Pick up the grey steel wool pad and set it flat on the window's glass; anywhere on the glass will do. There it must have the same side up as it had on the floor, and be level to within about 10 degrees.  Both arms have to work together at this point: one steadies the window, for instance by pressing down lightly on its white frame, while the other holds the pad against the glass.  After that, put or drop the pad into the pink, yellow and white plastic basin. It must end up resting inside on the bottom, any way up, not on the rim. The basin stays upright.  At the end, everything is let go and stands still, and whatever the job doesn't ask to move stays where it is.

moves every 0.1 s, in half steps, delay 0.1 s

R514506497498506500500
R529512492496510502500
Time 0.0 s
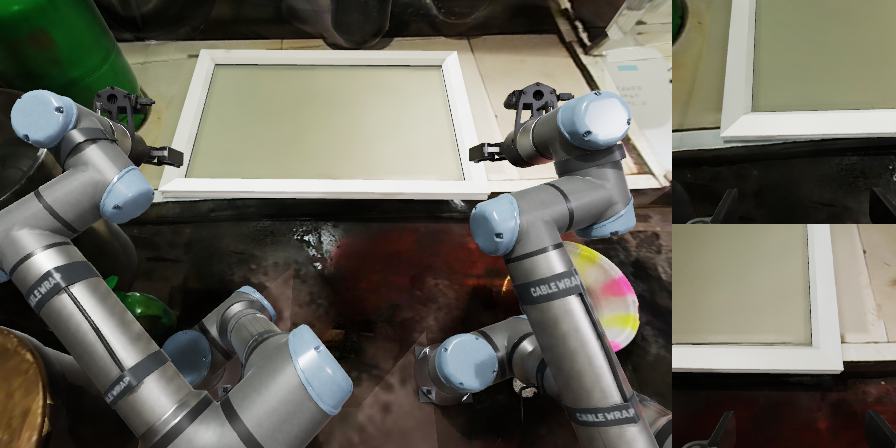C561 R585656376501587550600498501087 L403659374500589546600501497087

R562526480490522503500
R588540472486532505500
R622556453479546507500
R647570437475556508500
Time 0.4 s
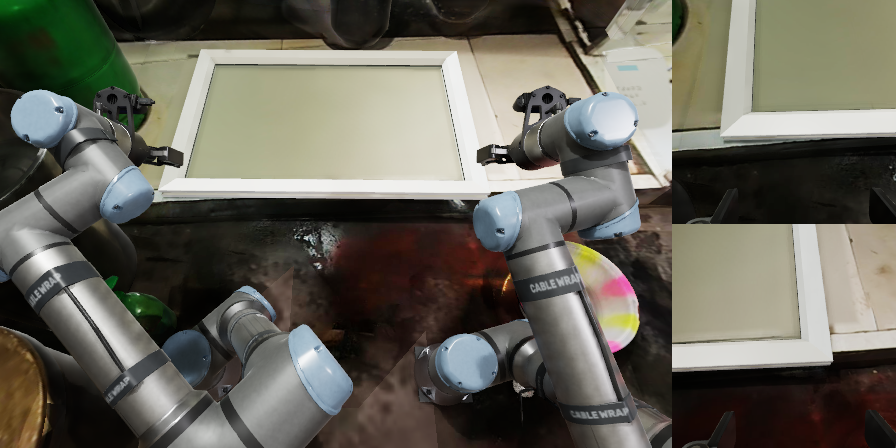C561 R593660374505589546600500491087 L403659374500589546600501497087

R660578417473564512500
R667584404473570514500
R663586388473572518500
R657588375472574520500
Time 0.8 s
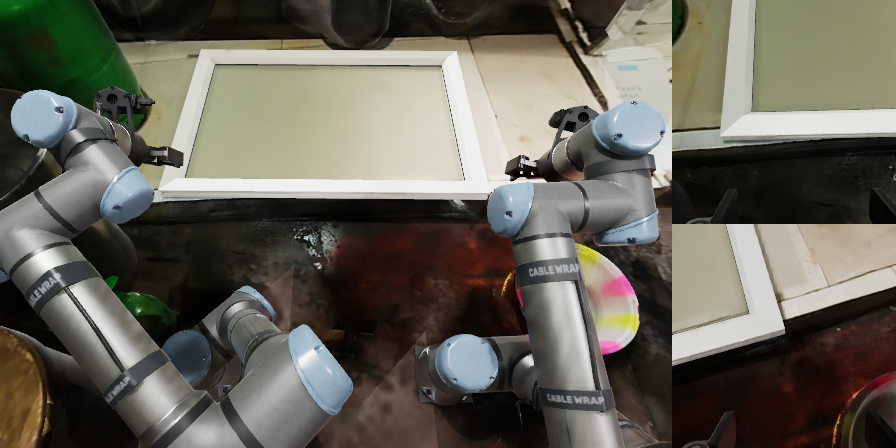C561 R613669364511594534594502465087 L403659374500589546600501497087

R646590362474576522500
R637590354474576524500
R624592343476578524500
R612592334478578526500
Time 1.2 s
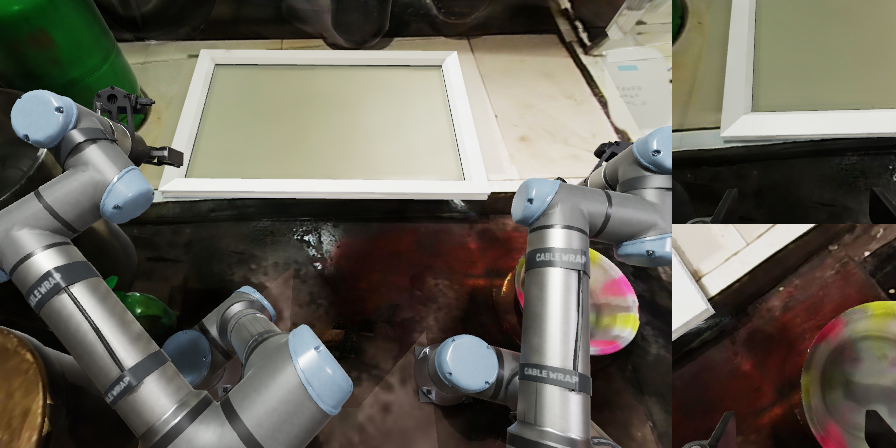C561 R631680348511597520578504437087 L403659374500589546600501497087

R597594327480580529500
R585594322482580529500
R567596318484582531500
R554598315484582531500
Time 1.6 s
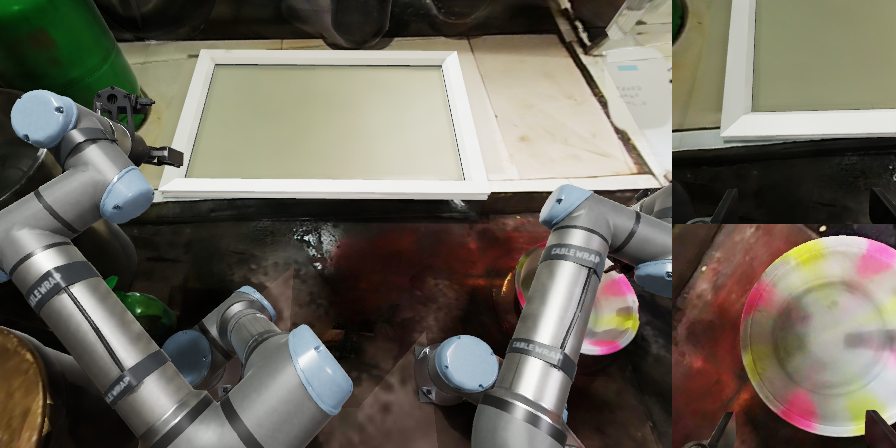C561 R642691327504600509552506415087 L403659374500589546600501497087

R533600316488582533500
R519602317488582533500
R501606322492582533500
R487610325494582534500
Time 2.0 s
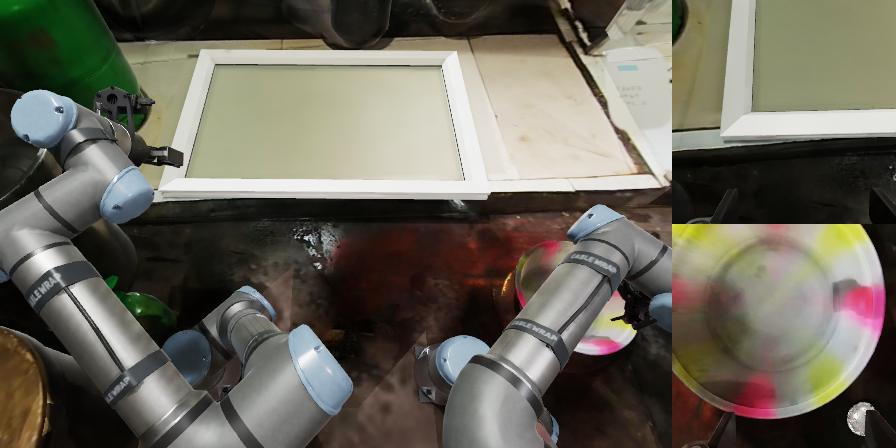C561 R647703305493600504519505402087 L403659374500589546600501497087

R466620333496582534500
R451628340498580534500
R432640357500578532500
R419648372500574532500
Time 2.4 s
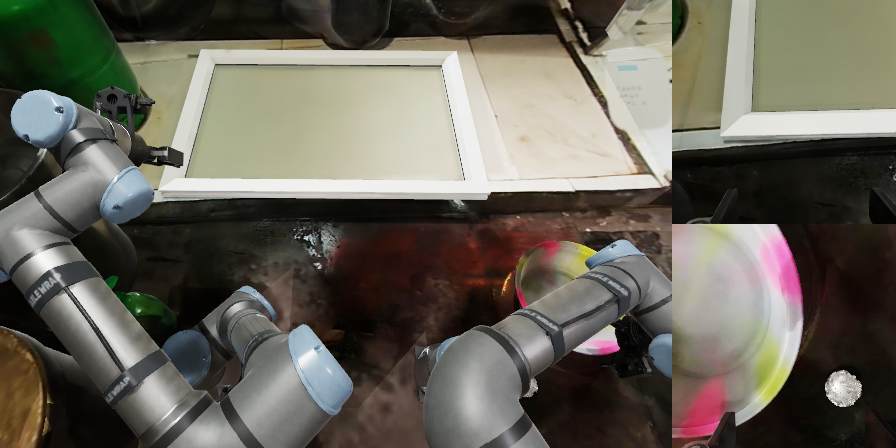C561 R643717285480598507485504401087 L403659374500589546600501497087

R413648399500562526500
R409646425500552522500
R417630452501536516500
R426614471501526510500
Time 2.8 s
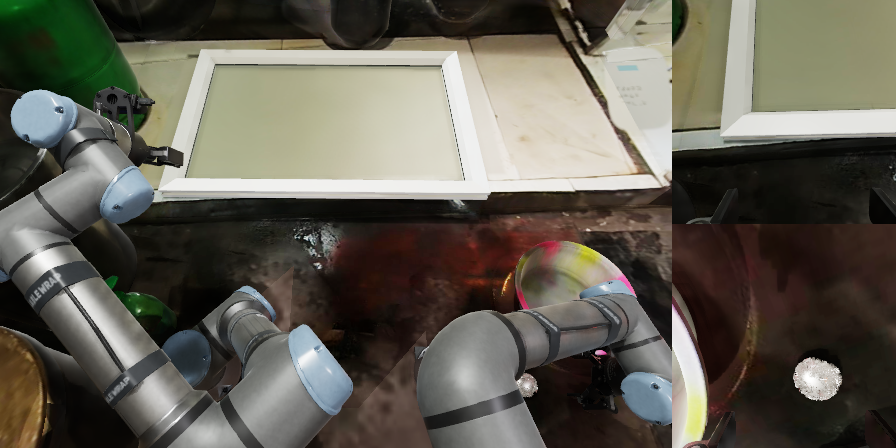C561 R633735273472595513461501408087 L403659374500589546600501497087

R443588484502516506500
R458564493502510504500
R474542496
R484524499
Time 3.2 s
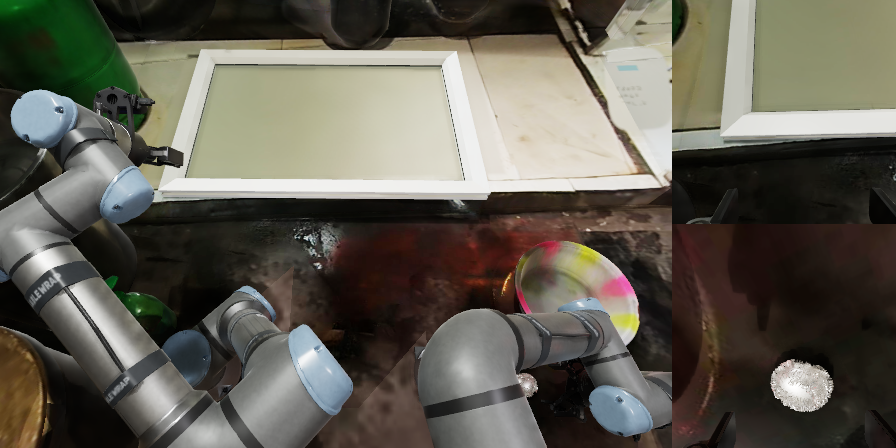C561 R626745272471594515455500411087 L403659374500589546600501497087

R492514499
R496506500
hold
hold
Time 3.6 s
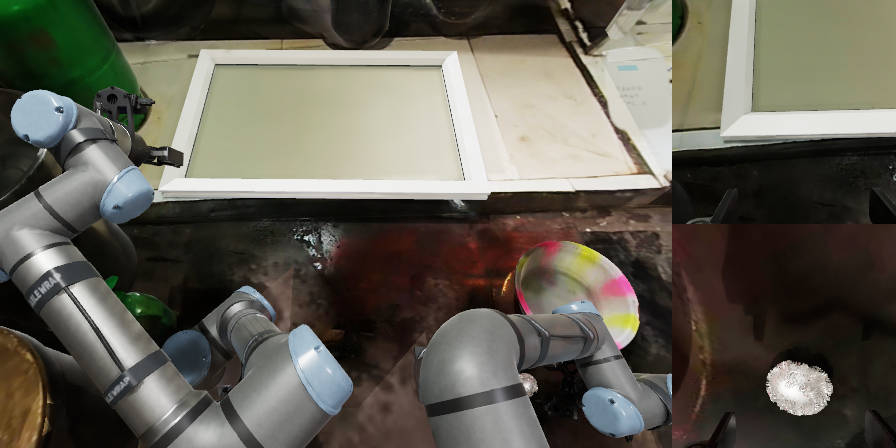C561 R625747272471594515454500411087 L403659374500589546600501497087

hold
R492516503
R486532505
R477552508
R473568512
R475568512
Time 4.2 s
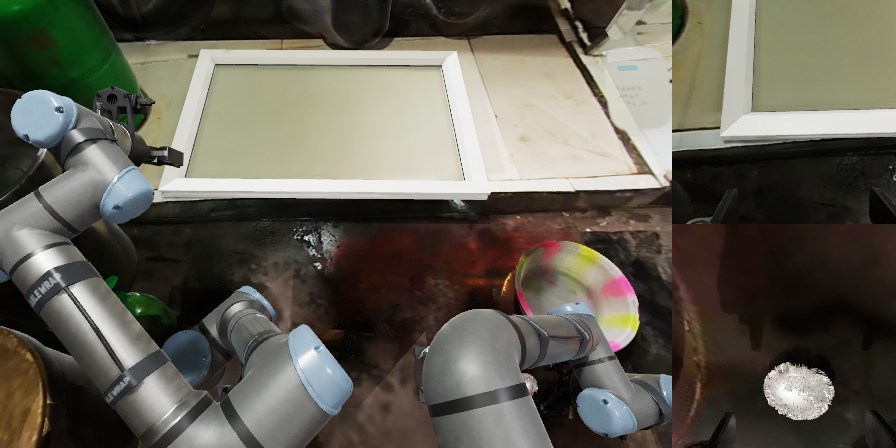C561 R624751272470594516454500411087 L403659374500589546600501497087

R477562510
R483548509
R487536507
R492522503500498500460
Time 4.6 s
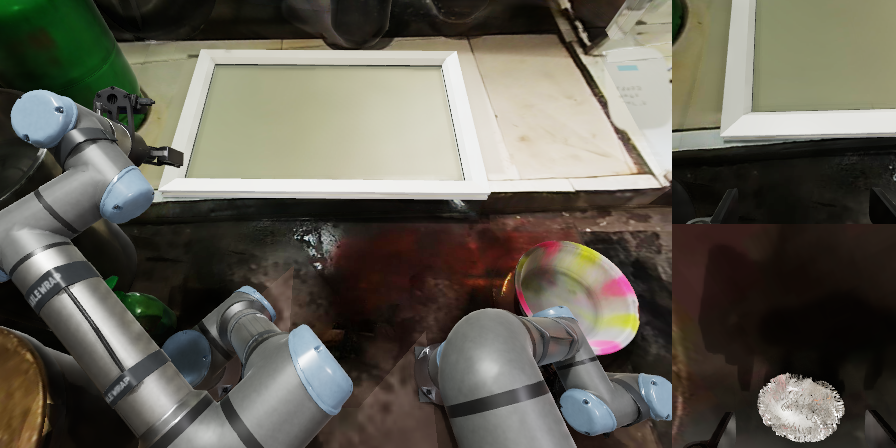C561 R621758273470594516454500411087 L403659374500589546600501497087

R496512504500498500460
R498506502500500500460
hold
R500502500500500500460
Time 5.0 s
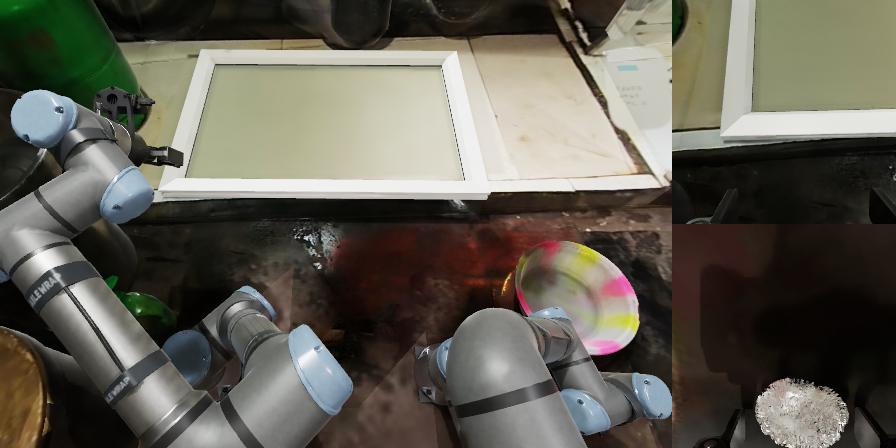C561 R621759274470594515454500411063 L403659374500589546600501497087

R500500500500500500460
R500500500500500500460
R500500500500500500460
R504484498500500500460
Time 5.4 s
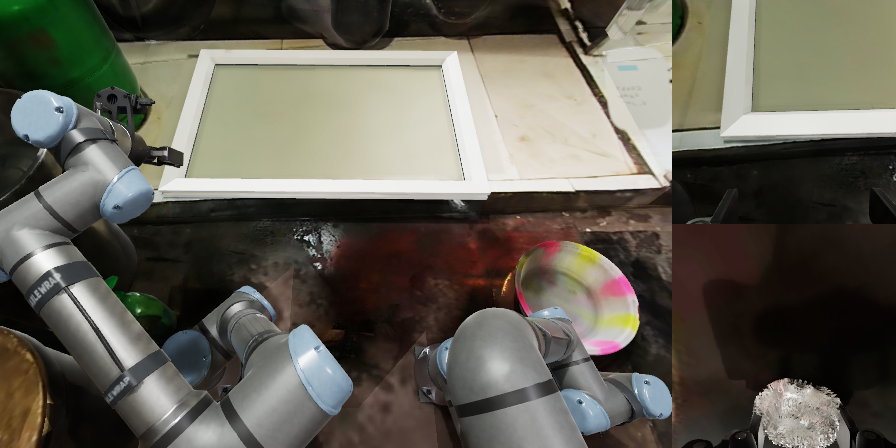C561 R621760274470594515454500411051 L403659374500589546600501497087

R508468497
R518432499
R526400504
R526362526
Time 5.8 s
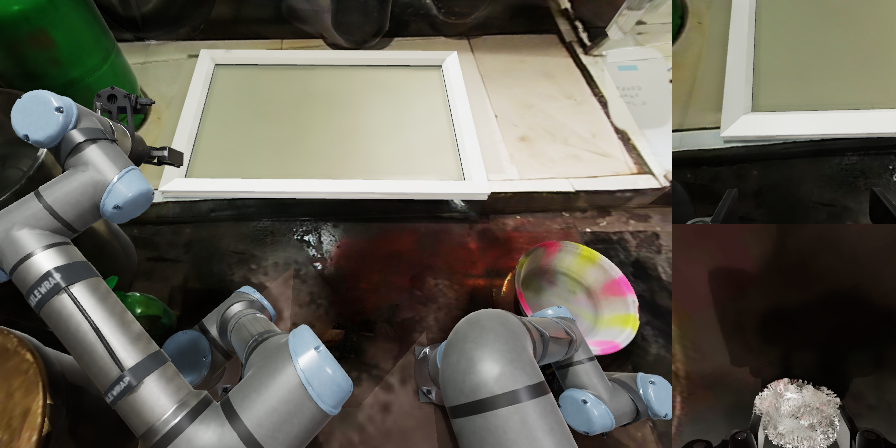C561 R622755273470594515454500411051 L403659374500589546600501497087

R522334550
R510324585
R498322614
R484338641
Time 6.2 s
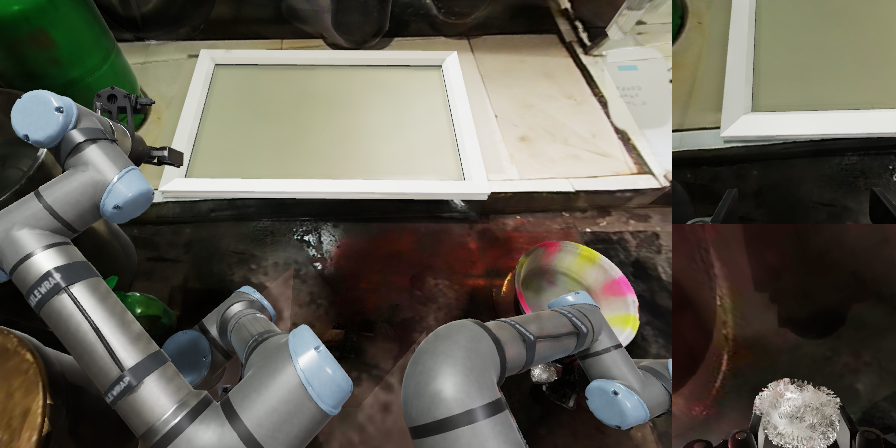C561 R624736280470594515454500411046 L403659374500589546600501497087

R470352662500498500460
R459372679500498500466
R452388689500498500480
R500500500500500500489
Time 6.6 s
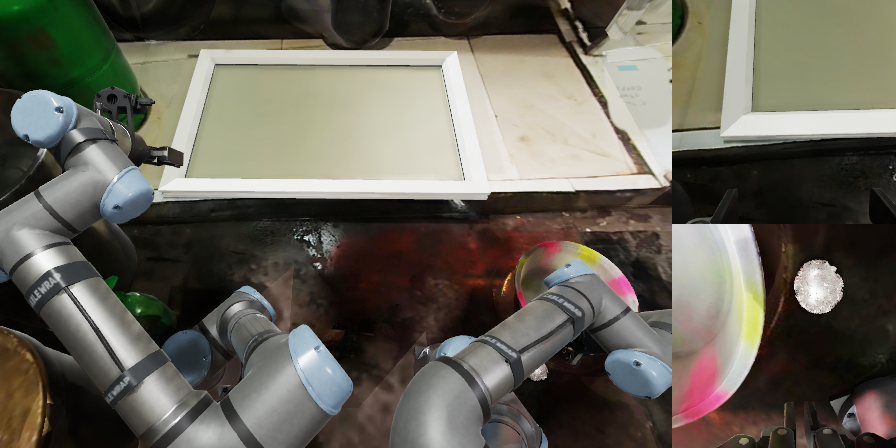C561 R621719300470594515454500411008 L403659374500589546600501497087

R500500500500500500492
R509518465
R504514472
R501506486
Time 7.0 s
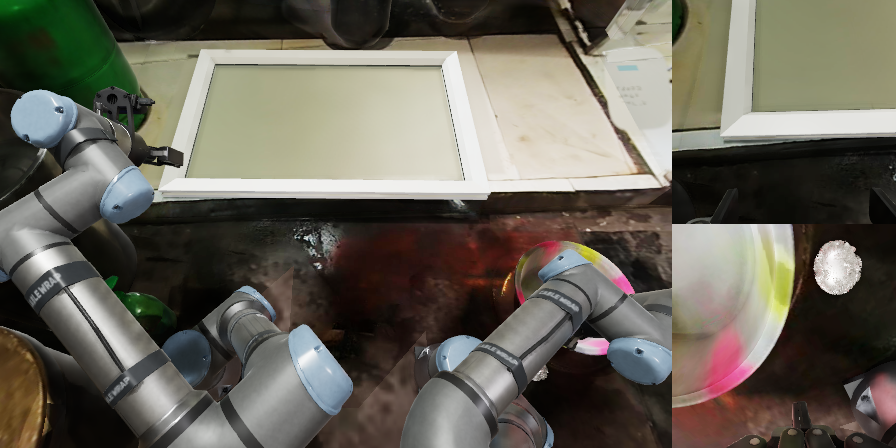C561 R621718301470594515454500411000 L403659374500589546600501497087

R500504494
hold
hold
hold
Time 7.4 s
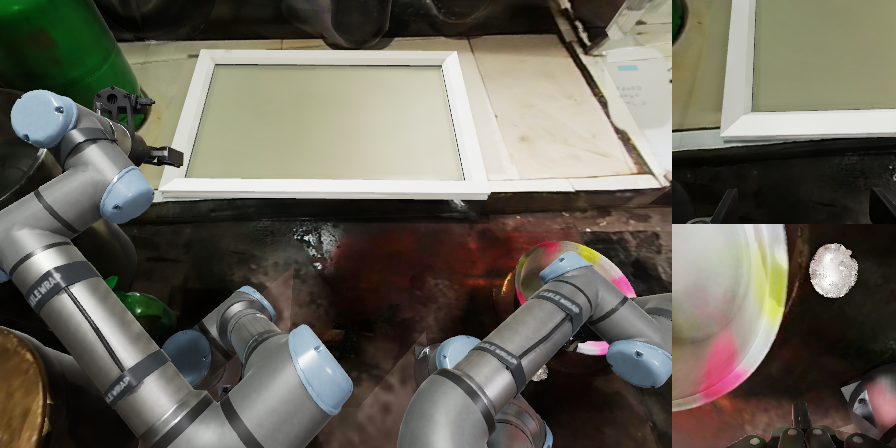C561 R621718300470594515454500411000 L403659374500589546600501497087

R505502484500496498540
R510504471500492496540
R515508455501478492540
R518512445501464488540
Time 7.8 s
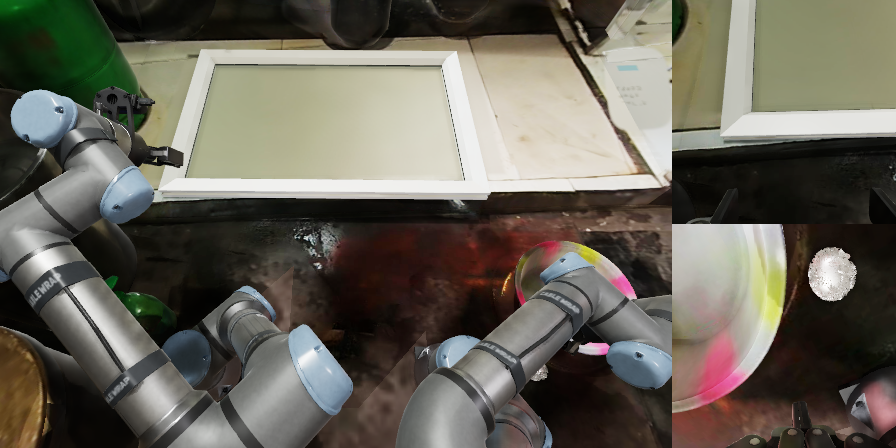C561 R622719298471595515456500410010 L403659374500589546600501497087

R520518441501448482540
R522524439502434476540
R520528443504426474540
R522532447504420470540
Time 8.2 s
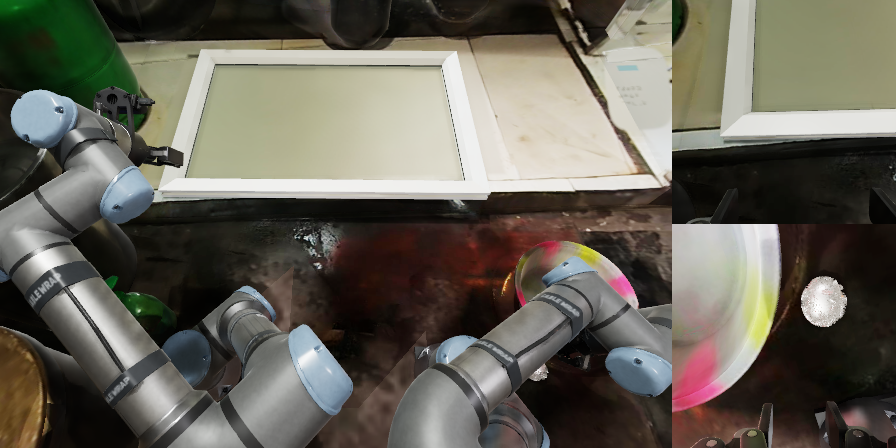C561 R625721291476597509478504403047 L403659374500589546600501497087

R519536453504418470540
R519540459504418470528
R517544465504416470514
R516548471504416470508
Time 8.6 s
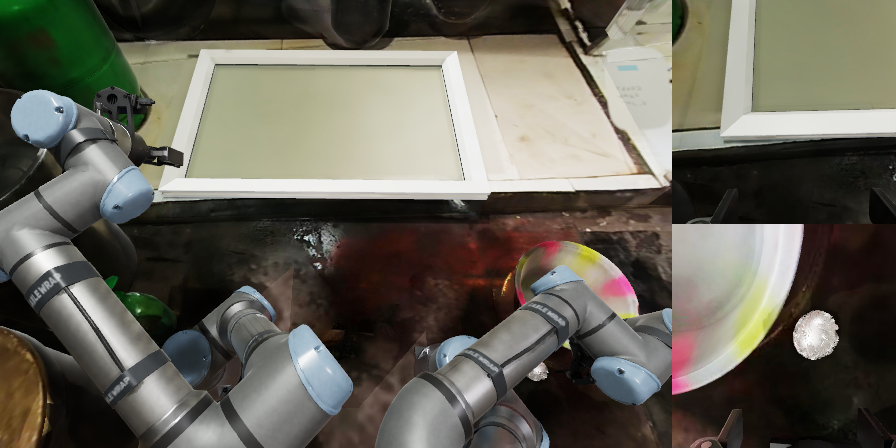C561 R627726286486599505512506401085 L403659374500589546600501497087

R514554475504416468500
R514558477504416468500
R513568481504422470500
R513576483502426472500
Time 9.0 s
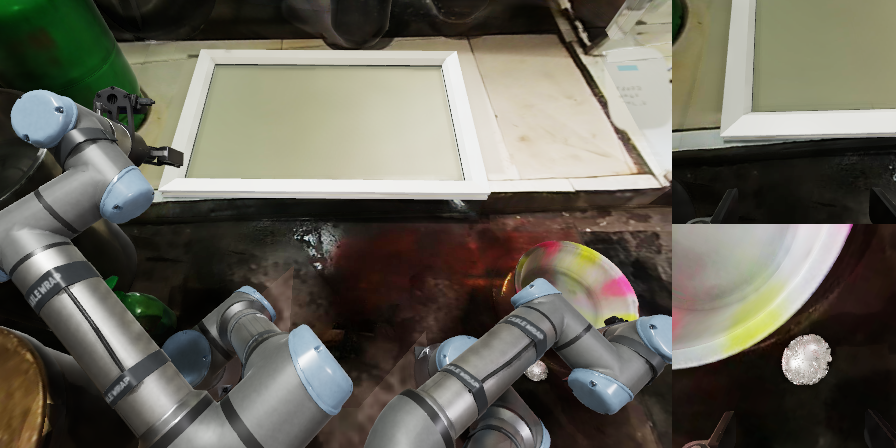C561 R629733282497600504546504411087 L403659374500589546600501497087

R513584489501444480500
R511590493501462486500
R508578497501478492500
R504564498500488496500
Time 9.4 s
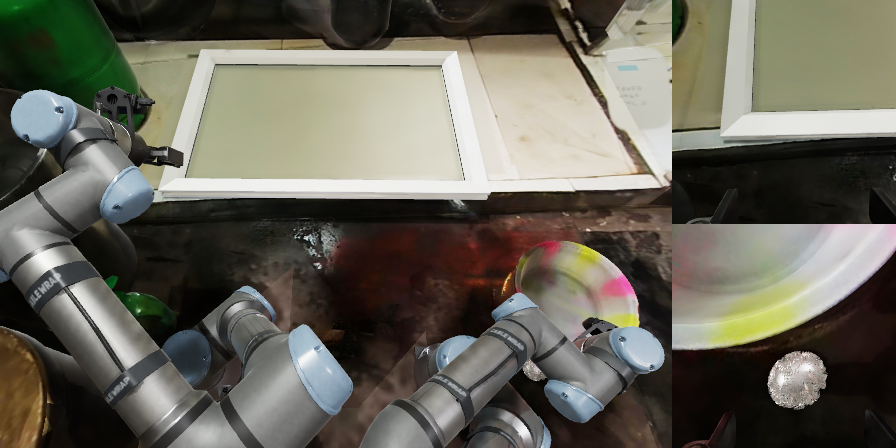C561 R630743281505600504565500424087 L403659374500589546600501497087

R502544498500494498500
R502526498
R500514498
R500506500
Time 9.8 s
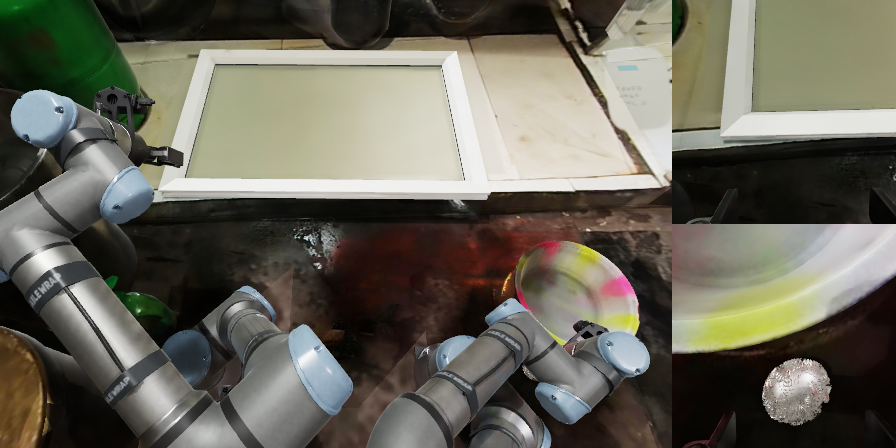C561 R630748281505600505566500425087 L403659374500589546600501497087

hold
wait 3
R502514502
R502528502
R504548502
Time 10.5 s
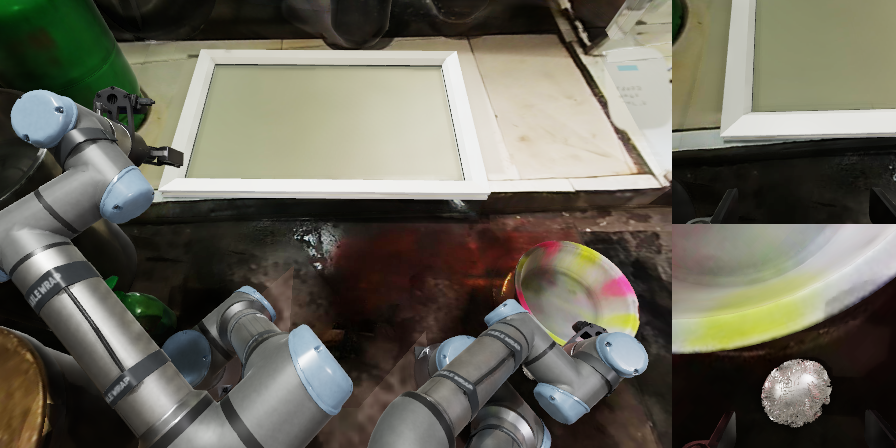C561 R631749281505600505567500425087 L403659374500589546600501497087

R504564502
R502564502
R502558502
R502546502
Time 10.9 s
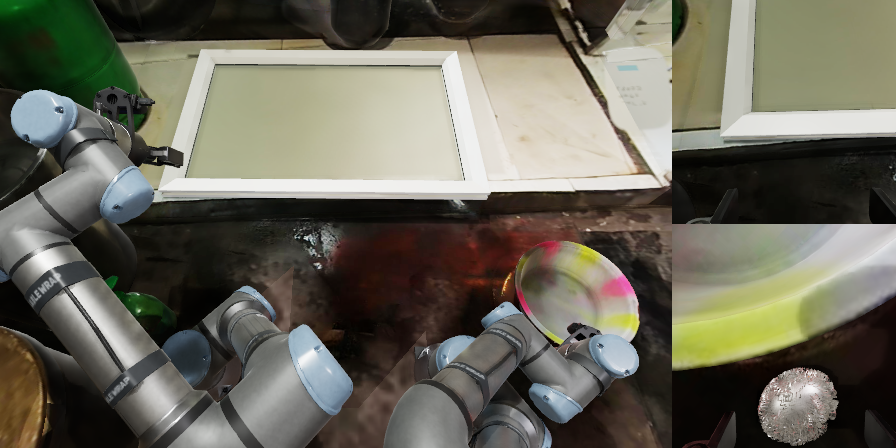C561 R631756282505600505567500425087 L403659374500589546600501497087

R500534502
R500520500500500500460
R500512500500500500460
R500504500500500500460
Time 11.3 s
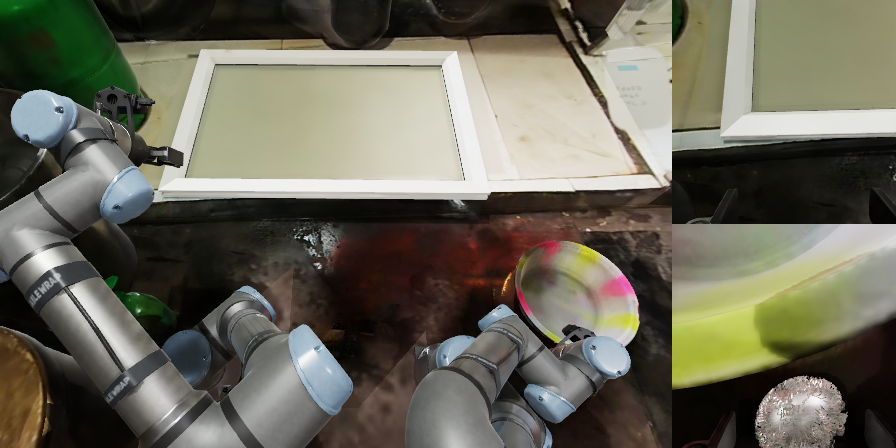C561 R631760282505600505567500425087 L403659374500589546600501497087

hold
R500500500500500500460
R500500500500500500460
R500500500500500500460
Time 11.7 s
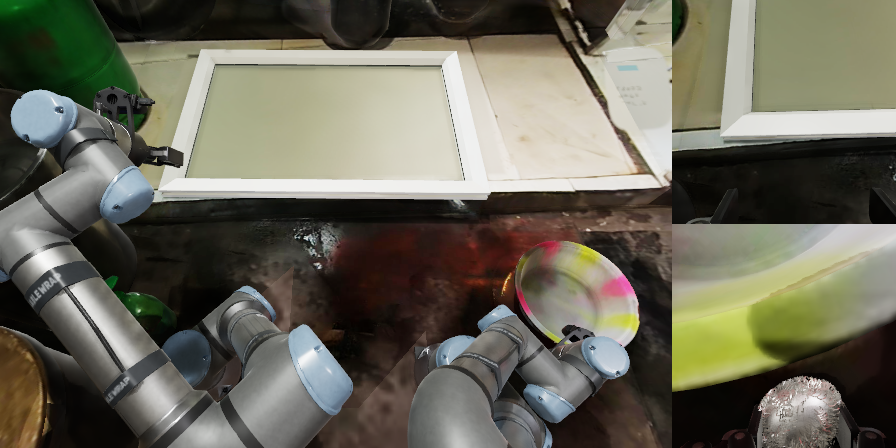C561 R631760282505600505567500425052 L403659374500589546600501497087

R500500500500500500460
R500484500500500500460
R498466500
R494428506
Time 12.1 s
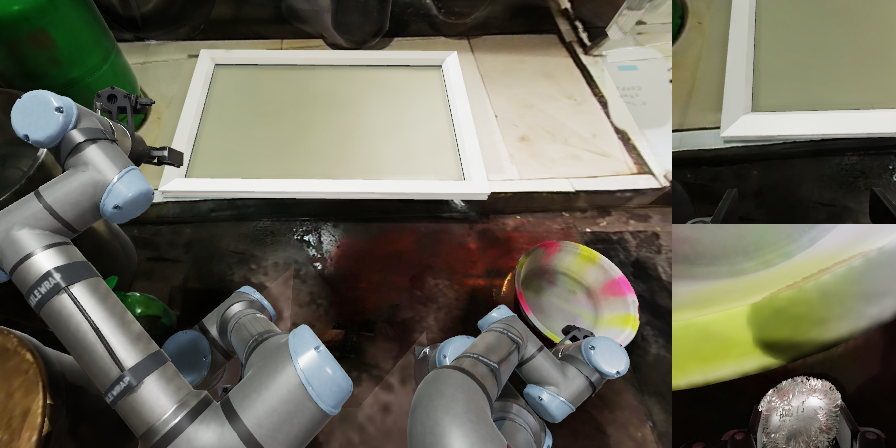C561 R631759282505600505567500425052 L403659374500589546600501497087

R491394513
R479356537
R470330558
R458320587
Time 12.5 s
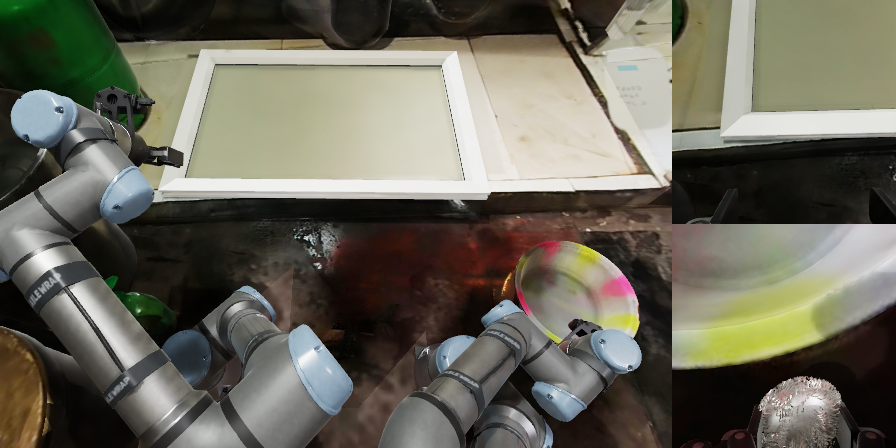C561 R630746285505600504567500425052 L403659374500589546600501497087

R448320611
R440334636
R435348656
R429366671
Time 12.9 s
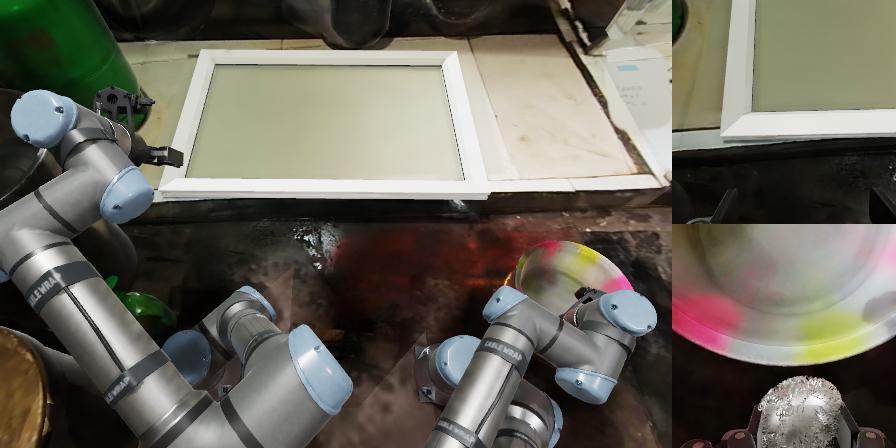C561 R624725299505600504567500425052 L403659374500589546600501497087

R426382685
R424400695 L510508507
R423414703 L517516513
R421430709 L536534531
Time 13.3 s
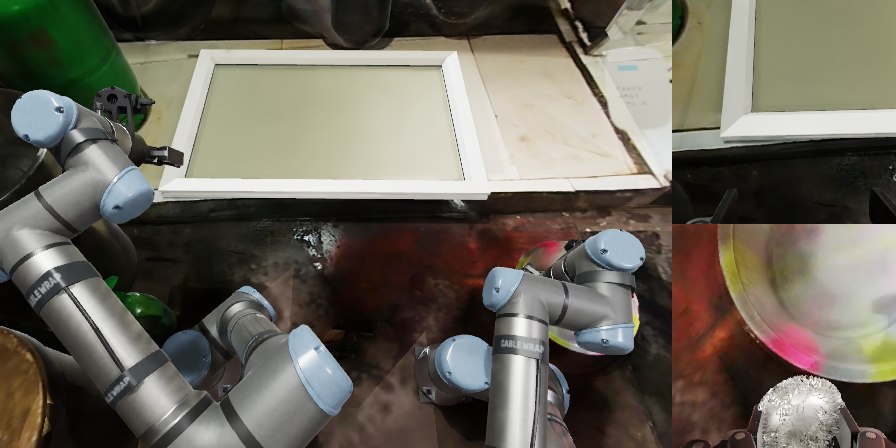C561 R616712321505600505567500425052 L404659375500589546600501497087

R420440715 L553552544
R420454719 L574572562
R420462721 L593590575
R420474723 L604602584502500498500
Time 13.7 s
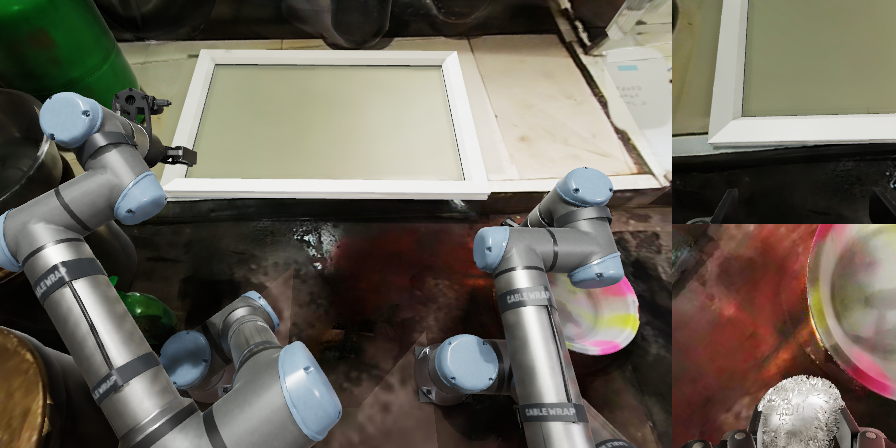C561 R606705347505600504567500425052 L410666381500589546600501497087

R422482723 L612610588
R422494723 L616616589504498498500
R422502723 L618620589
R422514723 L618622585
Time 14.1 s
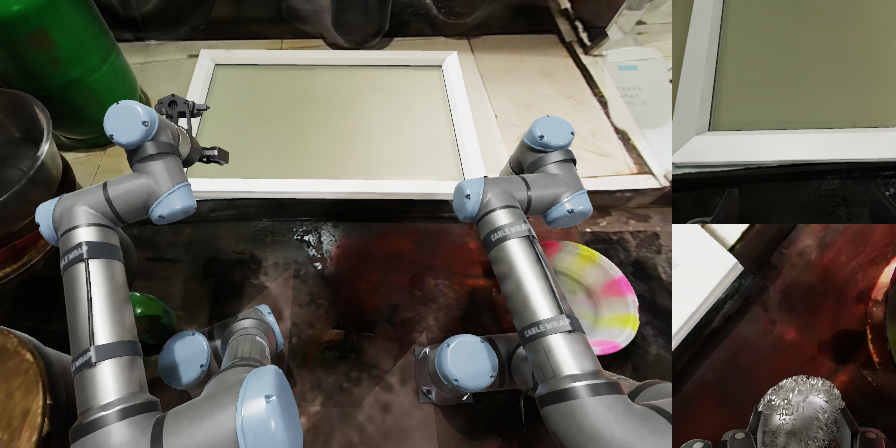C561 R597703374505600504567500425052 L423679392501588547600500498087

R422522723 L618624583504498500500
R424534723 L616628581
R424544721 L617632577504498500500
R426560717 L613636570
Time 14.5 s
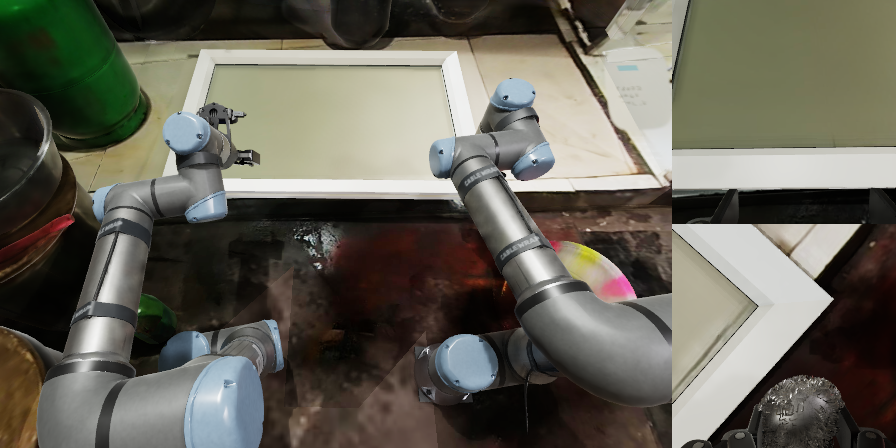C561 R588705400505600504567500425052 L437694402500587549600501498087

R426574713 L609642566
R434586692 L598638553
R439596672 L587636540502500498500
R450596639 L568622525
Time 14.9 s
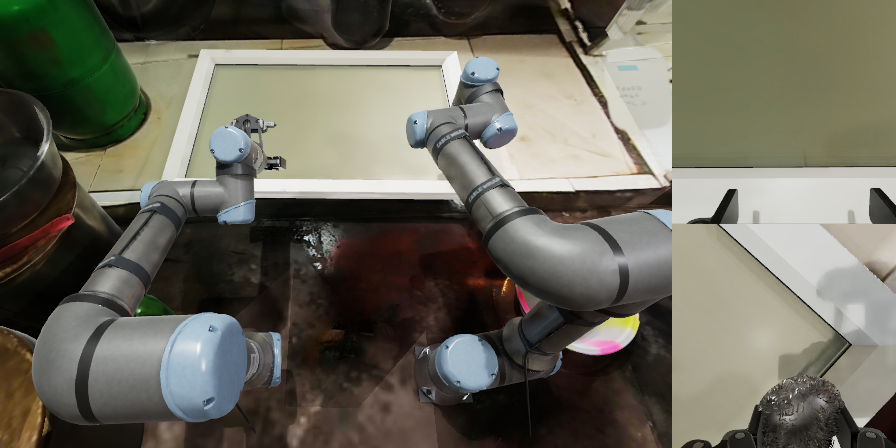C561 R579714425505600504567500425052 L450710410500587549600500499087

R460592609 L553608510
R472578578 L536586501
R480566555 L523568494
R487548535 L513548491
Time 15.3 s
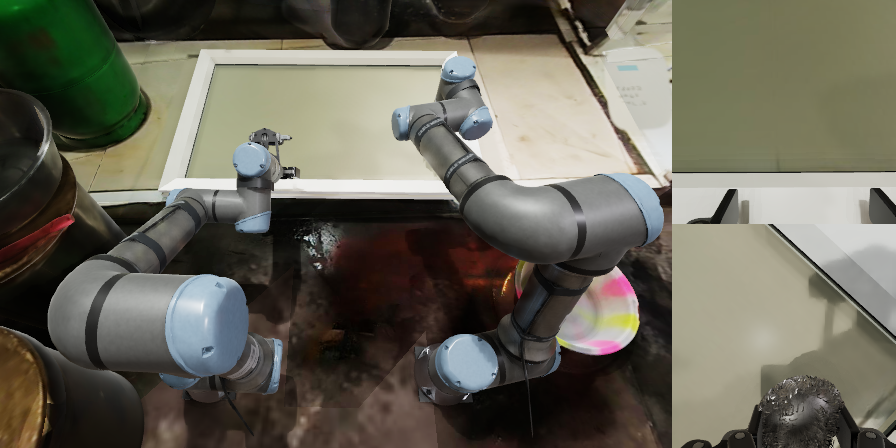C561 R575725437505600504567500425052 L456722411501587550600500499087

R492534524 L507534490
R495520514 L505520492
R497512508 L502512496
R498506506 L502508498
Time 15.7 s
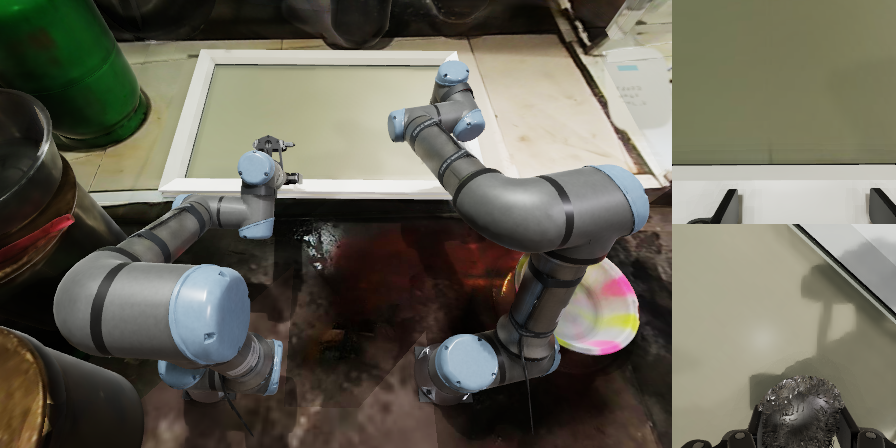C561 R574729440505600504567500425052 L457726410501586550600500499087

R500502504 L500504498
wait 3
R500506500 L500506496
R500512496 L500510494
R500510496 L500510496
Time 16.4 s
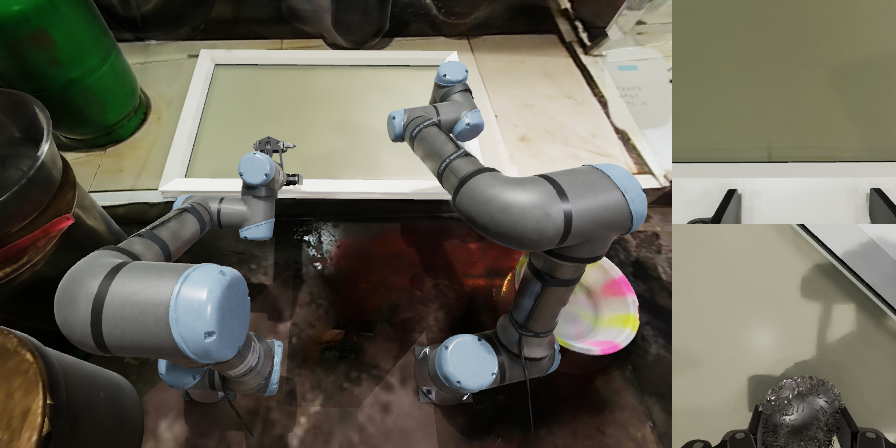C561 R574729440505600505567500425052 L457726410501587550600500499087

R500510494 L500508496
R500508496 L500506498
R500504496 L500504498
R500504496 L500504498
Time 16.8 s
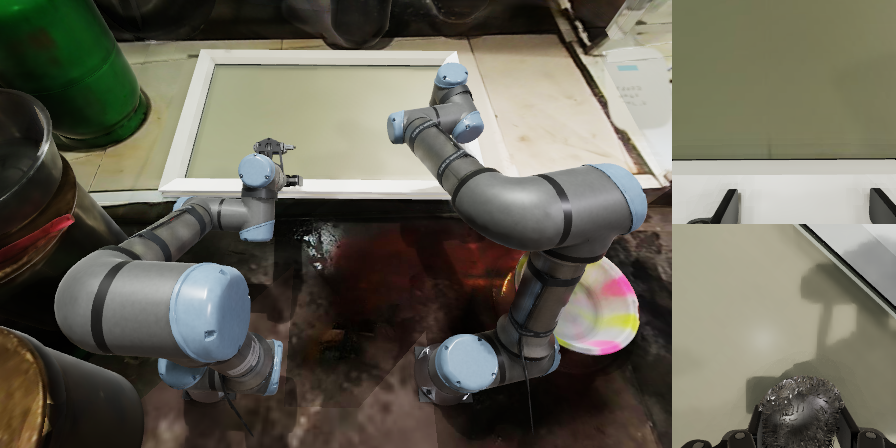C561 R574730440505600505567500425052 L457727410501586550600500499087

R500502498 L500504498
L500504498
L500504498
R500504496 L500504498
R500506496 L500504498
R500506496 L500504498
R498504496 L500504498
R498504496 L500504498
R498504496 L500504498
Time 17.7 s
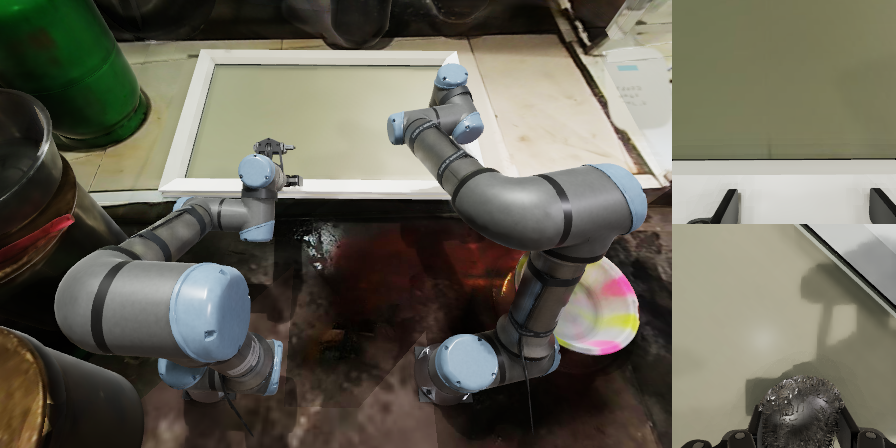C561 R574730440505600505567500425052 L457727410501586550600500499087

R498504496 L500504498
R500504496 L500504498
R500504496 L500504498
R500504496 L500504498
R500504496 L500504498
R498504496 L500504498
R498504496 L500504498
R498504496 L500504498
R500504496 L500504498
R500504496 L500504498
R500504496 L500504498
R500486494 L500504498
R503470490 L500504498
R518442469 L500494498
R534416452 L500484498
R562406414 L500462494
R587406382 L501440492
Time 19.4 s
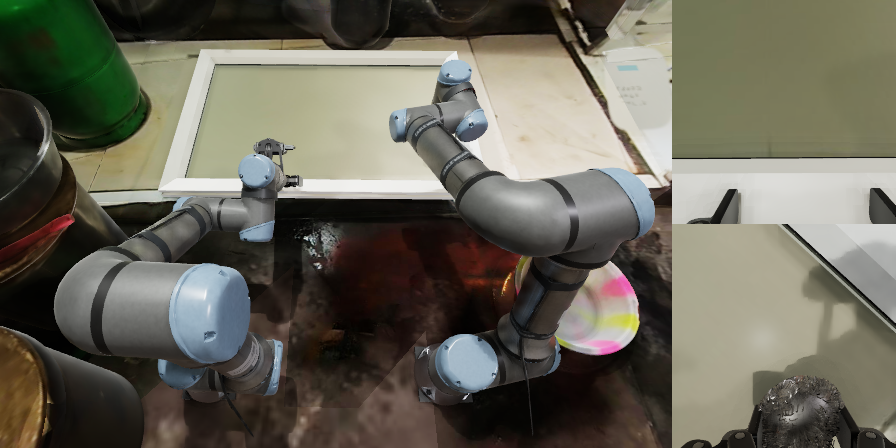C561 R576724436506600505567500425052 L457726409501587550600500499087

R607420351 L501414482
R618432334 L500396472
R627450323 L501392462
R630462315 L501394456
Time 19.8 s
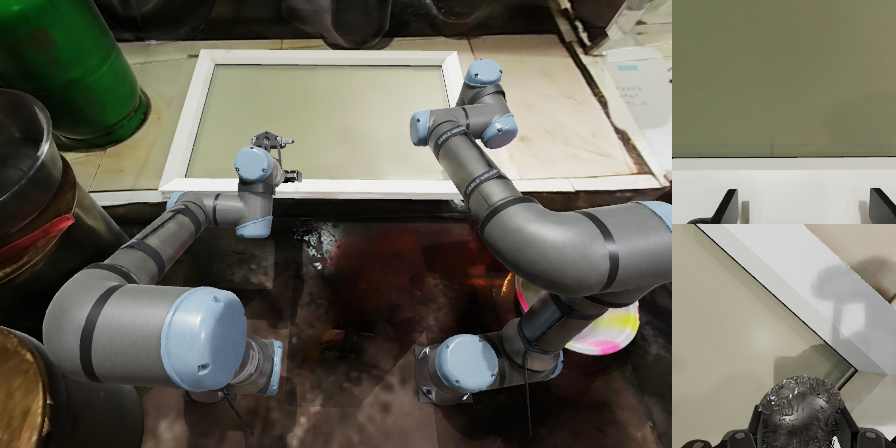C561 R589714418506600505567500425052 L457716407501587550600500499087

R632476313 L501410456
R632484311 L501424458
R634494309 L500442466
R634502309 L500458474
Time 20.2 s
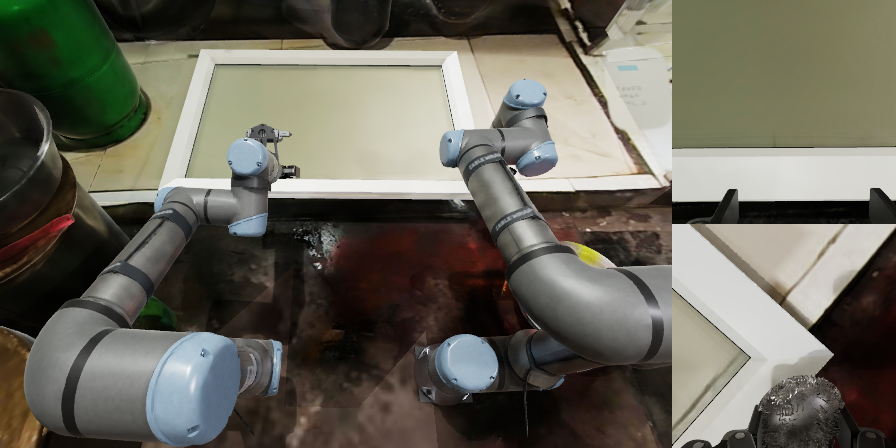C561 R606711396505600505567500425052 L457706402501587550600500499087

R632512309 L499472484
R632520311 L501482492
R630530311 L500488496
R630536313 L500492500
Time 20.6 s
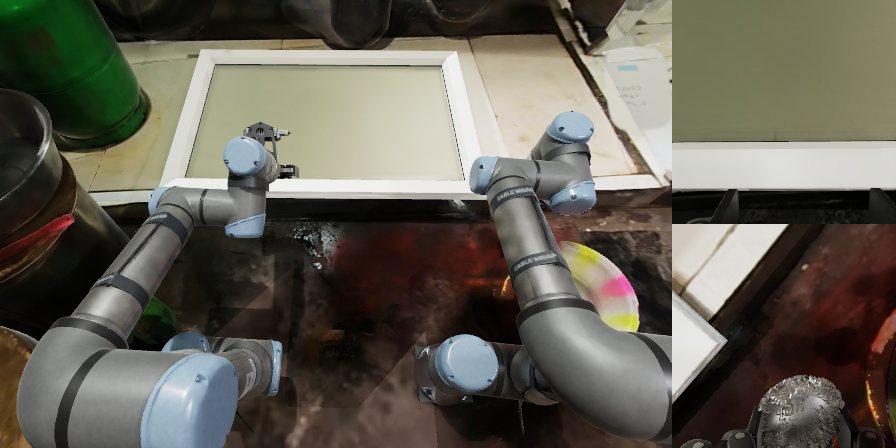C561 R622713374505600504567500425052 L457703400501587550600500499087

R628548315 L500494500
R628558317
R623576322
R621588326
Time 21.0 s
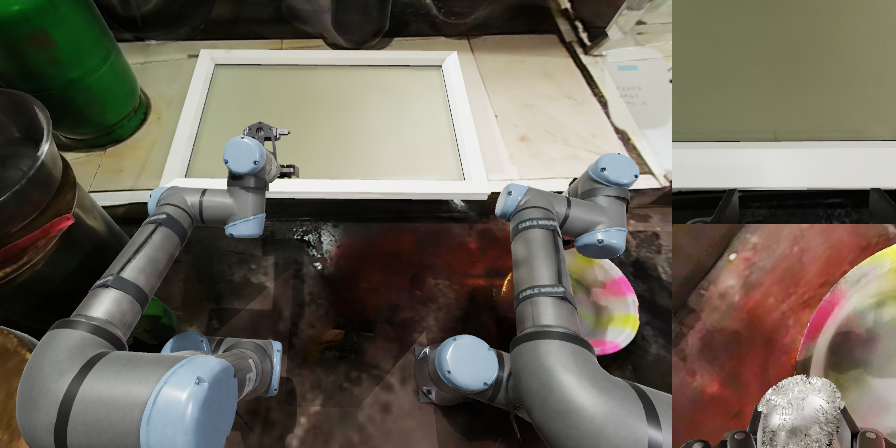C561 R638719352505600504567500425052 L457703399501587550600500499087

R612612338
R603632349
R583646374
R568654397
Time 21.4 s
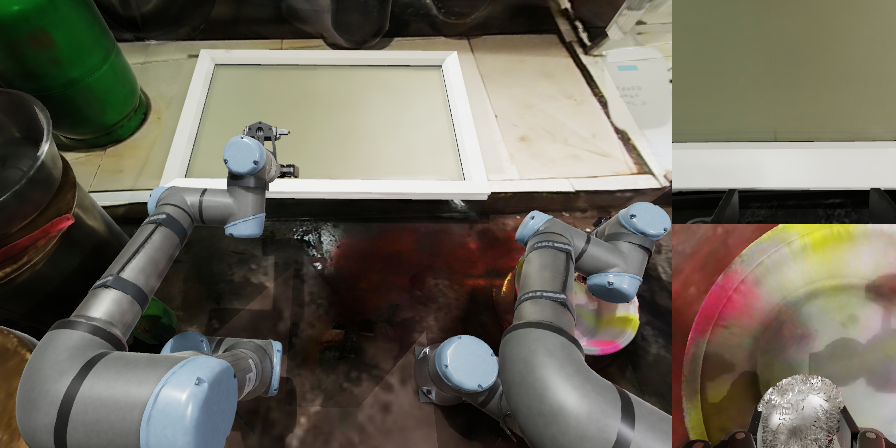C561 R652732333505600505567500425052 L457702399501587550600500499087

R545642427
R530630450
R516602469
R507578480
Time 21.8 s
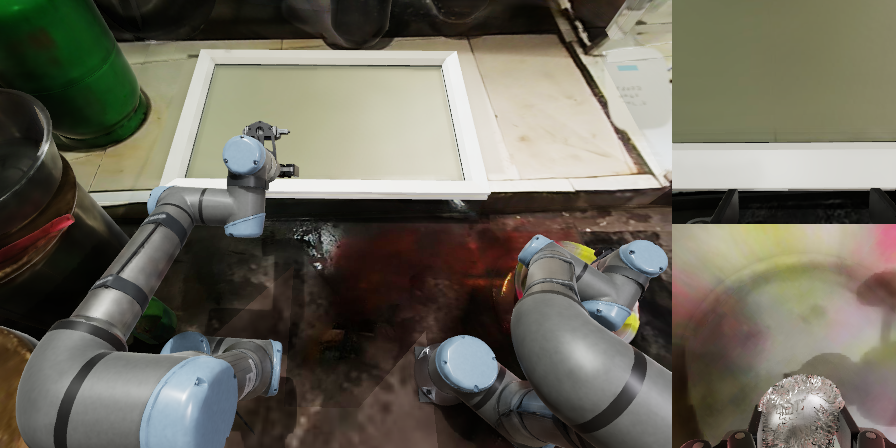C561 R657749325505600505567500425052 L457702400501587550600500499087

R503550488
R500530494
R500516496
R498508498
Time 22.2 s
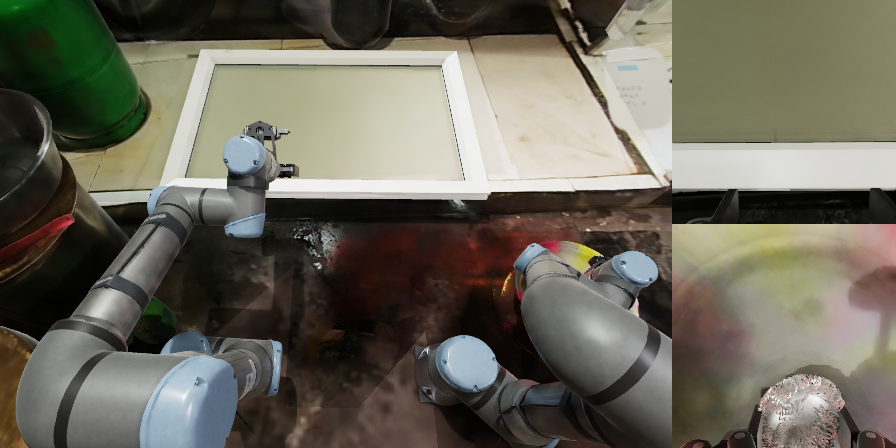C561 R658755324505600505567500425052 L457702400501587550600500499087

R498504498
hold
hold
hold
R500500498500500500536
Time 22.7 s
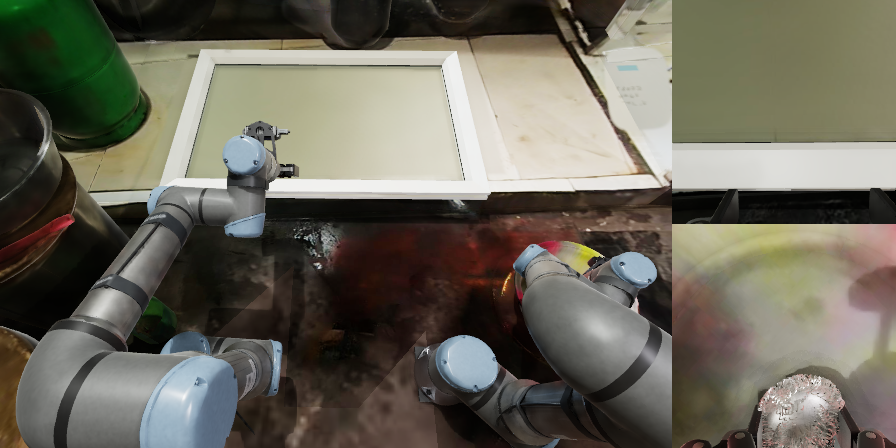C561 R658755324505600505567500425052 L457702400501587550600500499087

R500498498500500500536
R500496498500500500536
R500494500500500500536
R502482502500500500533
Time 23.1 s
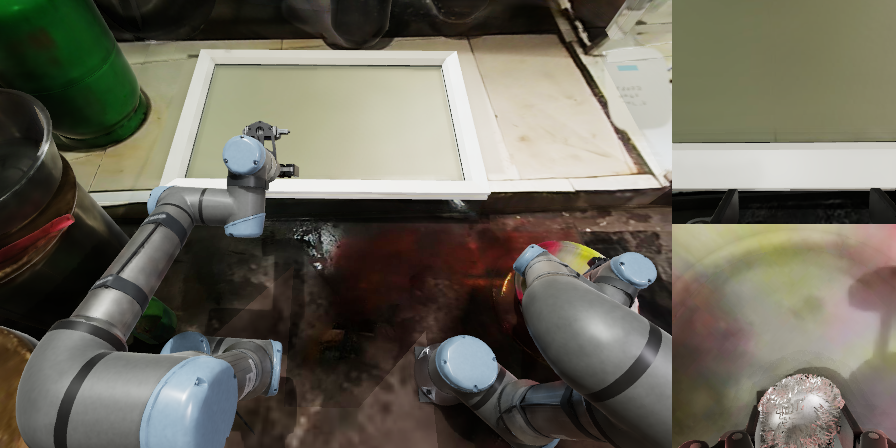C561 R658755324505600504567500425069 L457702400501587550600500499087

R504472504500500500519
R509444509
R515422513
R519392517
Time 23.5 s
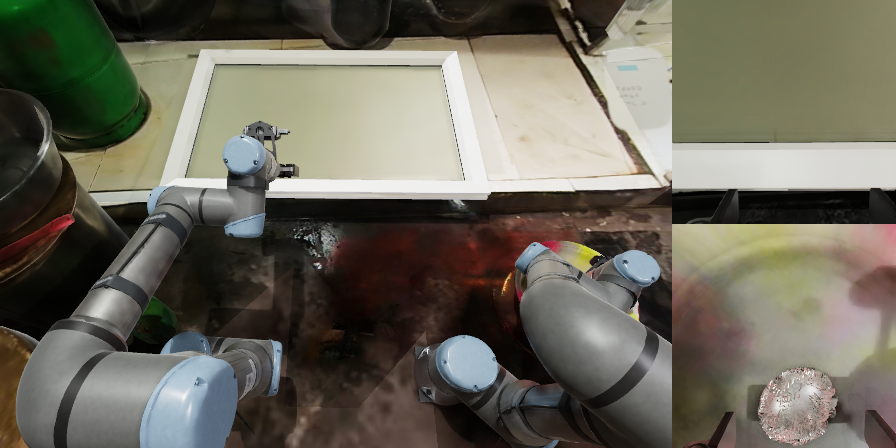C561 R658751324505600504567500425087 L457702400501587550600500499087

R525370520
R525362520
R525362520
R521378518
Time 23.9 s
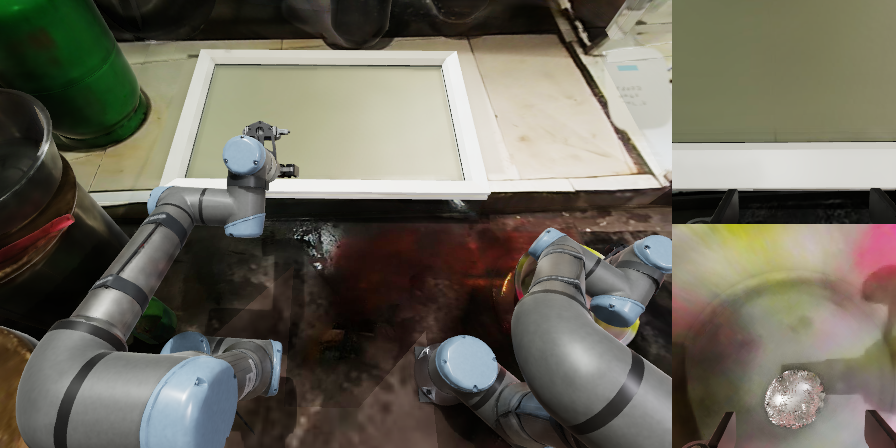C561 R661736327505600504567500425087 L457702400501587550600500499087

R517392515
R513418511
R509438509
R506460504
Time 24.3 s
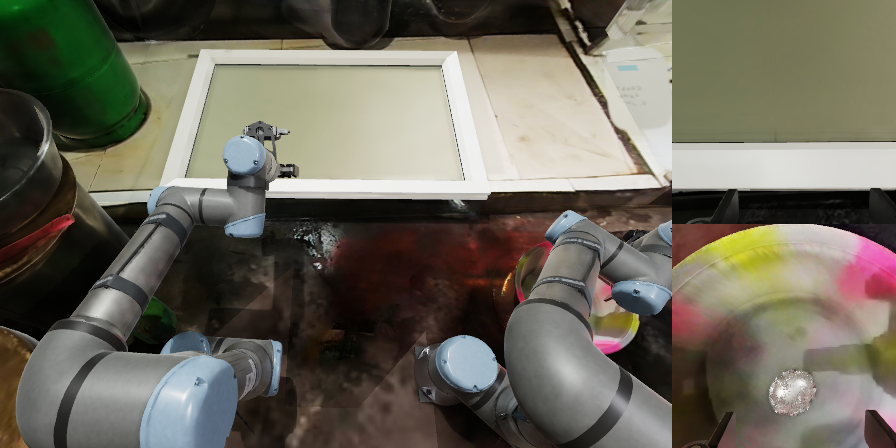C561 R663725328505600504567500425087 L457702400501587550600500499087

R504474502
R502486502
R502490502
R502494502
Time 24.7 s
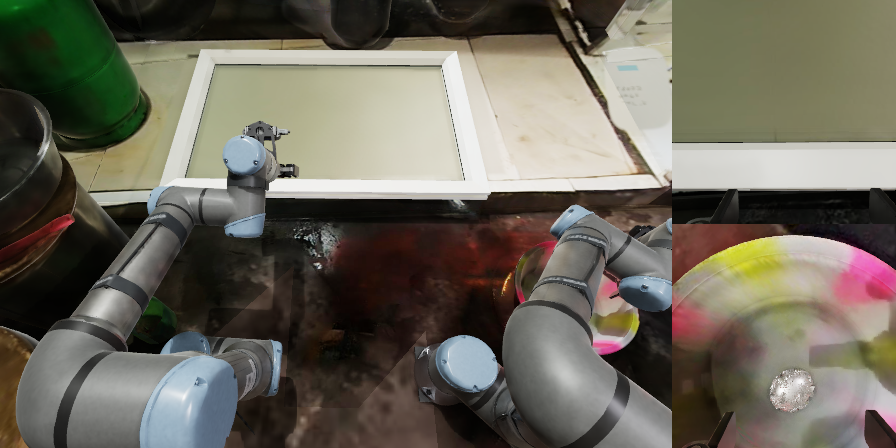C561 R663722329505600504567500425087 L457702400501587550600500499087

R502496500
R502496500
hold
hold
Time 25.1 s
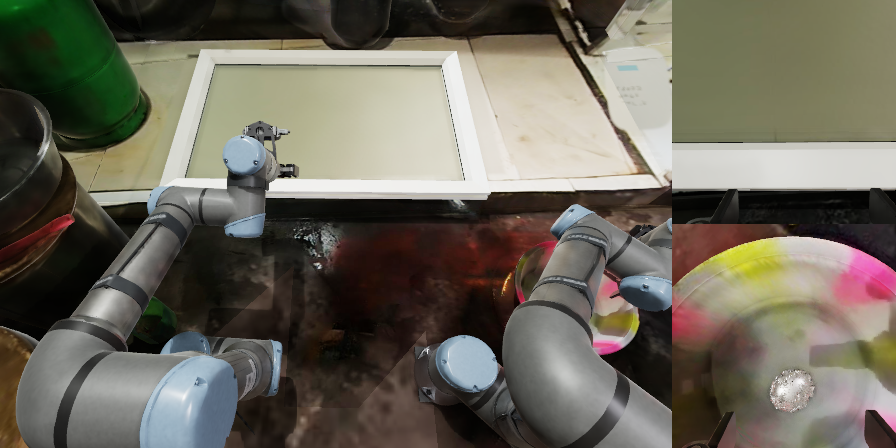C561 R663722329505600504567500425087 L457702400501587550600500499087

hold
hold
hold
hold
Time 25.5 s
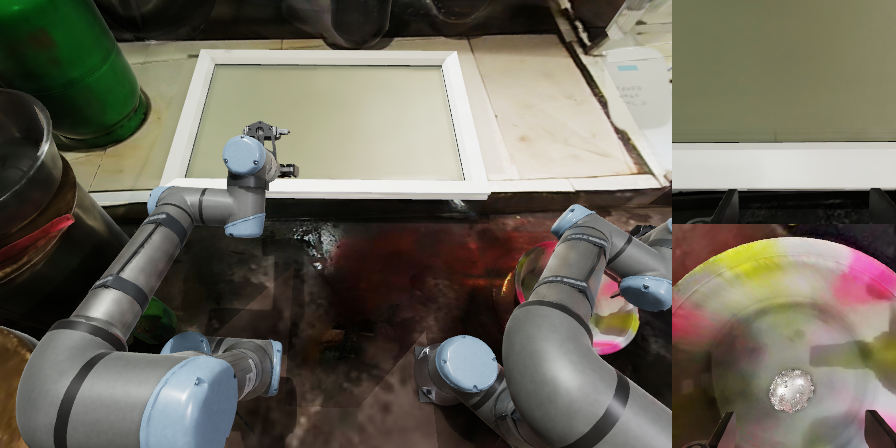C561 R663722329505600504567500425087 L457702400501587550600500499087

hold
hold
hold
hold
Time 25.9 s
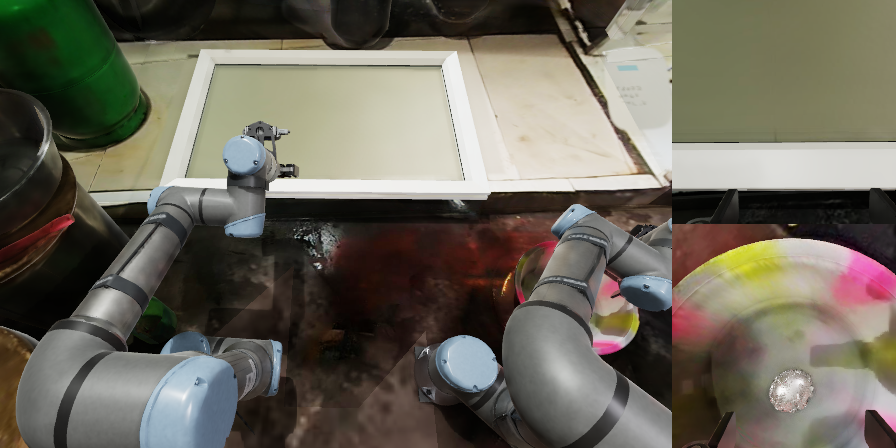C561 R663722329505600504567500425087 L457702400501587550600500499087

done
